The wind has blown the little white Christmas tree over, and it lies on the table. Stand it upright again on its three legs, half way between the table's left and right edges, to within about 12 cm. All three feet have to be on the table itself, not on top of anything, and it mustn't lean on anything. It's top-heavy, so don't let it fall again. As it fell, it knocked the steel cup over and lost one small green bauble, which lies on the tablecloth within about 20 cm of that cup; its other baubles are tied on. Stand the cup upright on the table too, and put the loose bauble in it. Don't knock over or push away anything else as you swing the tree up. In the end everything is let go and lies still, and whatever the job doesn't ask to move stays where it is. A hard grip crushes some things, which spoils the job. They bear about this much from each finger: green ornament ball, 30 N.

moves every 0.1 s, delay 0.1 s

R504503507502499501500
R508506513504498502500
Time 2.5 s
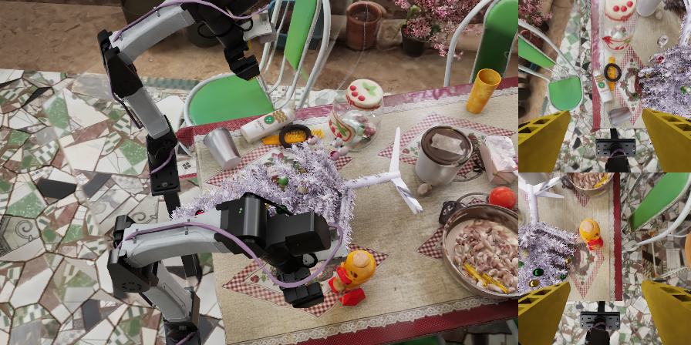C556 R525743356547587511520501402094 L496744500545589511521501402094

R515511523508497503494
R521515532511497504494
R523517538513497504492
R523518541515497505495
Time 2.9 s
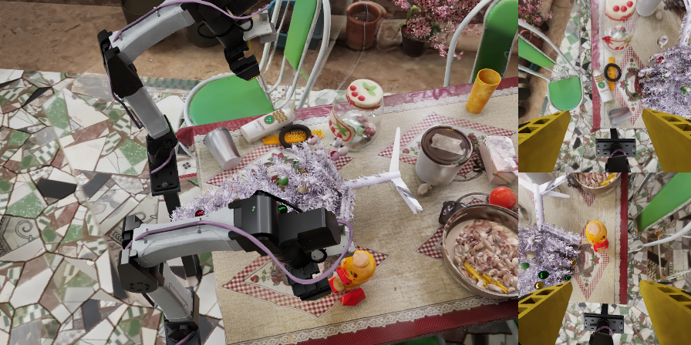C556 R529746362544588517523507403088 L496744500545589511521501402094

R522516540515497504500
R522515541515497504495
R522514542515497504495
R522514544515497504500
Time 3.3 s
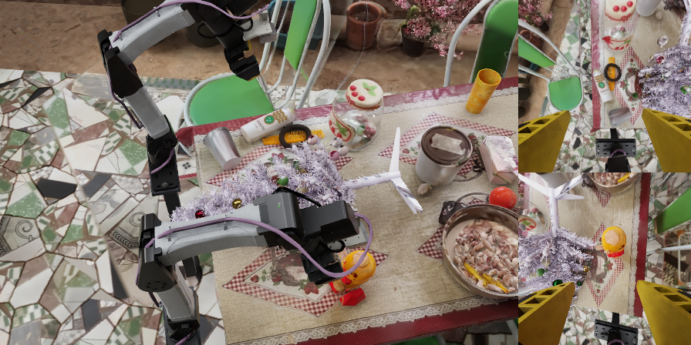C556 R536752373539588529526519405081 L496744500545589511521501402094

R516510533512498503500
R516509533513498503500
R517509536514498504500
R520512543515496505500
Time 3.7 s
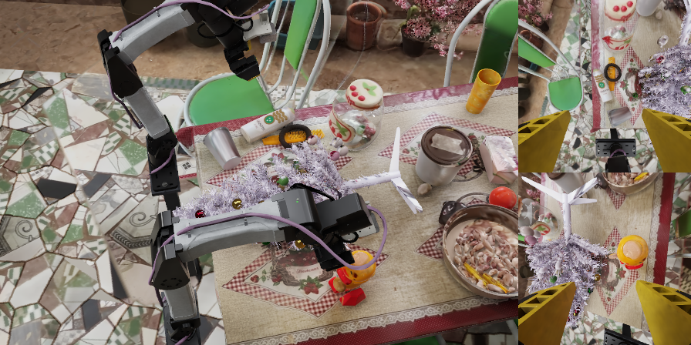C556 R542756383535585538528530409080 L496744500545589511521501402094

R515509535512497504500
R517506534513498503493
R519502536514498502493
R523505542516497503500
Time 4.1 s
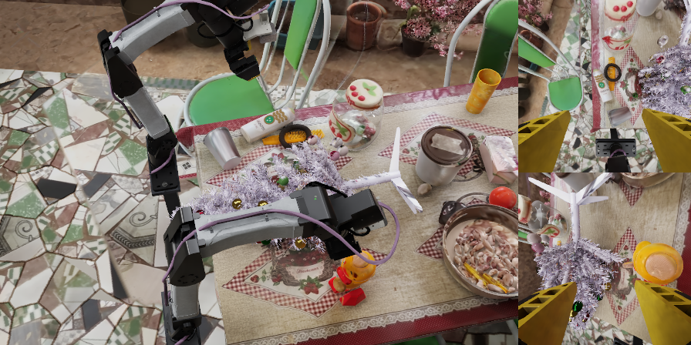C556 R546761393529583547528540413075 L496744500545589511521501402094

R518504534513498503500
R518505534514498503500
R519503534515499503500
R522505538515499503500
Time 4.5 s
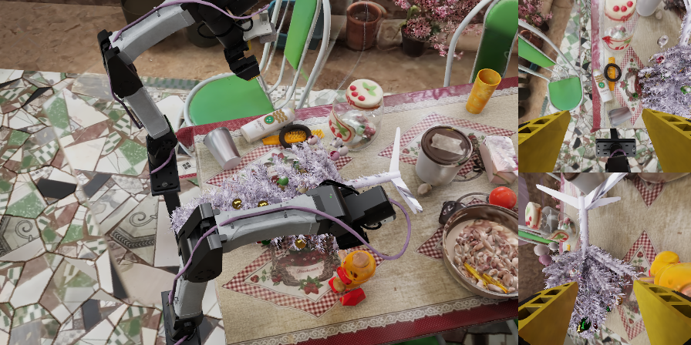C556 R552766402525579556527550418074 L496744500545589511521501402094

R516504530512499503500
R514503527511499503500
R513499523511499502500
R514499523511499502500
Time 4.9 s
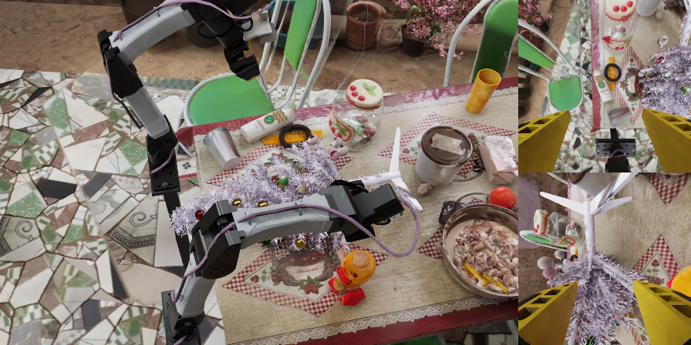C556 R557770409522574563525558423074 L496744500545589511521501402094

R511502522510499502500
R508500518508499502500
R506499516507498501500
R506499514506498501500
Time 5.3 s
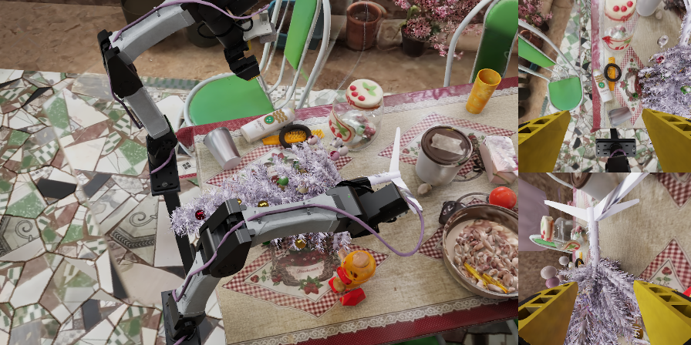C556 R560772413521571567523563426074 L496744500545589511521501402094

R506500514506498502500
R506501514506499502500
R505501514506499502500
R504500513506499501500
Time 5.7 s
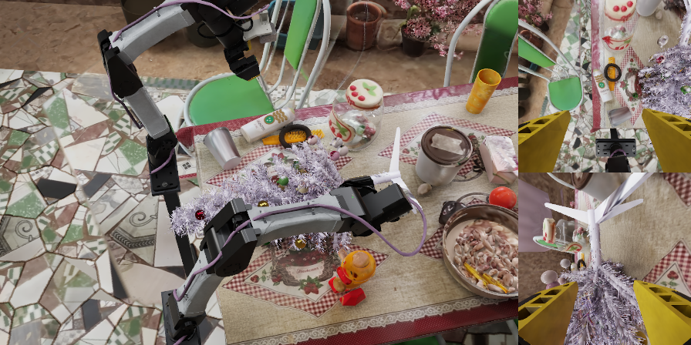C556 R562773415520569569522566428074 L496744500545589511521501402094

R503499511505498501500
R502499509504498501500
R501499508503498501500
R501498507503498501500
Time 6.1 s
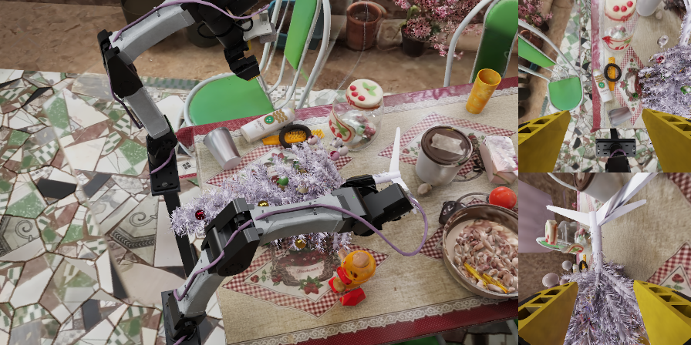C556 R563774417520568571521567429074 L496744500545589511521501402094

R501497507503498500500
R500497507503498501500
R499499506
R499499504
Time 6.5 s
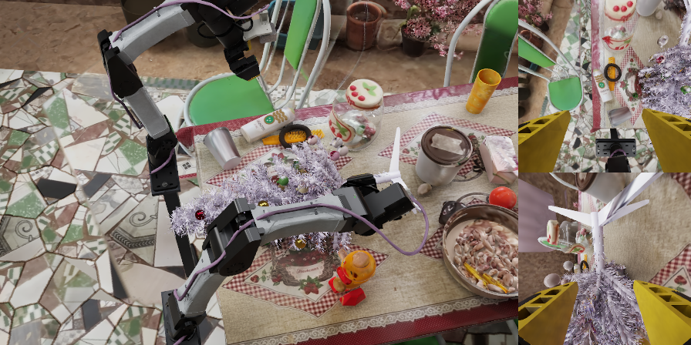C556 R563773418519567572522569431074 L496744500545589511521501402094

R499499502
hold
hold
hold
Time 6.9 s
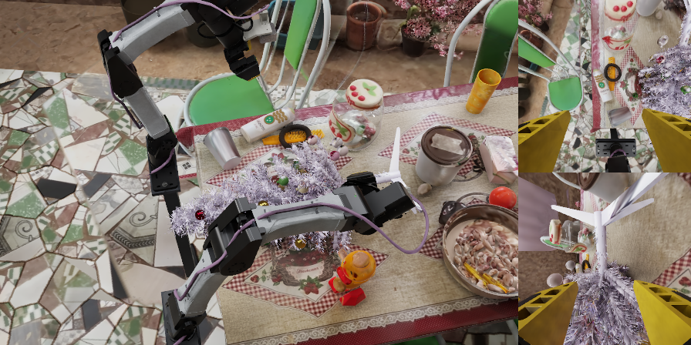C556 R563773419518566573522570432074 L496744500545589511521501402094

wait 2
R500504502501500500495
R500507506503500500495
R501511511505499499500
R500517515506499500500
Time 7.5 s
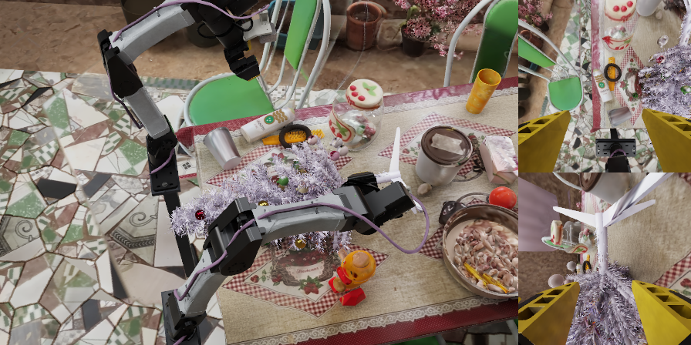C556 R563773420519565574523571433069 L496744500545589511521501402094

R501519519508498499495
R503521522510498499495
R504521524511498499495
R504519524512498499500
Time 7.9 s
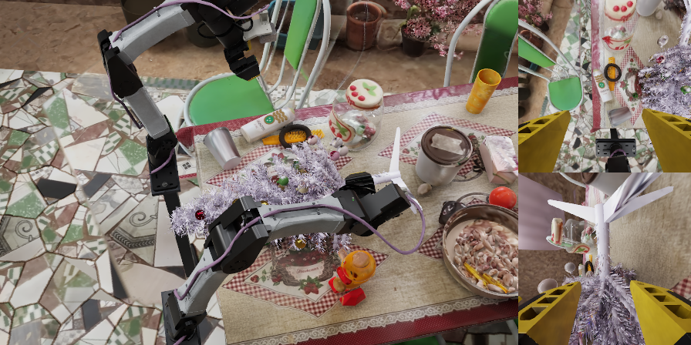C556 R563779425517559579523575438064 L496744500545589511521501402094

R504515523511498498500
R503512522511498498500
R502510520510499498495
R501510519508499498495
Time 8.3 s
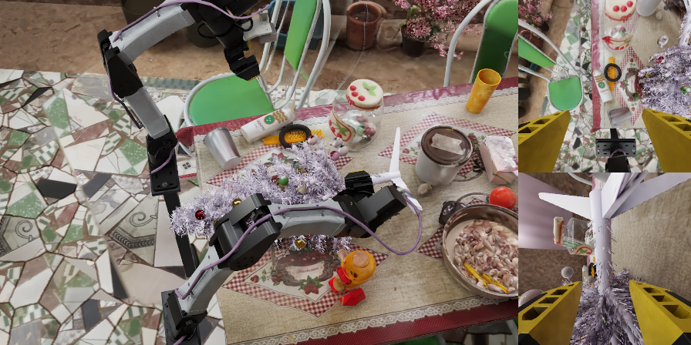C556 R563785432515551584524581446061 L496744500545589511521501402094

R500510517507499499494
R500508515506499498500
R500507509504500499500
R500507507
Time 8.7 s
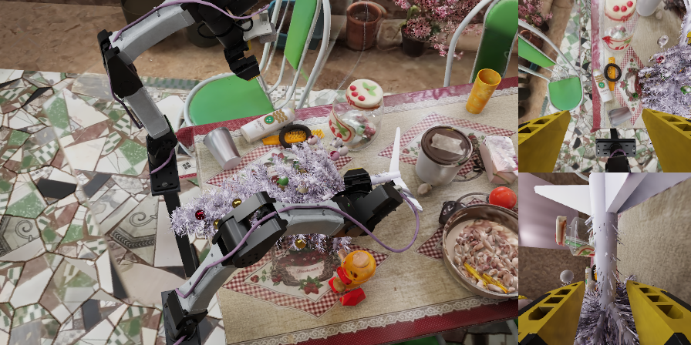C556 R563788438514546588525584452055 L496744500545589511521501402094

R500507507502500499500
R499508507
R498509507502499500500
R498509507
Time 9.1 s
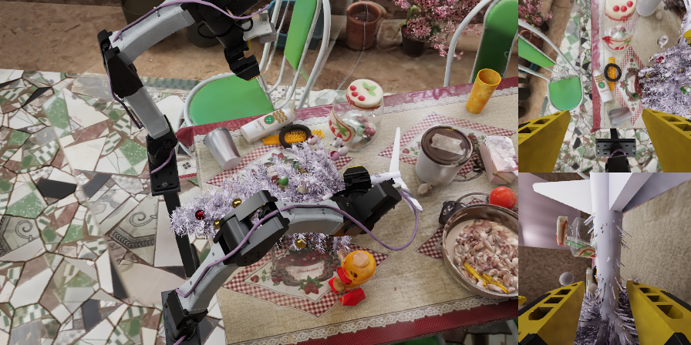C556 R564788440514544589525585454055 L496744500545589511521501402094

R498508505
R498507504501500500495
R498506504502500499495
R499506502
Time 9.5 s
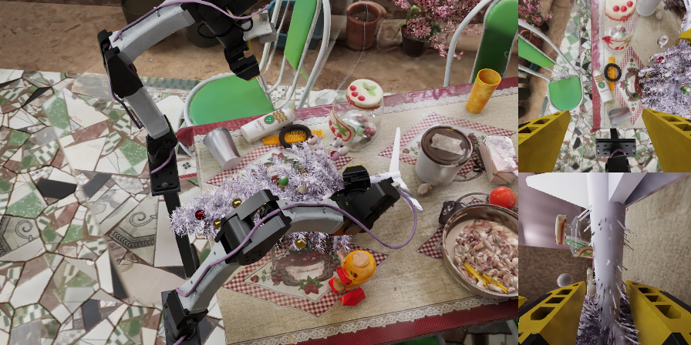C556 R563789442513543589525586455051 L496744500545589511521501402094

R498507501
R498507500
R498507499
R498507499
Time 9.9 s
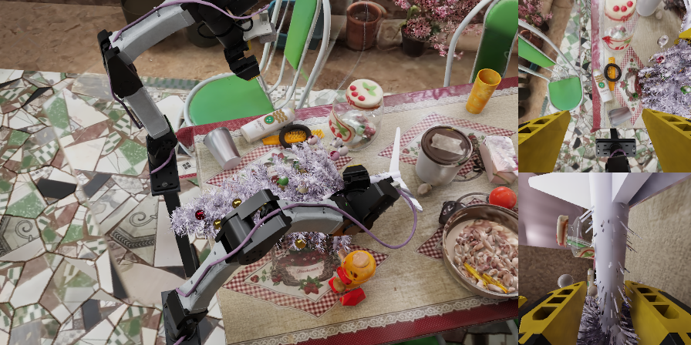C556 R563789443514542590526586456050 L496744500545589511521501402094

R498507499
R498506499
R499503500
hold
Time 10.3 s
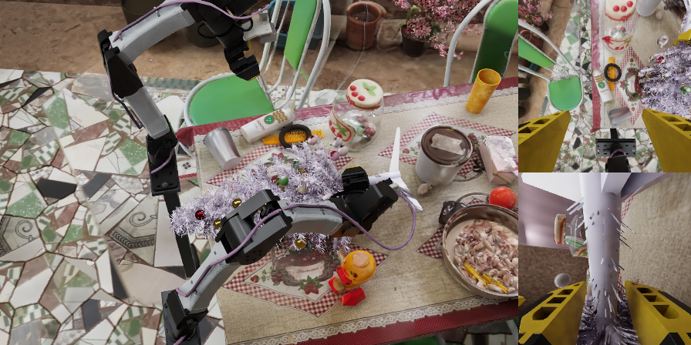C556 R563791442513542590525586456050 L496744500545589511521501402094

hold
hold
hold
hold
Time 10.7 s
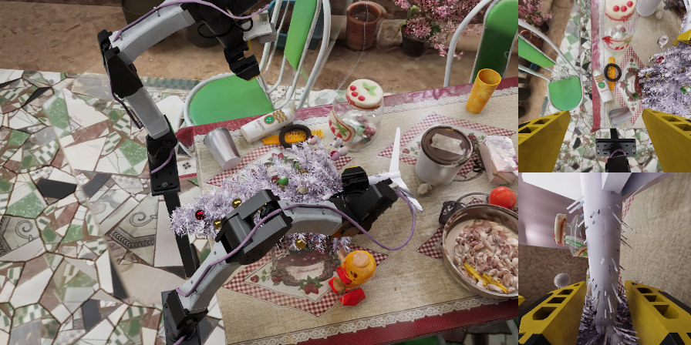C556 R563791443514541590526586456050 L496744500545589511521501402094

R500501500499500501460
R500500500499500501460
R500500500499500501469
R500500500499500501478
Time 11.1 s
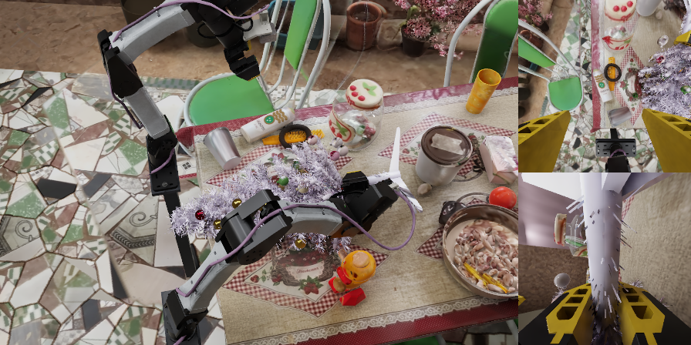C556 R563791443514541590526586456022 L496744500545589511521501402094

R500501500499500501478
R500500500499500501478
R500498500
R500495500
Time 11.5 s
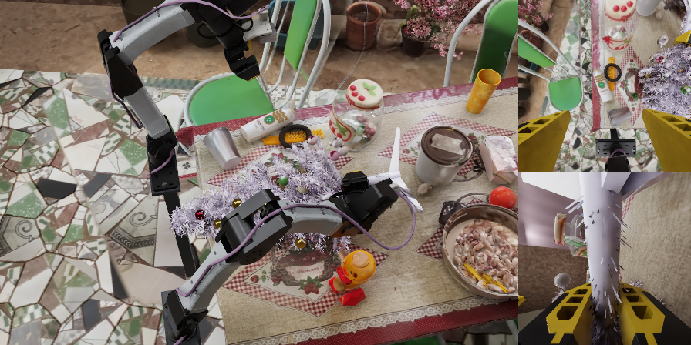C556 R563791443513542590525586456022 L496744500545589511521501402094

R500490500
R500486501
R501480501
R501475501
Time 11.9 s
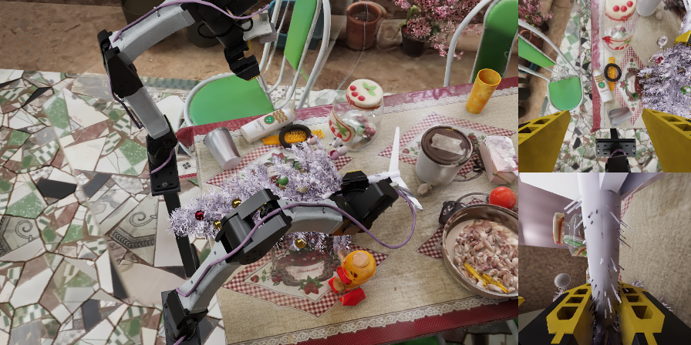C556 R563791443513544589525586455022 L496744500545589511521501402094

R501470502
R500465503503501499490
R500463504504500498490
R499461504504500498490
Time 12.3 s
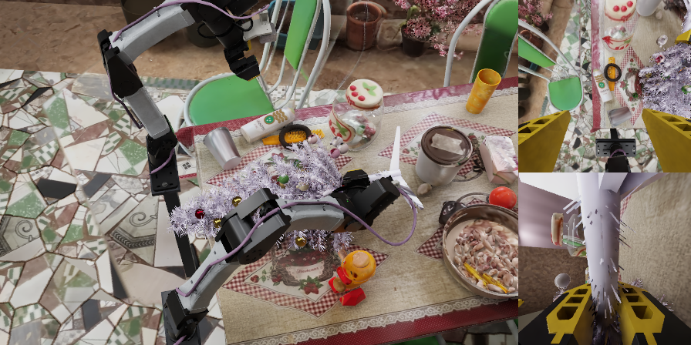C556 R563790443512546588524585452022 L496744500545589511521501402094

R500461503505500498490
R500463502505500497490
R499465502505500497490
R499466502505500497490
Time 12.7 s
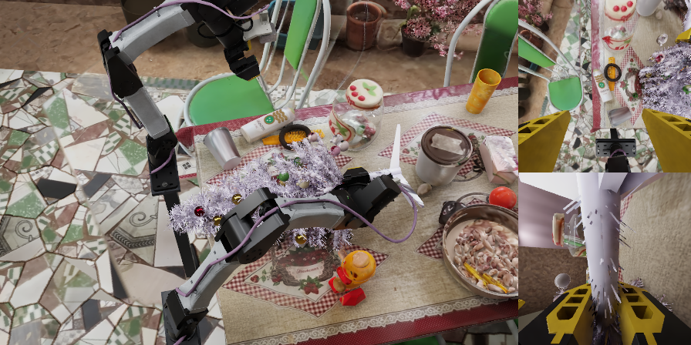C556 R563789443512547587523584452022 L496744500545589511521501402094

R500465502506500497490
R500465502506500496490
R500466502506500496490
R500469502505500497490
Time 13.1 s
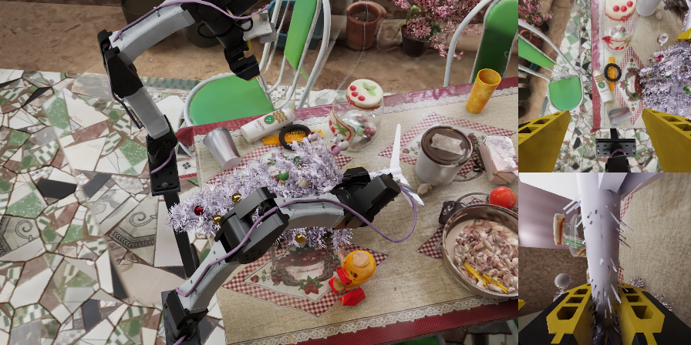C556 R563787443512547588523584452022 L496744500545589511521501402094

R500478502504500498490
R500491501
R499502500
R499507500
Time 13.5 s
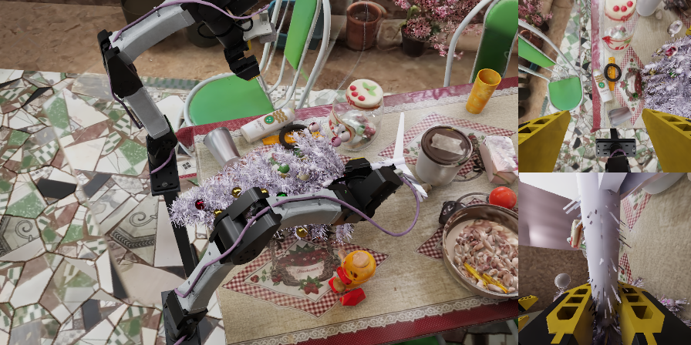C556 R563778444515542590526586455022 L496744500545589511521501402094

R499508500
R500507500
R500508499
R499508499
R500507499
R499507499
R499507499
R499507499
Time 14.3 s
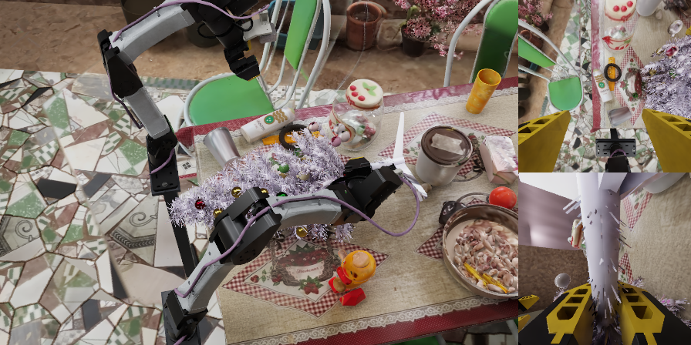C556 R563778444514542590526586456022 L496744500545589511521501402094

R500505500
R501504500
R501503500
R501503500
R501503500
R501503500
R501503500
R501502500
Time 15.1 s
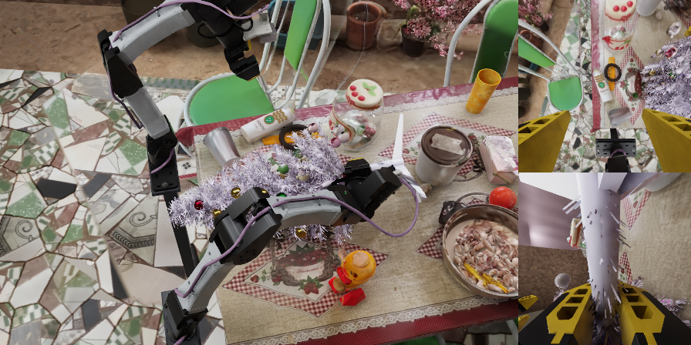C556 R563779444514542590525586456022 L496744500545589511521501402094

hold
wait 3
R499498500500500502490
R498496500501500504490
R496494500501499508490
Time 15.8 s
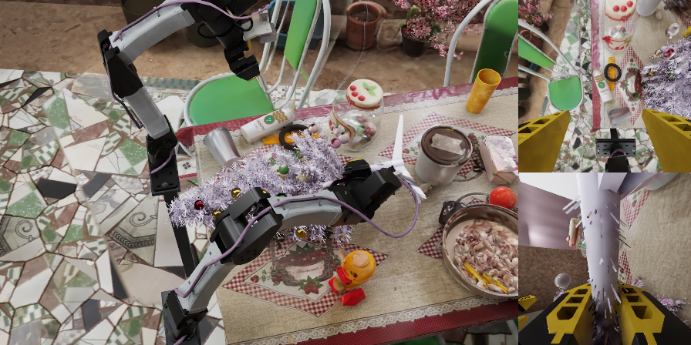C556 R563780444514543589525586455022 L496744500545589511521501402094

R495491500501499512490
R493488500502499517490
R490488499502499521490
R488490498502499524490
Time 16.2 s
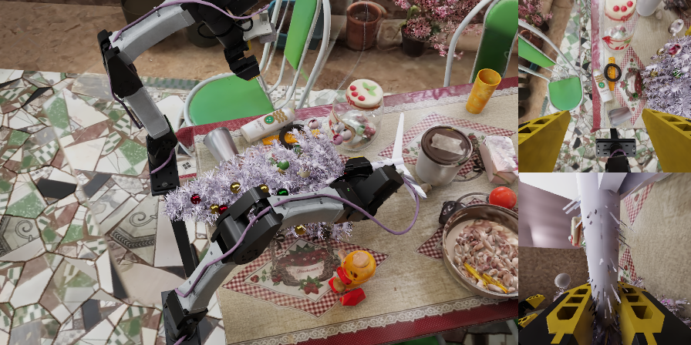C556 R562778445509543590519588457022 L496744500545589511521501402094

R487492497501500526490
R487493496501500528490
R487493496501500529490
R486493496501500529490
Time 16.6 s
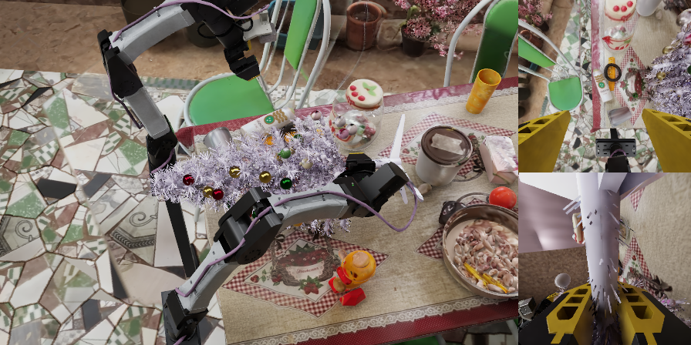C556 R559775445500542591502591458022 L496744500545589511521501402094

R486493496501500530490
R485494496501500530490
R485494497501500530490
R485494497500500530490
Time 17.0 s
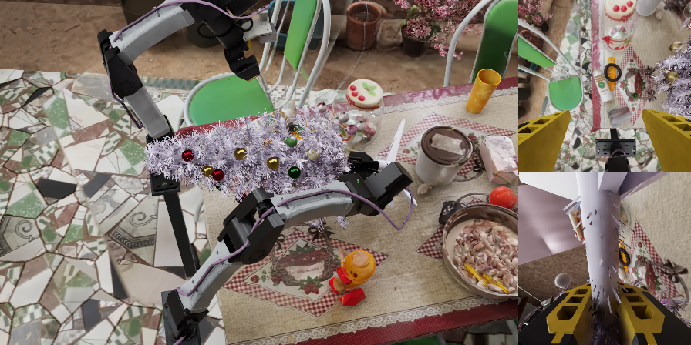C556 R557773445491540591481589459022 L496744500545589511521501402094

R485494498500500530490
R485494498500500531490
R485495498500499531490
R485495498500499531490
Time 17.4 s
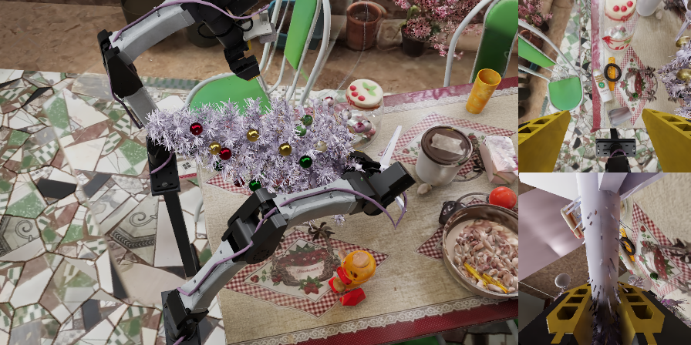C556 R554772445483537591461583459022 L496744500545589511521501402094

R485496499500499531490
R484496499499499531490
R484495500500499531490
R484496501500499531490
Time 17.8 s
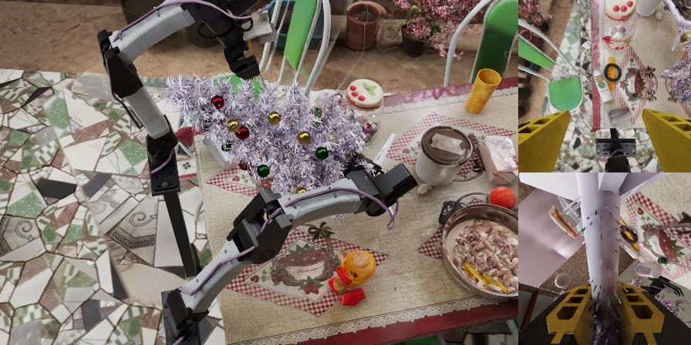C556 R552772446475533591443571459022 L496744500545589511521501402094

R483497502499499531490
R484497503499498530490 L500505496500498500500
R485498504499498530490 L501511491500496501500
R484498505499498529490 L501519485500494501494
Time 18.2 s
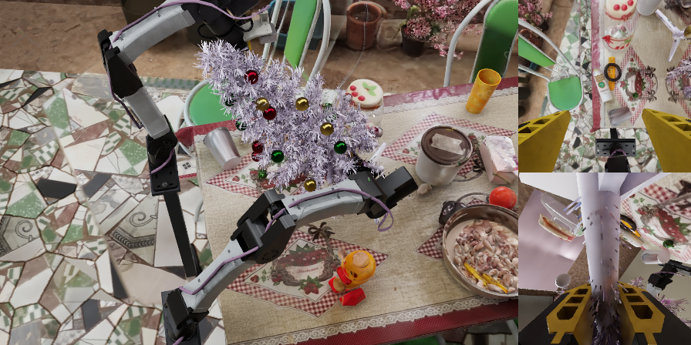C556 R550773446469528591427555458022 L496745500544589511522501402094

R483498507498497530490 L501522482501491499494
R483498508498497528490 L501525481502488498490
R485499508498497527490 L502527482503486496493
R486498505499498523490 L504520488503486495500
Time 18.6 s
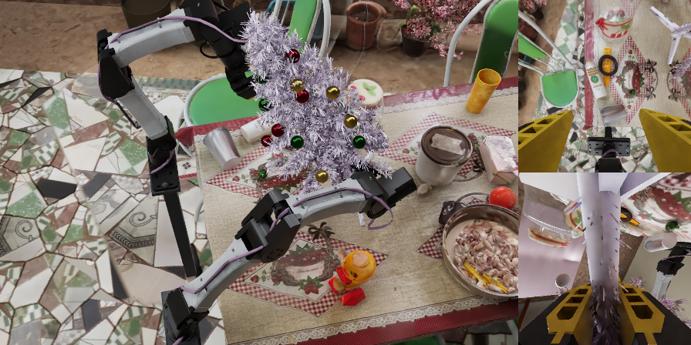C556 R547774448463524590417536457022 L495755492539591512525502403085

R488497506499498521490 L505522489503485494493
R488498506499497520490 L505523489503484493493
R489500507500497518490 L504524488503485493500
R489504507500497517490 L504525488503484492492
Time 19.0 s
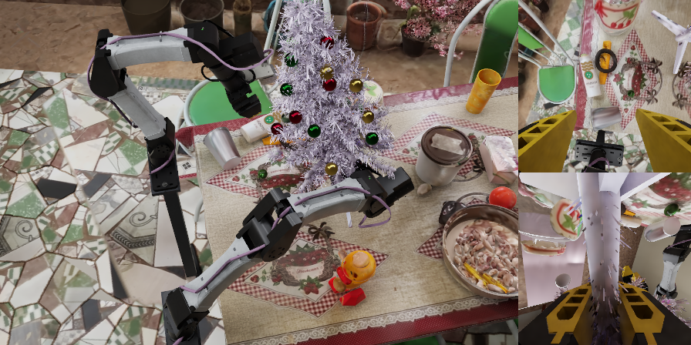C556 R546775450459520589412520456022 L495766485538591517534504406078

R489504506499497516490 L505526488503483490492
R490504505500497513490 L504524489503484490500
R491507504500498512490 L505524489502483489493
R492507504501498510490 L506524488502483488493
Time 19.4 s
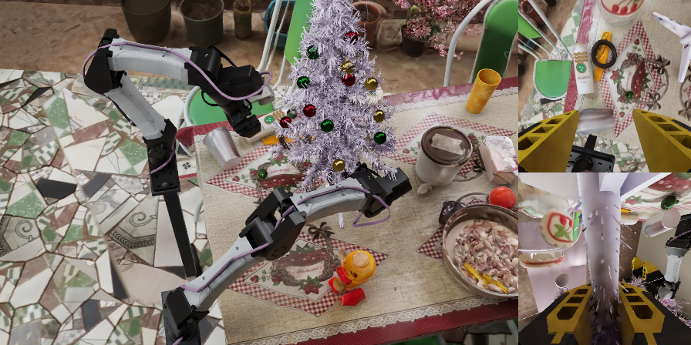C556 R544779452456518588411507455022 L494777479538589523543505410069

R492504503502498508490 L506522488502484489500
R493503502503498505490 L507524486502484490494
R493506502503498504490 L509525485501483491494
R493508501503498504490 L508526486501484493500
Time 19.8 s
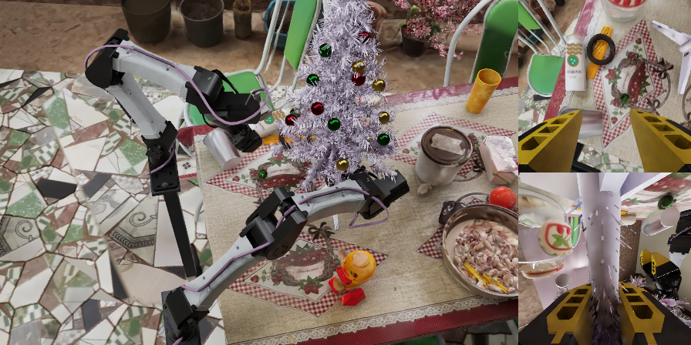C556 R544782453456517588411501455022 L494786473541587529553504415061

R494507501503498503490 L508528485501485494495
R494506501504498502490 L508525485500486494495
R494506501504498502490 L507524486500487495500
R493505501503498502490 L505520489500488496500
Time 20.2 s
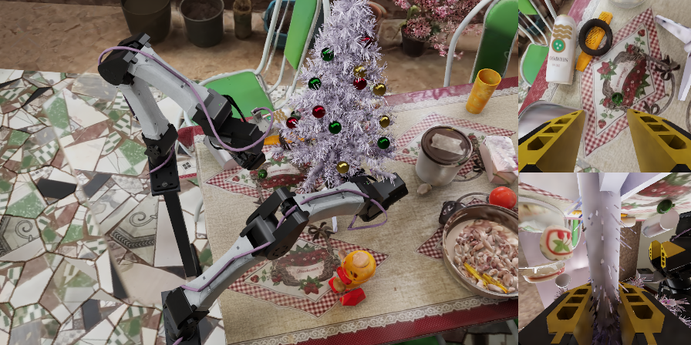C556 R544784453455516588411500455022 L496797466539586533562503421055

R494505500502498502490 L504516491501490497500
R494506500 L503513494501492498500
R494506500 L502511496502494499500
R494506500 L502507499502495499500
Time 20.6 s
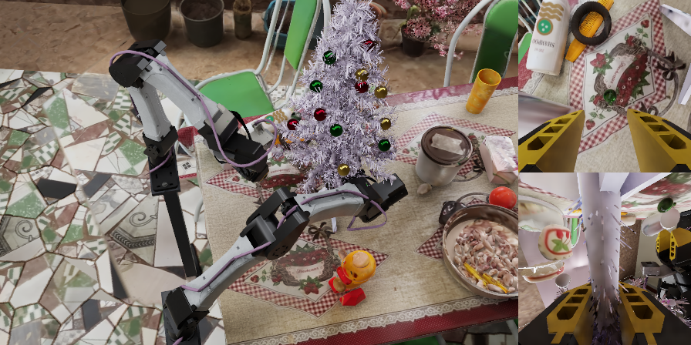C556 R544784453455514588411500455022 L497803462536586535567501426055

R494506501 L501505499502496499495
R495507501 L501504499502497499495
R495507500 L501505498502497500500
R495507500 L501506498503497500500
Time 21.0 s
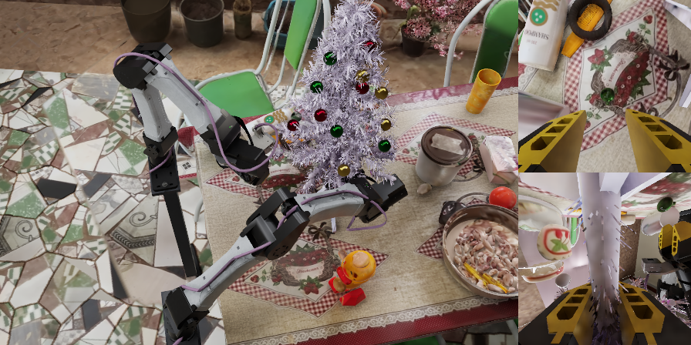C556 R543784453455513588411500454022 L497805460535587535570500428051

R496507501 L501505498503497501500
R496507501 L501501499502498500500
R496507501 L502498500
R496507501 L502496501
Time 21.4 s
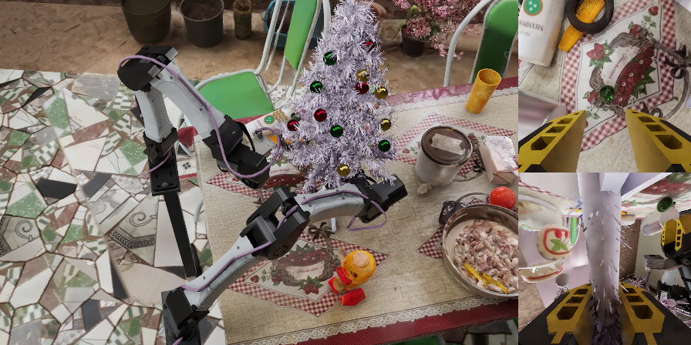C556 R543784453455513588411500454022 L497808460533587536571502430051

R496507501 L502496501
R497507500 L502496501
R497507500 L502496501
R497507500 L501496501
R497507501 L500498502
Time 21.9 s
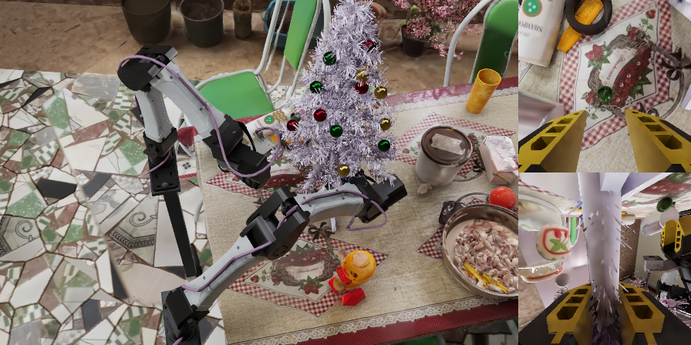C556 R543784453454513588411500454022 L498807459534587536571500430051

R497507500 L499500502
R497507500 L498500502
R497507501
R497507501
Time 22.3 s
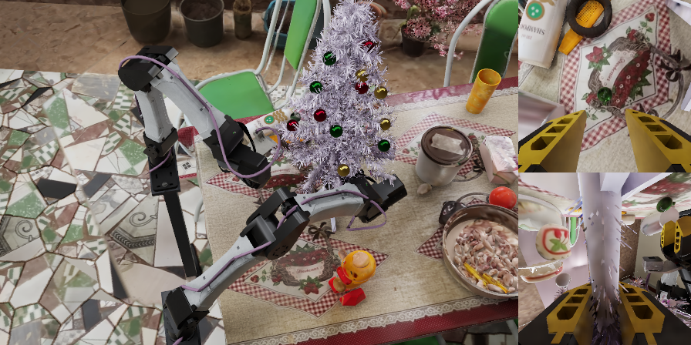C556 R543784453454513588411500454022 L498807459535586537572501430051

R497507500
R497507500
R497507500
R499504500500500500507 L502503501
R500502500 L504506503
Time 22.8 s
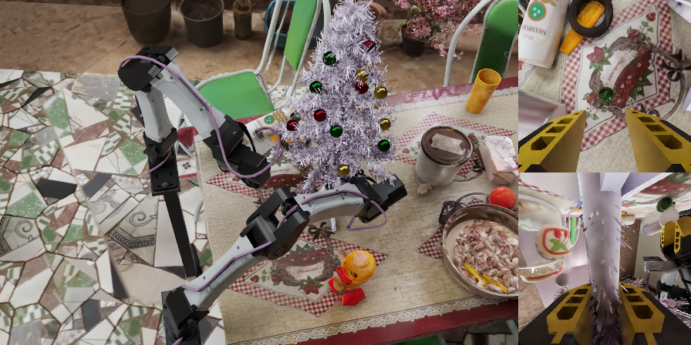C556 R543784453454513588411500454022 L498807460534586537572502430051

R500502500500500501514 L505510505
L506513506
R500503500499501501505 L506517509
R501504500497501501500 L505520511
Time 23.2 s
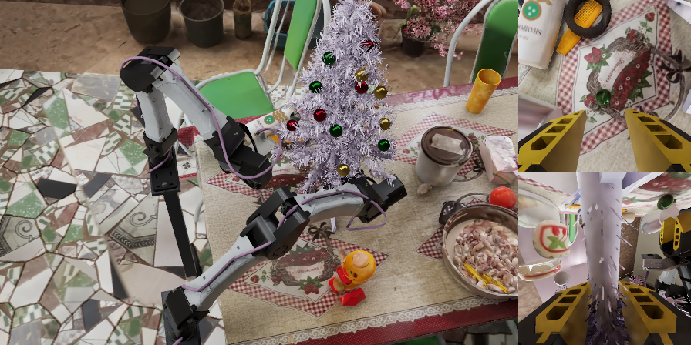C556 R543784453453510588412501453034 L499808460535586537572501430051

R501504501496501501516 L505521511501501501495
R503498501497501499517 L506519509500501500495
R504499499497502499514 L505516507
R505502496497503499506 L504514506
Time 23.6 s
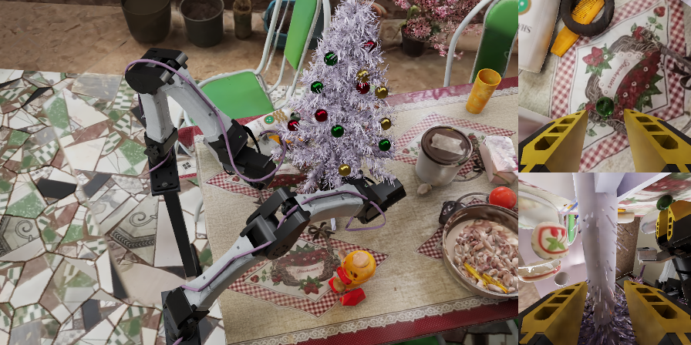C556 R542784453453510588412501453050 L501813462534586538572502431047

R507503490497504500509 L503511505
R509501486498505499506 L502511505
R512496482498506497509 L500509505
R515495477497508495507 L498508504
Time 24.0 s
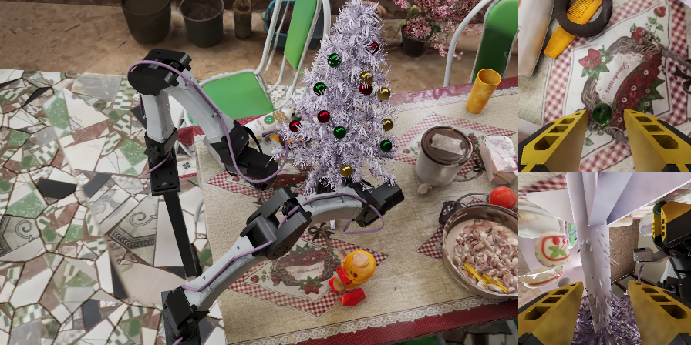C556 R542788452454511588411497454061 L503815463535585538572501430047

R515497475494508493507 L497507504500501502495
R513497476491508491500 L496507504500501502495
R507498478488507488500 L496507504500501502494
R501500479484506487500 L496507504500500502494
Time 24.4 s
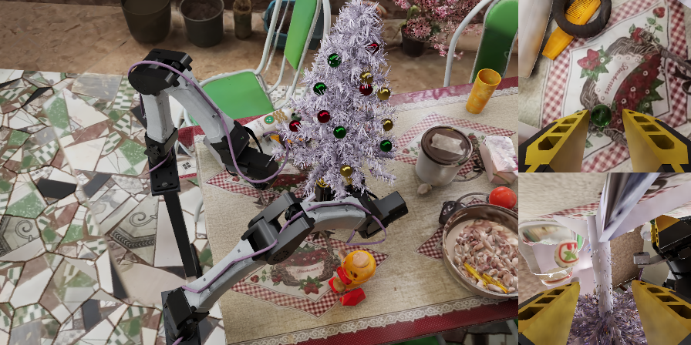C556 R546792446460517590408496460068 L503815463536585538571501430042

R494504478481504485500 L497505503500500502494
R490508477478502483500 L498503501499500501494
R483512472476500482500 L499502500499500501494
R476514469476497482500 L499501499499500501494
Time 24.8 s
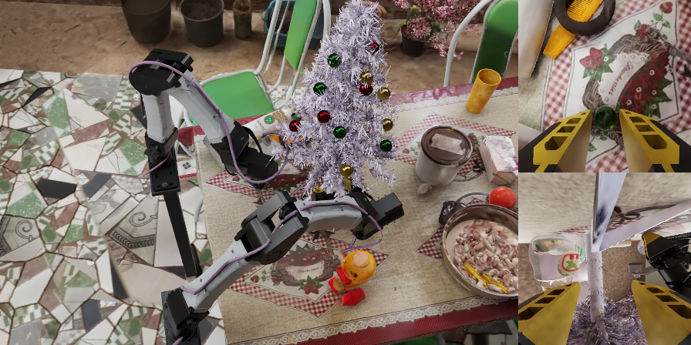C556 R543795441465536586407499463068 L502817464535586539571503430034

R471512467478495482505 L500500499499500500494
R468511467480492482505 L500500499499500500494
R473507473484492484500 L500500499499500500494
R472504474487490484500 L498496498500500500495
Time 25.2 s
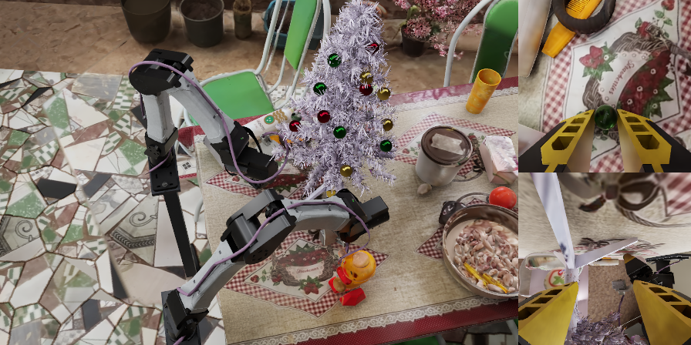C556 R534800433467557575409502459073 L502817464534586538571502430027

R469503473488488483500 L497492496
R470502473490488485500 L496491496
R468498474492486484500 L495484495499501499500
R466498474493484483500 L495478493499501499507
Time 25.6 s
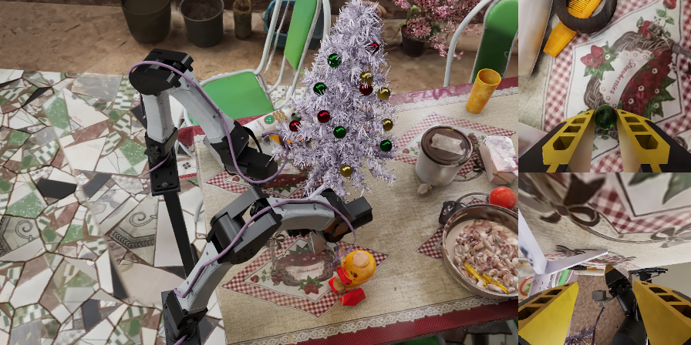C556 R524803426466568566414507449073 L502817465533586538571503430026

R471497477494486485500 L497477492
R470495479496483484500 L496472495498503498500
R468494479497481483500 L493468498498506499500
R464493479499478482500 L492462505497511499500
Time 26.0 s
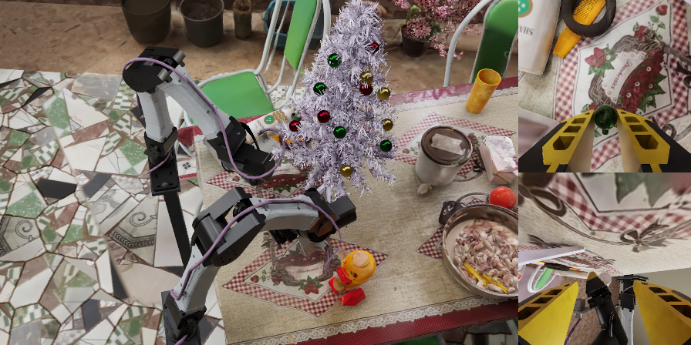C556 R513802421466574558424515436073 L500812464534586537570503429026

R464491481500476482500 L492461510497515500500
R469489485502476481505 L491466518498519501500
R470491487502476482505 L489472524499523502500
R472492489502476482500 L485480526499526502500
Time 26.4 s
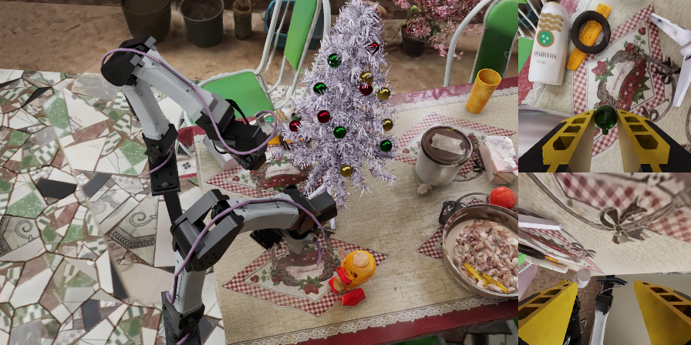C556 R502800418465578552443526422076 L498799468541587528561497421026

R474492491502475483500 L484484525499529502500
R476492494502475483500 L484487521499531501500
R478493495502475483500 L485490517499532499500
R479493497502476483500 L484492515499532498500
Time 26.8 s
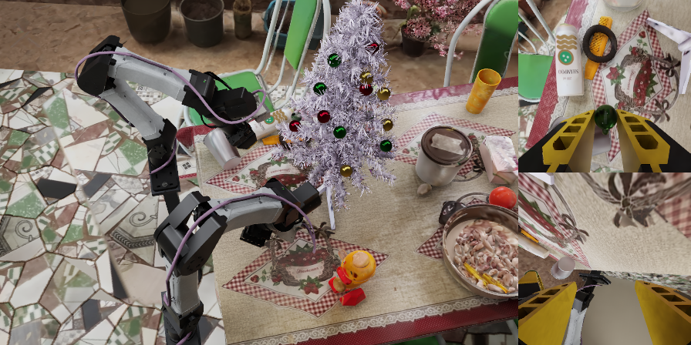C556 R494798418464581546468536412077 L493794480545587518545495411026

R481493498502476483500 L483493513499532496500
R482493500502476483500 L483494512500531495500
R484494501502476483500 L484494511500530494500
R487493503502476482505 L484494511499528494500
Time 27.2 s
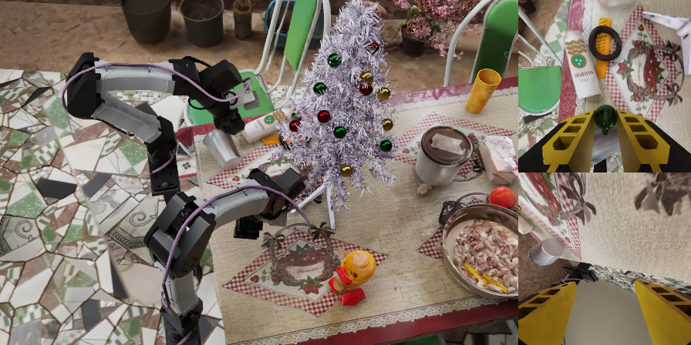C556 R487796421464584540496542409077 L487792489550586508526494404026

R490492505502476482505 L483494512499526493500
R493490508503476481500 L483493513499524492500
R496488511504476481500 L484492514499523492500
R498489513504477481500 L485489516499522491500
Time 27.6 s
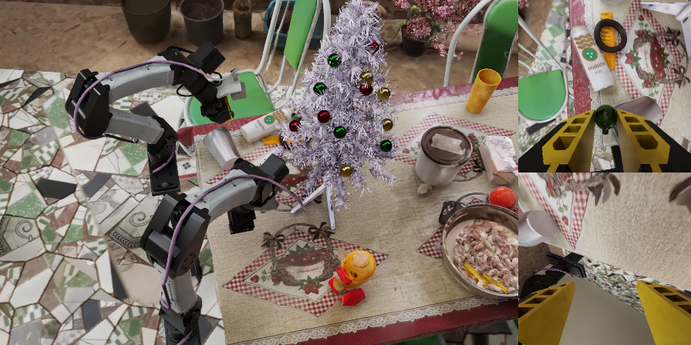C556 R481796424466588533524542413082 L479793498552585500513492401026

R499490514504477481500 L486486519500521490500
R500492515503476482500 L487486520501521489500
R501495516502476482500 L486487520501522489500
R503497518501476483500 L488487520502522488500
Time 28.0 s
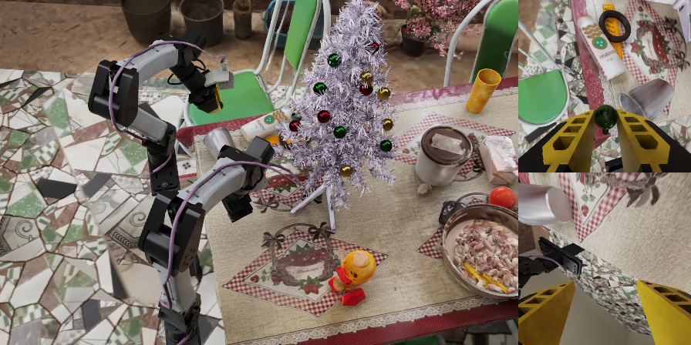C556 R478792430471591530550541424082 L471794508553584490502487401026

R504497518501476483500 L489489521502522488500
R506496519502476483505 L492491516502521488500
R506496519502476483505 L494491513502520488500
R506497520502475483500 L498491509502517488500
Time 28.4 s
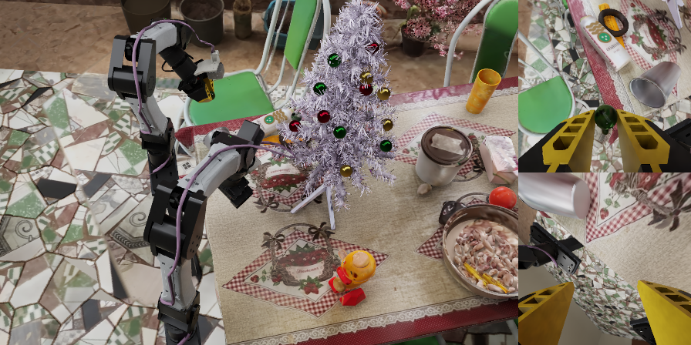C556 R476792438476594526572535440085 L465794517556581481485487402026

R507498522502475483500 L500491507501514489500
R507498522502475483500 L503490502500509491500
R508498522502475483500 L505489498500506493500
R508498523502475483500 L506489496499503494500
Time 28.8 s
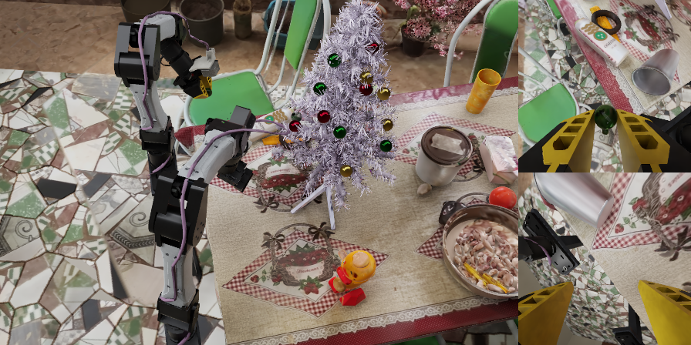C556 R476792446482596524588526461086 L463795520557578475472489404026

R508498524502475483500 L506489497499501494500
R507499524502475483500 L506489498498500495500
R507499523502475482500 L506489498498500495500
R507499524502475482505 L505491498498499496500
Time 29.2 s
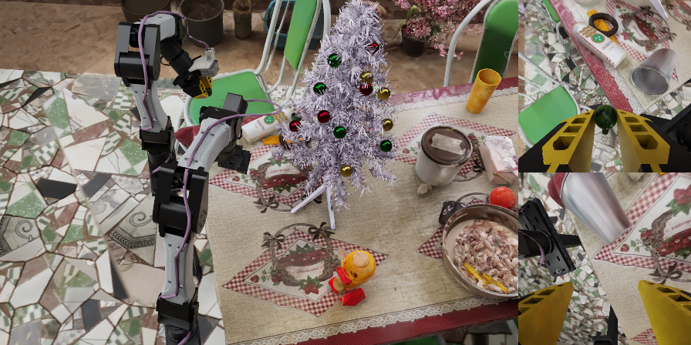C556 R475792455489597523598515485086 L464794520558577474470491405026

R507499524501475483505 L504495498498499497500
R507499525501475483500 L502498498
R507501525501475483500
R506502522501476484500
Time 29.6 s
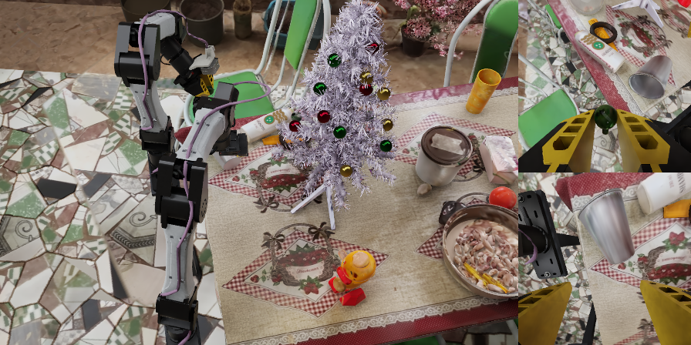C556 R474792465496597523599502510091 L465792519561574473470490405026

R506502519501479485500
R506501516501482487500
R507499514501485489500
R508499513501488490500
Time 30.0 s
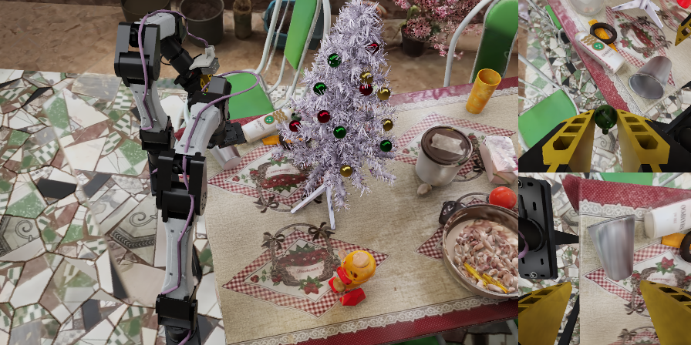C556 R473794471500597524595493530091 L465792519561574473470490405026

R507499511501490491500
R507499508500492492500
R506500508500492492500
R506500509501492492500
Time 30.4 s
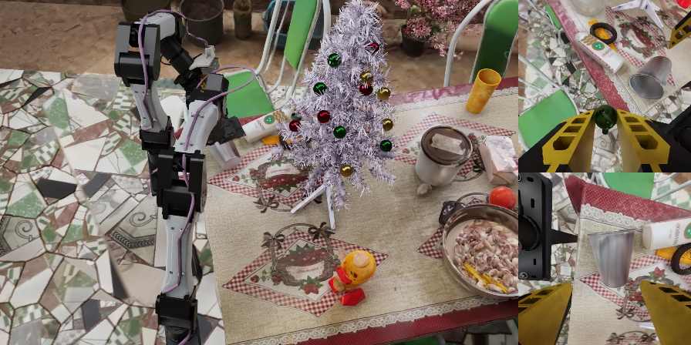C556 R473794474502597525591487540091 L465792519561574473470490405026

R506500508500493493500
R506499506501496494500
R507498505501498495500
R508497502501499496500
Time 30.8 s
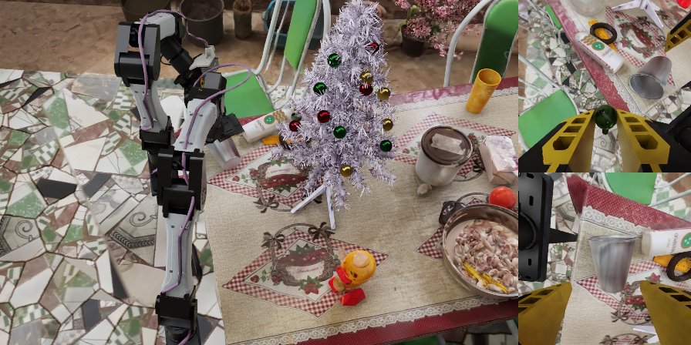C556 R472795476504597525588485545091 L465792519561574473470490405026

R508497502501499496500
R507497502501499496500
R508497502501500496500
R507497502501500497500
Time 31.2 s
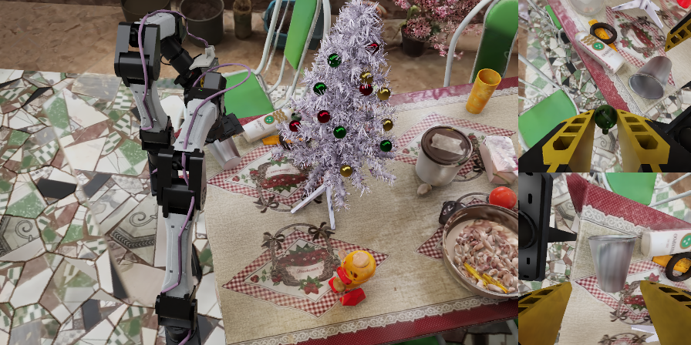C556 R472795476505597525587484546091 L465792519561574473470490405026

R505497502
R504498502
R502499502
hold
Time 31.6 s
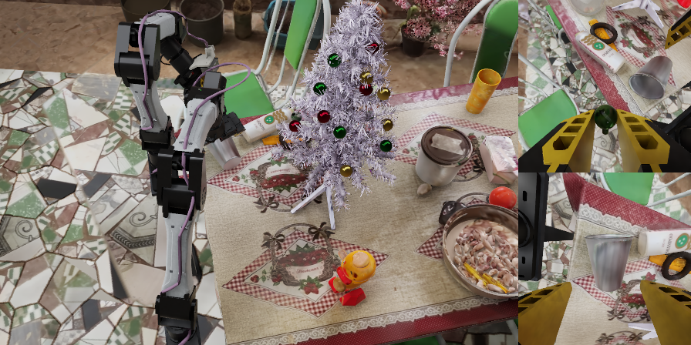C556 R473794476507596526587482546091 L465792519561574473470490405026

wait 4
R500503501
R501506503
R502512505
R502516507
R503521508
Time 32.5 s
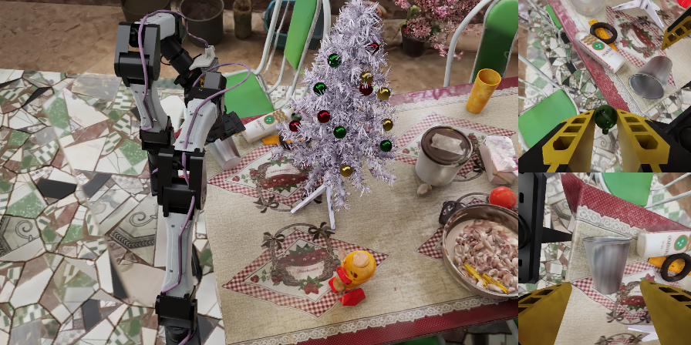C556 R474796478507596526587481546091 L465792519561574473470490405026

R504524509500501500500
R505526509
R505528508
R505528505
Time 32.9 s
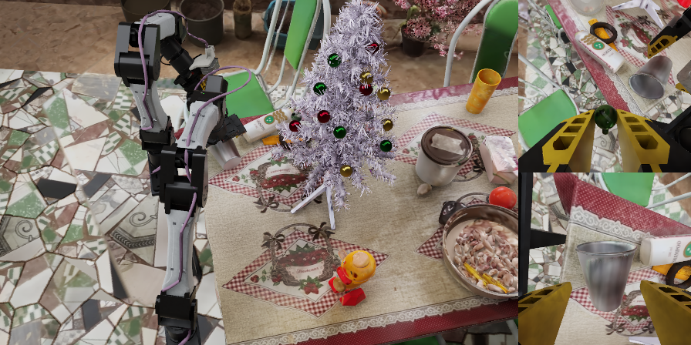C556 R474802481507596527587481546091 L465792519561574473470490405026

R504528503
R504524501
R504521500
R504515497
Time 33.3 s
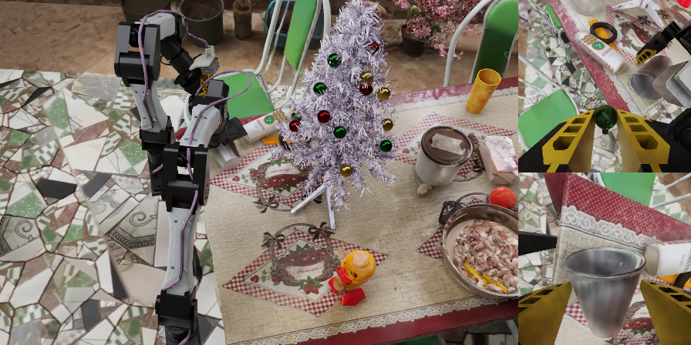C556 R474808483507596528587480546091 L465792519561574473470490405026

R503512495
R503510494497501501495
R502509494497501501495
R503509494497501501494
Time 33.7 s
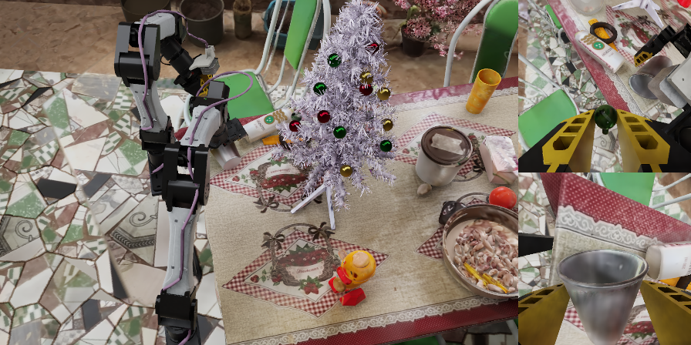C556 R475809484507596528587480546088 L465792519561574473470490405026

R502508494497501501494
R502507494497501500494
R501506495498501500494
R500505495498500500494
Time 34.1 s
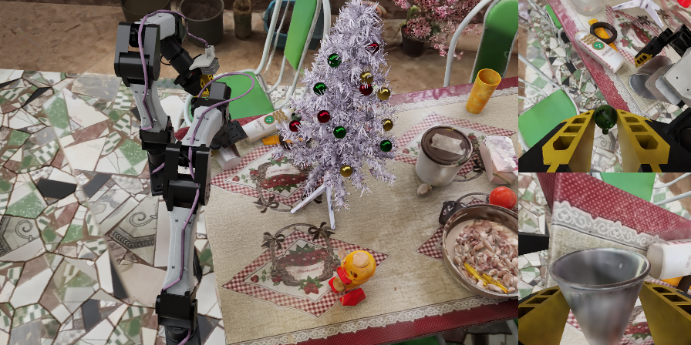C556 R476810483507596527587480545080 L465792519561574473470490405026

R499503497499500500494
R500500500500500500494
R500499500500500500494
R500499500500500500495
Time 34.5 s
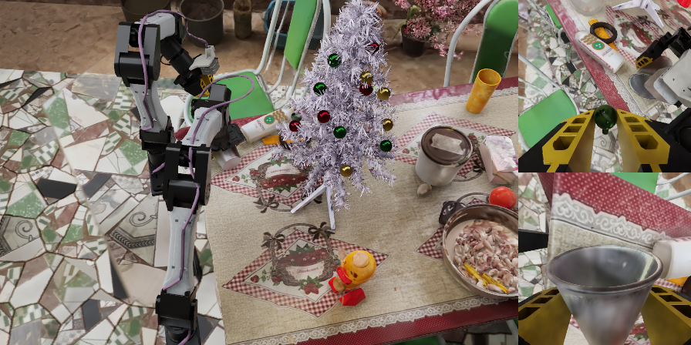C556 R475811482507596526587481546074 L465792519561574473470490405026

R500499500500500500495
R500494499500500500507
R499490498
R502485495503500500500
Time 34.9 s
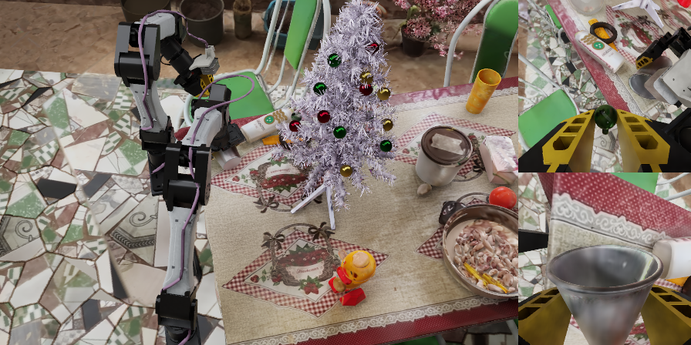C556 R475811482507596526587481546073 L465792519561574473470490405026

R504480493505501499500
R507474489509502499500 L503498495500503500500
R511468489513502498500 L506497489500505499500
R516463492519503497500 L511495481500510499500
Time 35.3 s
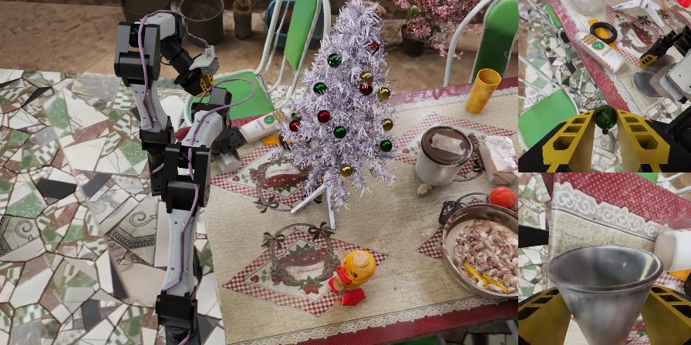C556 R476811478508596526588481545073 L465792519561574473470490405026

R520459498525503496500 L514493473499513498500
R524456503530503495500 L519491465499517497500
R525455508534503494500 L520489460498519496500
R518458515529501495500 L516491469498514497500
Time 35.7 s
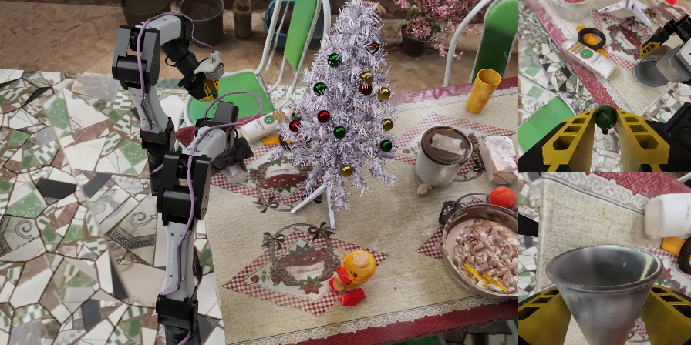C556 R482809469512592537589474537073 L469790512557575466458492410026

R517458517529501494500 L516490468497514496500
R517458516531500494500 L519489465497515495500
R514461511527500495500 L518489467497514495500
R517458511528501495500 L520488466496515495500
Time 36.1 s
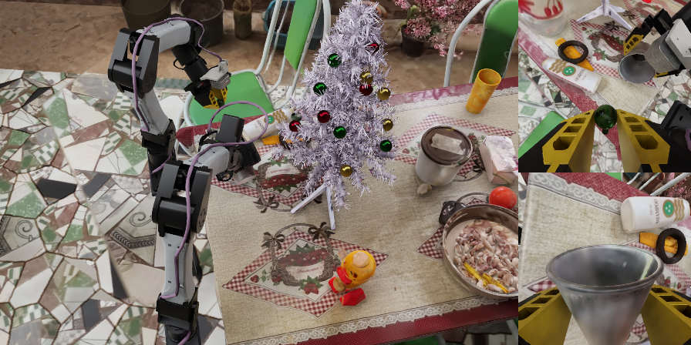C556 R487806467516584552589465529073 L474788502552574457442493419026

R518454514530501494500 L521487464496515495500
R514457513527500494500 L519489468496513496500
R514457512526500494500 L519487469496512496500
R512456515525499494500 L518487472496511496500
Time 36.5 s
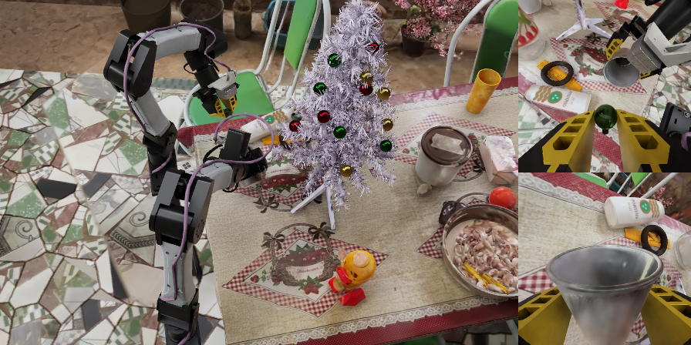C556 R492805464520575563589460520073 L479786492545572448429494430026

R510457512523499495500 L518488473496511496500
R509458512521499495500 L518487478497509495500
R507459513520499495500 L517487483498507495500
R506461512518499495500 L517488487499506495500
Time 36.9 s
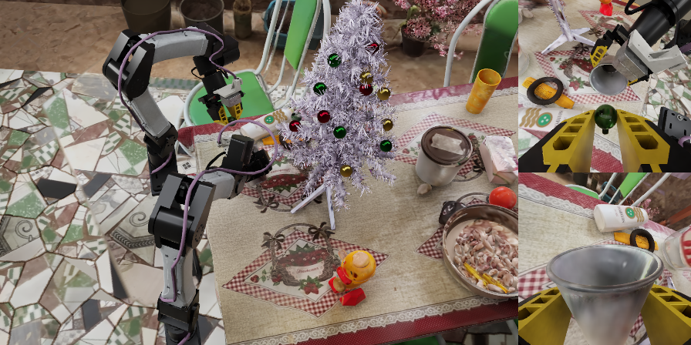C556 R495803464522568570589456514073 L482785483538571441421492440026

R505462511516499496500 L515489489499505495500
R504463511515498496500 L513490493499503495500
R503464511514498496500 L512490493498503495500
R501465511513498496500 L513490493499503495500
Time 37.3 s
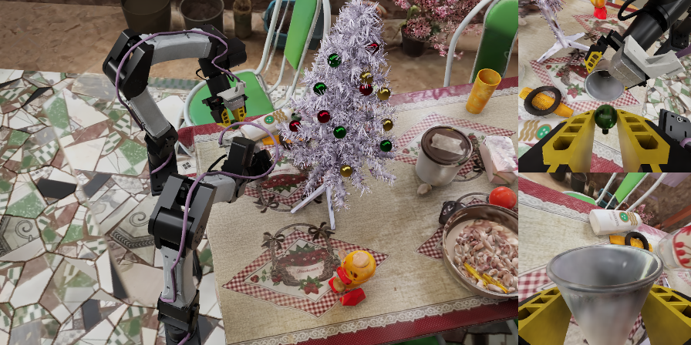C556 R496801464523564573588455511073 L484784480535570439418493444026

R501467510512498496500 L513490492499504495500
R501467510511499496500 L513490492499504495500
R501471509510499497500 L512491494498503495500
R501481506507499498500 L511492496498502495500
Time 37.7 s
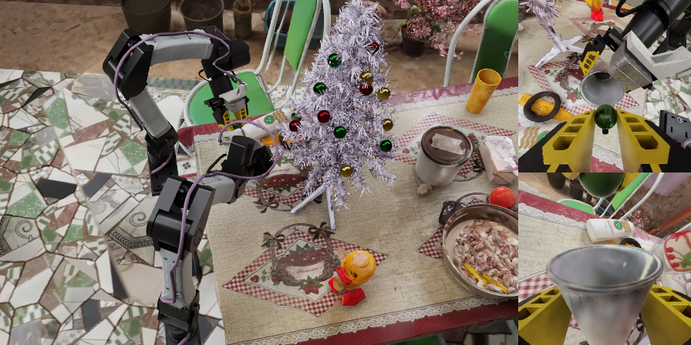C556 R497796466524558578587452509073 L486783478534570437415494447026

R500492504503499499500 L510492498498501496500
L509493498498501496500
R500502500 L509493498498501496500
R500502500 L509493498498501497500
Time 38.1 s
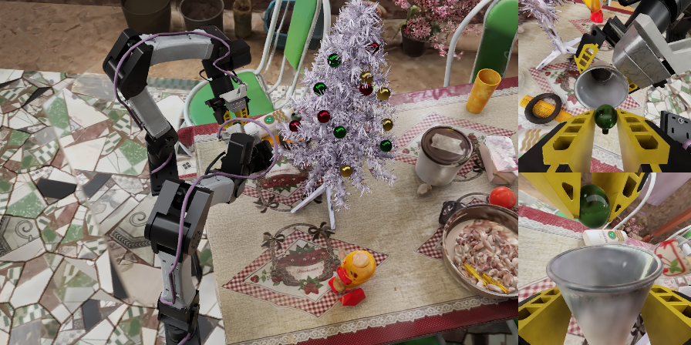C556 R497792467524554581587451507073 L486782477534570437415494448026

R500502499 L508495499499501497500
R500502499 L505497500
hold
hold
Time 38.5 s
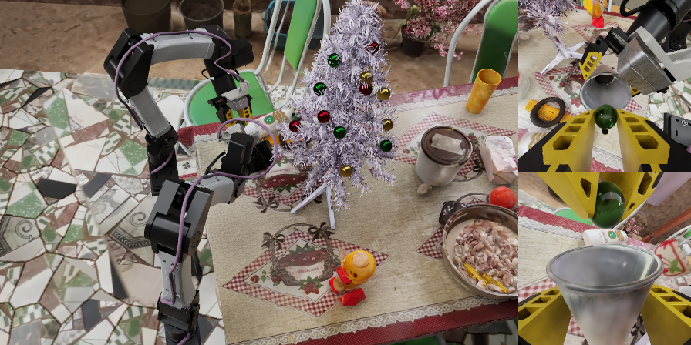C556 R497792467524554581587451508073 L488781477536568436414496448026

R500502500
hold
R500502499
hold
L500502498
L500504496
L501507494
L500510492
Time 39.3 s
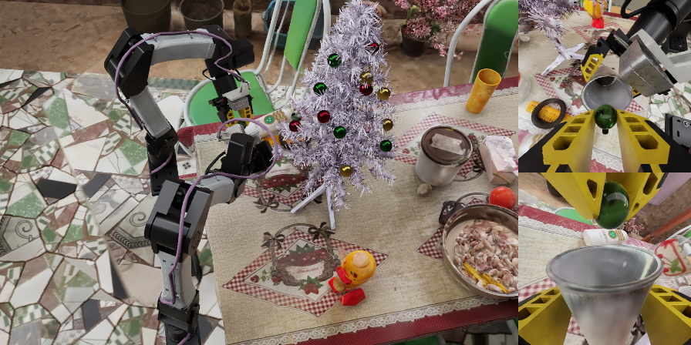C556 R497793467524555580587451508073 L489781476536568436414497449026

L500512489
L500511489
L501509491
L501508493
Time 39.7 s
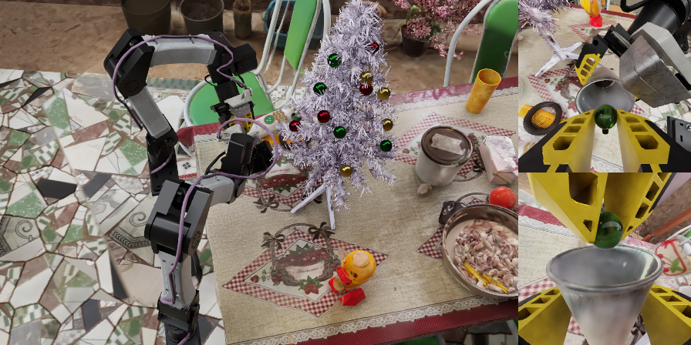C556 R497793467524555580587451508073 L490784473534568436414496450026

L501508493
L500507493
L499505495
L498503498
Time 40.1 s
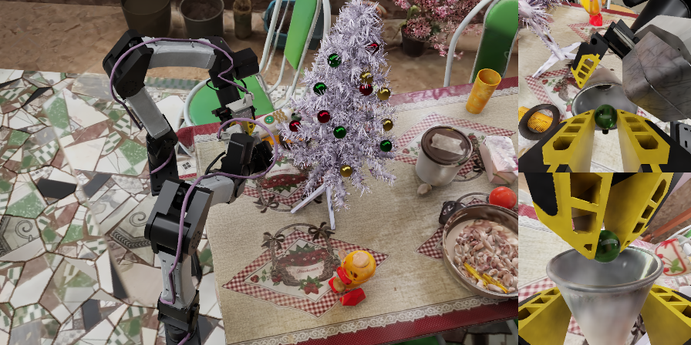C556 R497793467524555580587451508073 L490786472535568436414496449026

L498502499
L497502498
L497502498
L498501499
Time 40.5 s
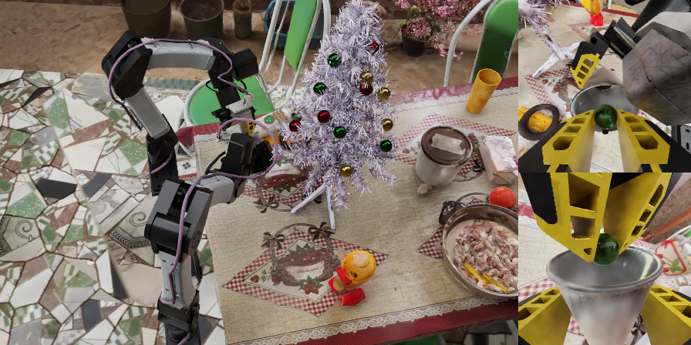C556 R497793467524555580587451508073 L490786471535568436414496449026

hold
hold
hold
L500501500499500500514
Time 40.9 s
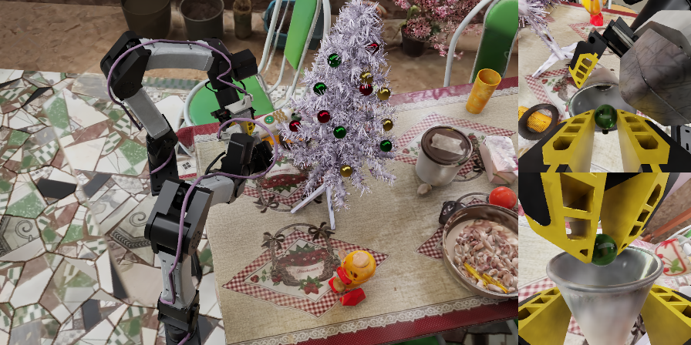C556 R497793467524555580587451508073 L490786471536568436414497448026

L500501500499500500509
hold
hold
hold
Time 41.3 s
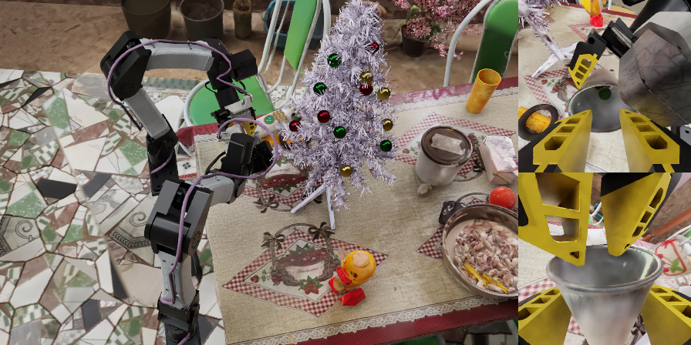C556 R497793467524555580587451508073 L490786471536568436414496448036

hold
hold
hold
hold
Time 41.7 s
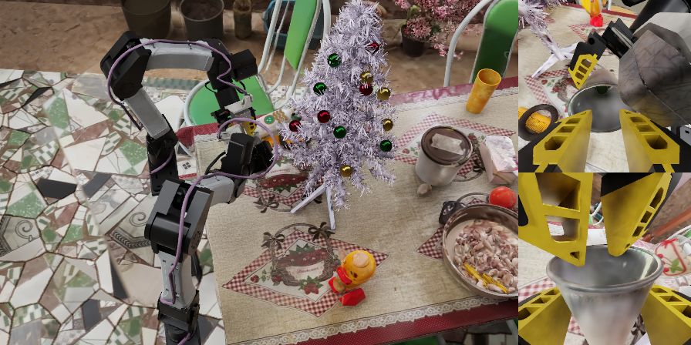C556 R497793467524555580587451508073 L490786471536568436414496448036

L499499501
L499498502
L497495504
L496492507
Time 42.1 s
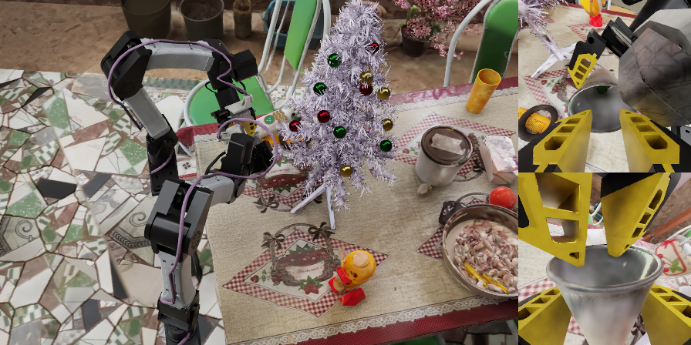C556 R497793467524555580587451508073 L490786471535568435414496449036

L494487511
L493482515
L491478517
L488477517
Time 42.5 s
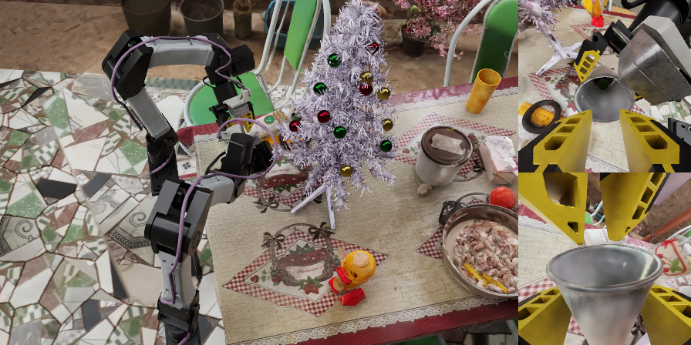C556 R497793467524555580587451508073 L489784475537567436415496448036

L487478514
L486480513500502502500
L486483510501503503500
L487486509501502503500
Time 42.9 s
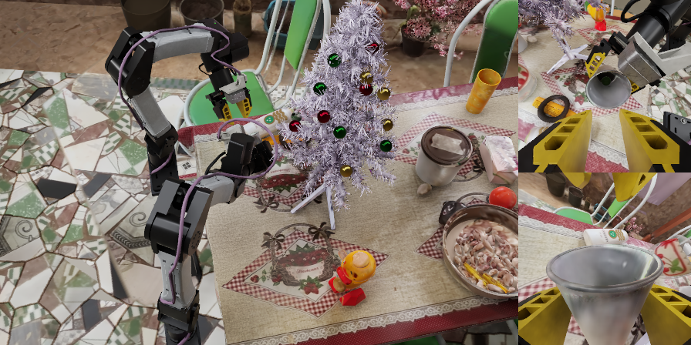C556 R497793467524555580587451508073 L487778480538566436415498447036

L489491505501502503500
L490495502501502504500
L492497501501502504500
L494498501502502503500
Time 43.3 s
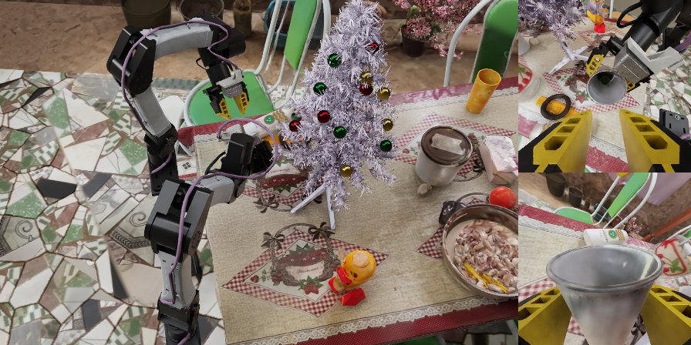C556 R497793467524555580587451508073 L485775482538566435415497448036

L495498502502501503500
L495498502502501503500
L496498502502500503500
L497499501
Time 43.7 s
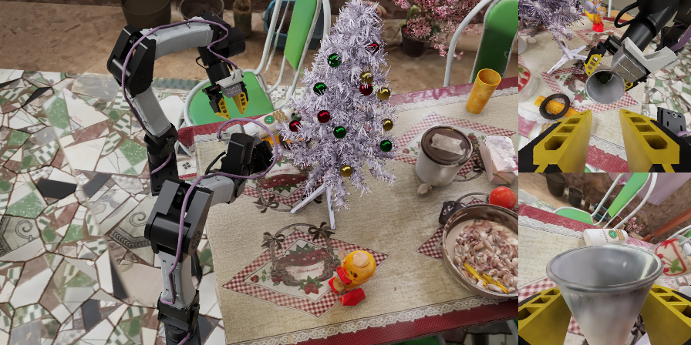C556 R497793467524555580587451508073 L485775482536567435414497449036

L498500501
hold
hold
hold
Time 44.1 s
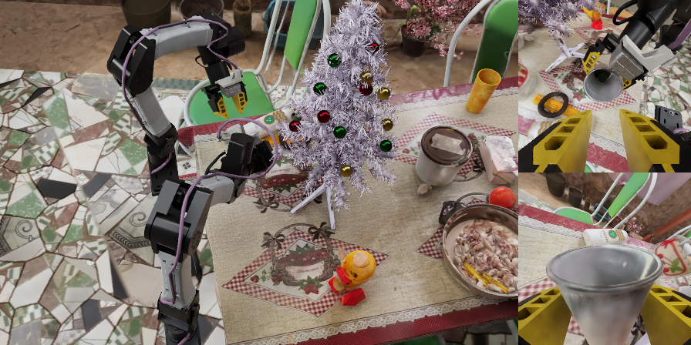C556 R497793467524555580587451508073 L484775482535568436414496449036

hold
R502500501502502500500
R503500501504504501500
R506501501507508501500
R507504501510510502500
R509506501512514503500
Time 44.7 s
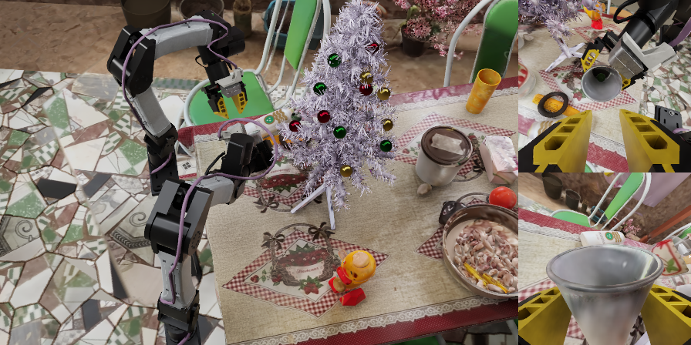C556 R498792467527551582587450503073 L484775482535568436414496449036

R511506502515516504500
R514502503518519504500
R513498504521520503500
R513496504522520503500
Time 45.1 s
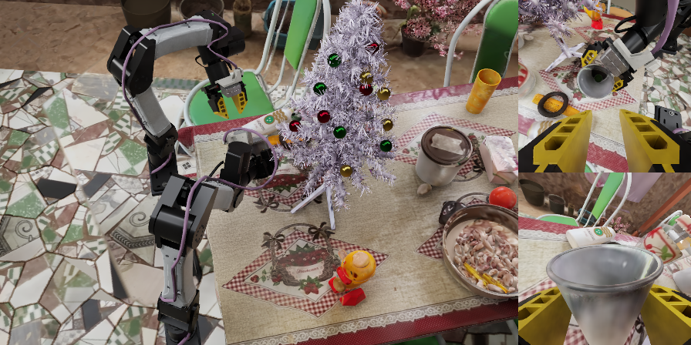C556 R502796467538543582587453485073 L484775482535568436414495449036

R514494503523521503500
R516493502524521503500
R516492501524522503500
R515493500524522503500
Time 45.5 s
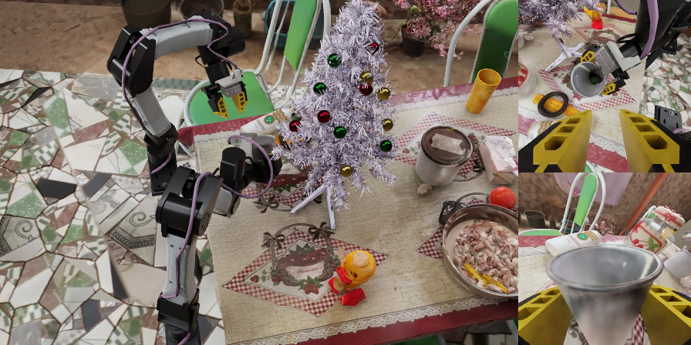C556 R506797468553530580582458461073 L484775482535568436414495449036

R515493499524522503500
R515491499525522503500
R516489500526522503500
R516487501526522502500
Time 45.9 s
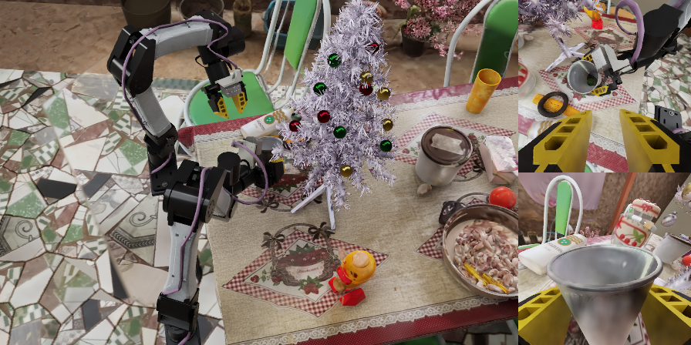C556 R510799468567519572573468440073 L484775482535568436414495449036

R516488500526521502500
R514493498524520502500
R512497496522519503500
R509501496519516503500
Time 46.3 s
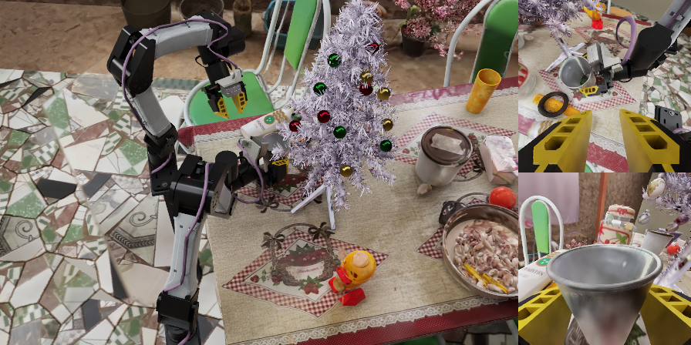C556 R515798469580506560560482422073 L484775482535568436414496449036

R507504496517514502500
R504503496512509502500
R501505496509507501500
R499505497507505501500
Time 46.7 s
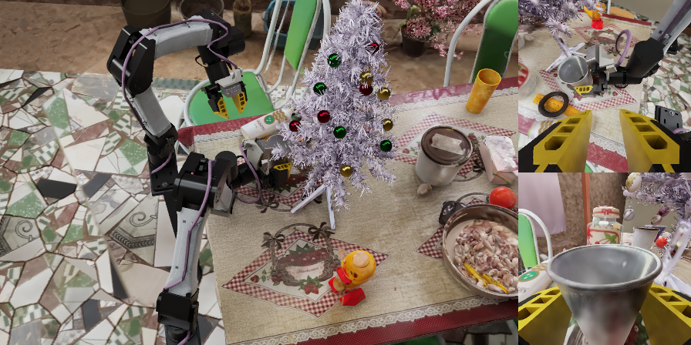C556 R517800468587500550550493413073 L484775482535568436414496449036

R498507499507503501500
R497510499505502501500
R497511499504501501500
R497508500503501501500
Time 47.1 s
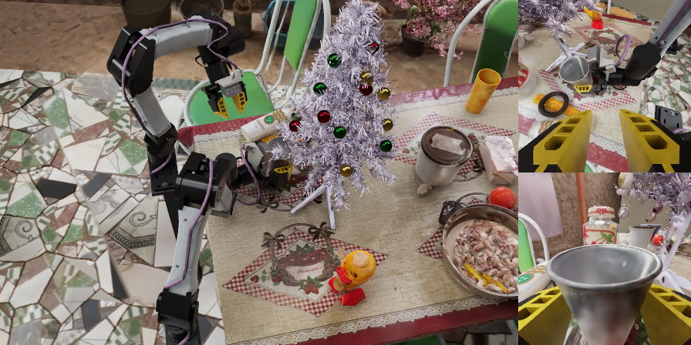C556 R518802468588498547547496412073 L484775482535568436414496449036

R496506501503500501500
R496504501
R496504501
R496505501
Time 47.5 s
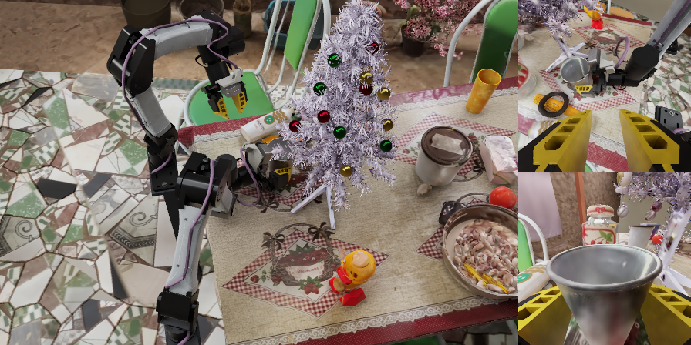C556 R518802468589498546546497411073 L484775482535568436414496449036

R496505501
R496504501
R498502500
hold
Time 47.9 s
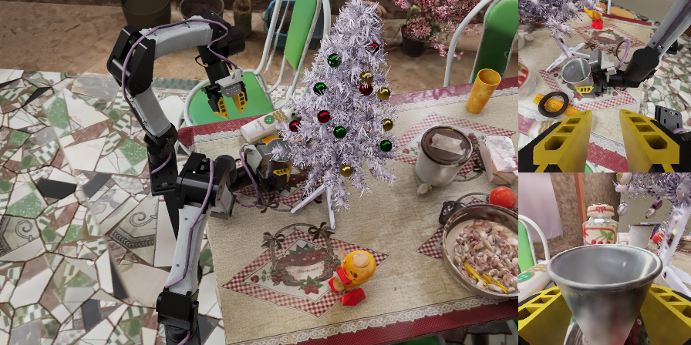C556 R517803468589497546546499411073 L484775482535568436414496449036

hold
hold
R500501500499500500514
hold
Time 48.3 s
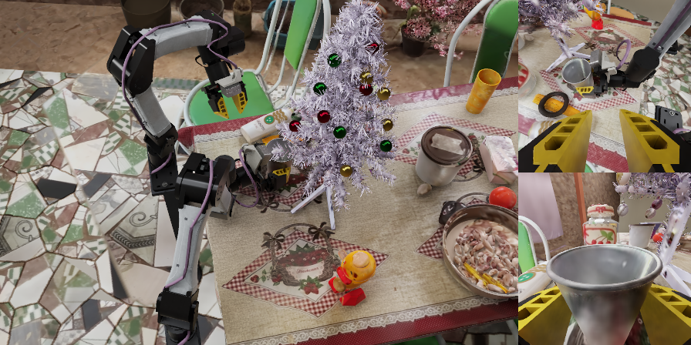C556 R517803468589497546546500411076 L484775482535568436414496449036

R500502500499500500496
R500501500499500500494
R500502500499500500494
hold
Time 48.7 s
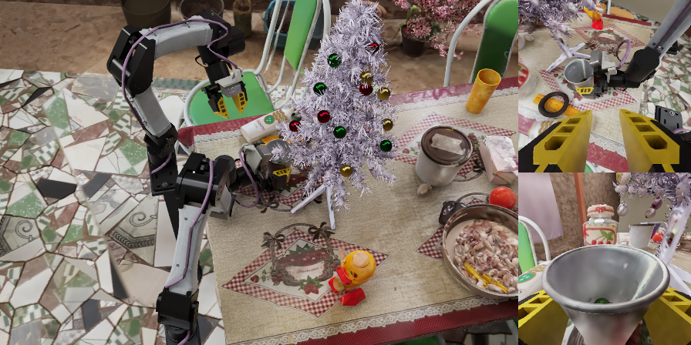C556 R517803468589497546546500411078 L484775482535568436414496449036

hold
hold
hold
hold
R500500500499500500518
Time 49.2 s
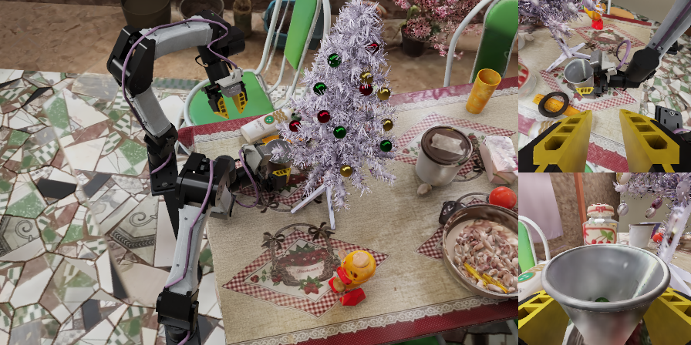C556 R517803468589497546546500411076 L484775482535568436414496449036

R500500500499500500518
R500500500499500500510
hold
hold
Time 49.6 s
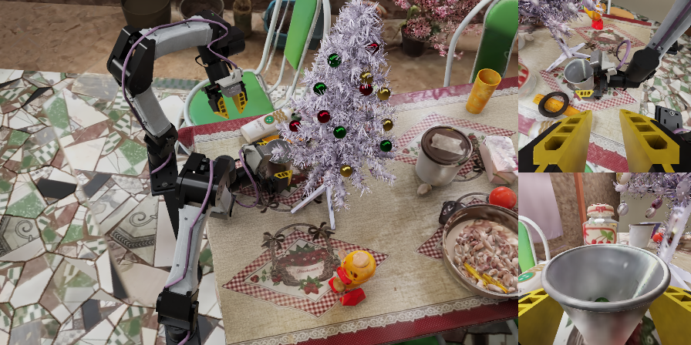C556 R517803468589497546546499411093 L484775482535568436414496449036

hold
R498499498
R496496497
R491493495
R488490493
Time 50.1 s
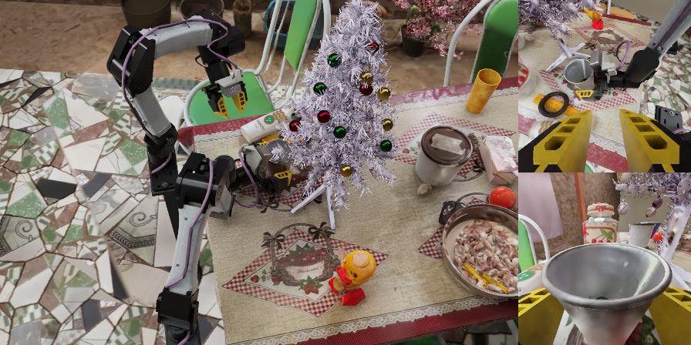C556 R517804468589498546546499411093 L484775482535568436414496449036

R483483490
R481473489
R479466487504501499500
R479464487504501499500
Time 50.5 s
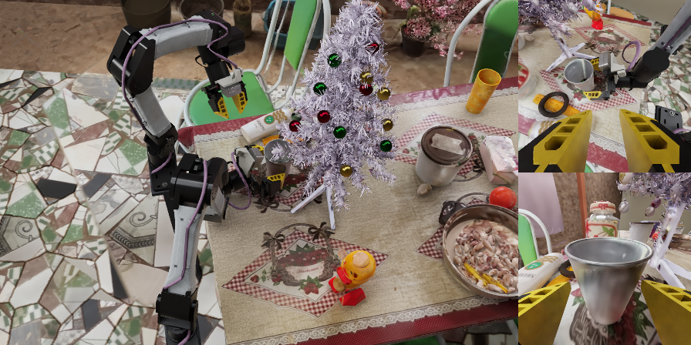C556 R511803465588500547547497412093 L484775482535568436414496449036

R481468486503502499500
R483471486502502499500
R486475487
R488478488
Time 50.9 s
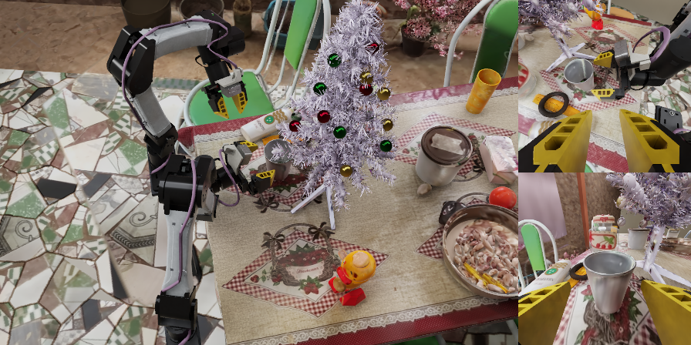C556 R504796462588498548548498412093 L484775482535568436414496449036

R494483491
R498487494
R500491495
R500492495
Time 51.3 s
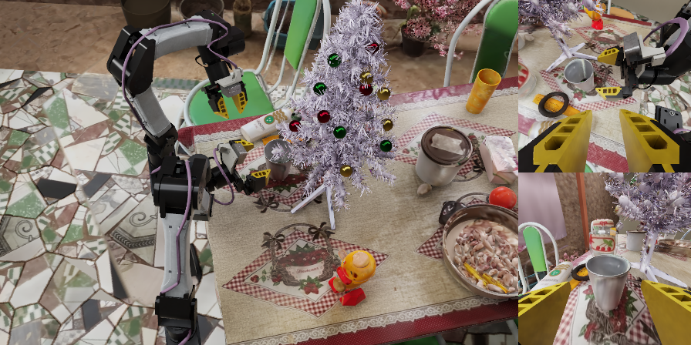C556 R502793461588498547547498412093 L484775482535568436414496449036

R500491496
R500491496
R500491497
R500493499
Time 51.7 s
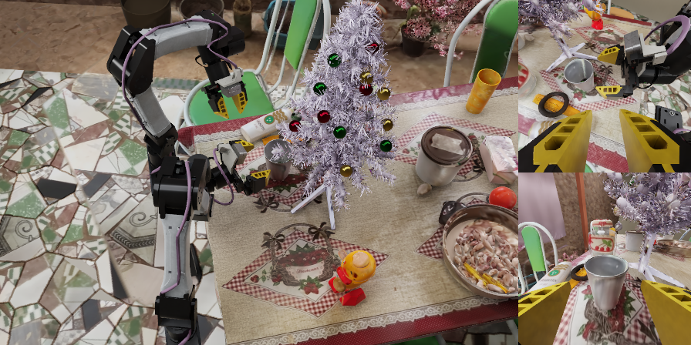C556 R502792460589498546546498411093 L484775482535568436414496449036

R500497499
hold
hold
hold
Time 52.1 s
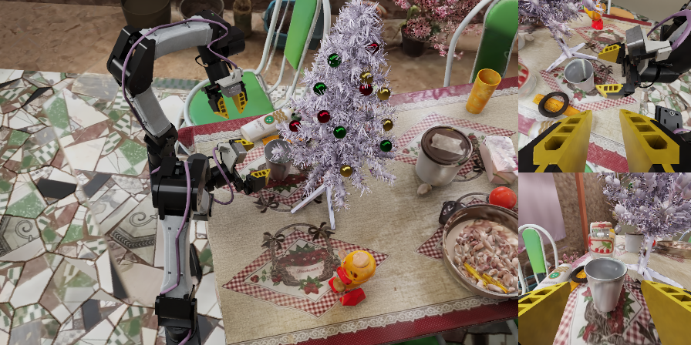C556 R502791460589497546546498411093 L484775482535568436414496449036

hold
hold
hold
hold
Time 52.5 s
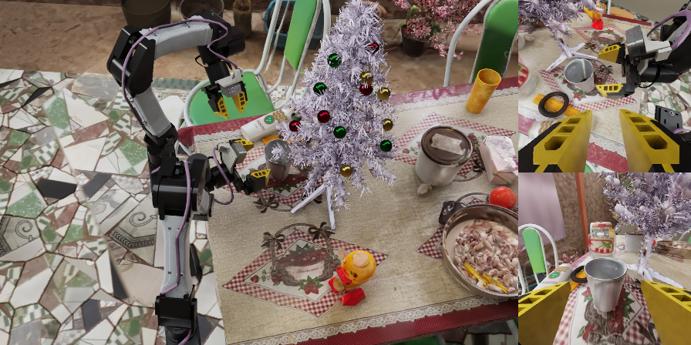C556 R502791460589497546546498411093 L484775482535568436414496449036

hold
hold
hold
hold
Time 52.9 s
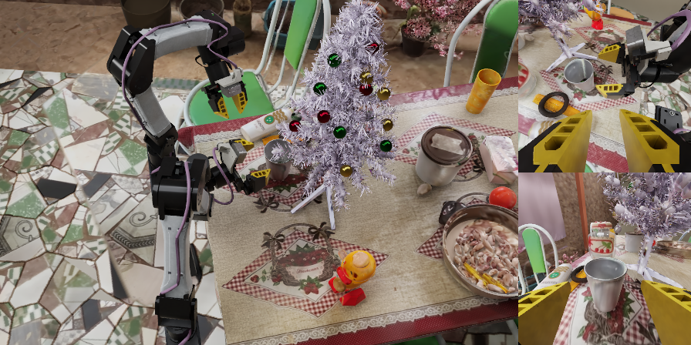C556 R502791460589497546546498411093 L484775482535568436414496449036

hold
hold
hold
hold
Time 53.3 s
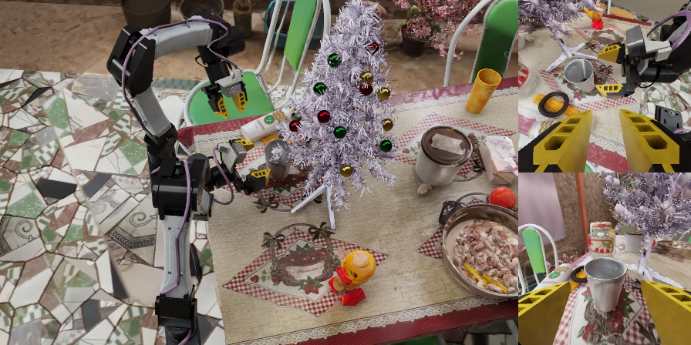C556 R502791460589497546546498411093 L484775482535568436414496449036

done
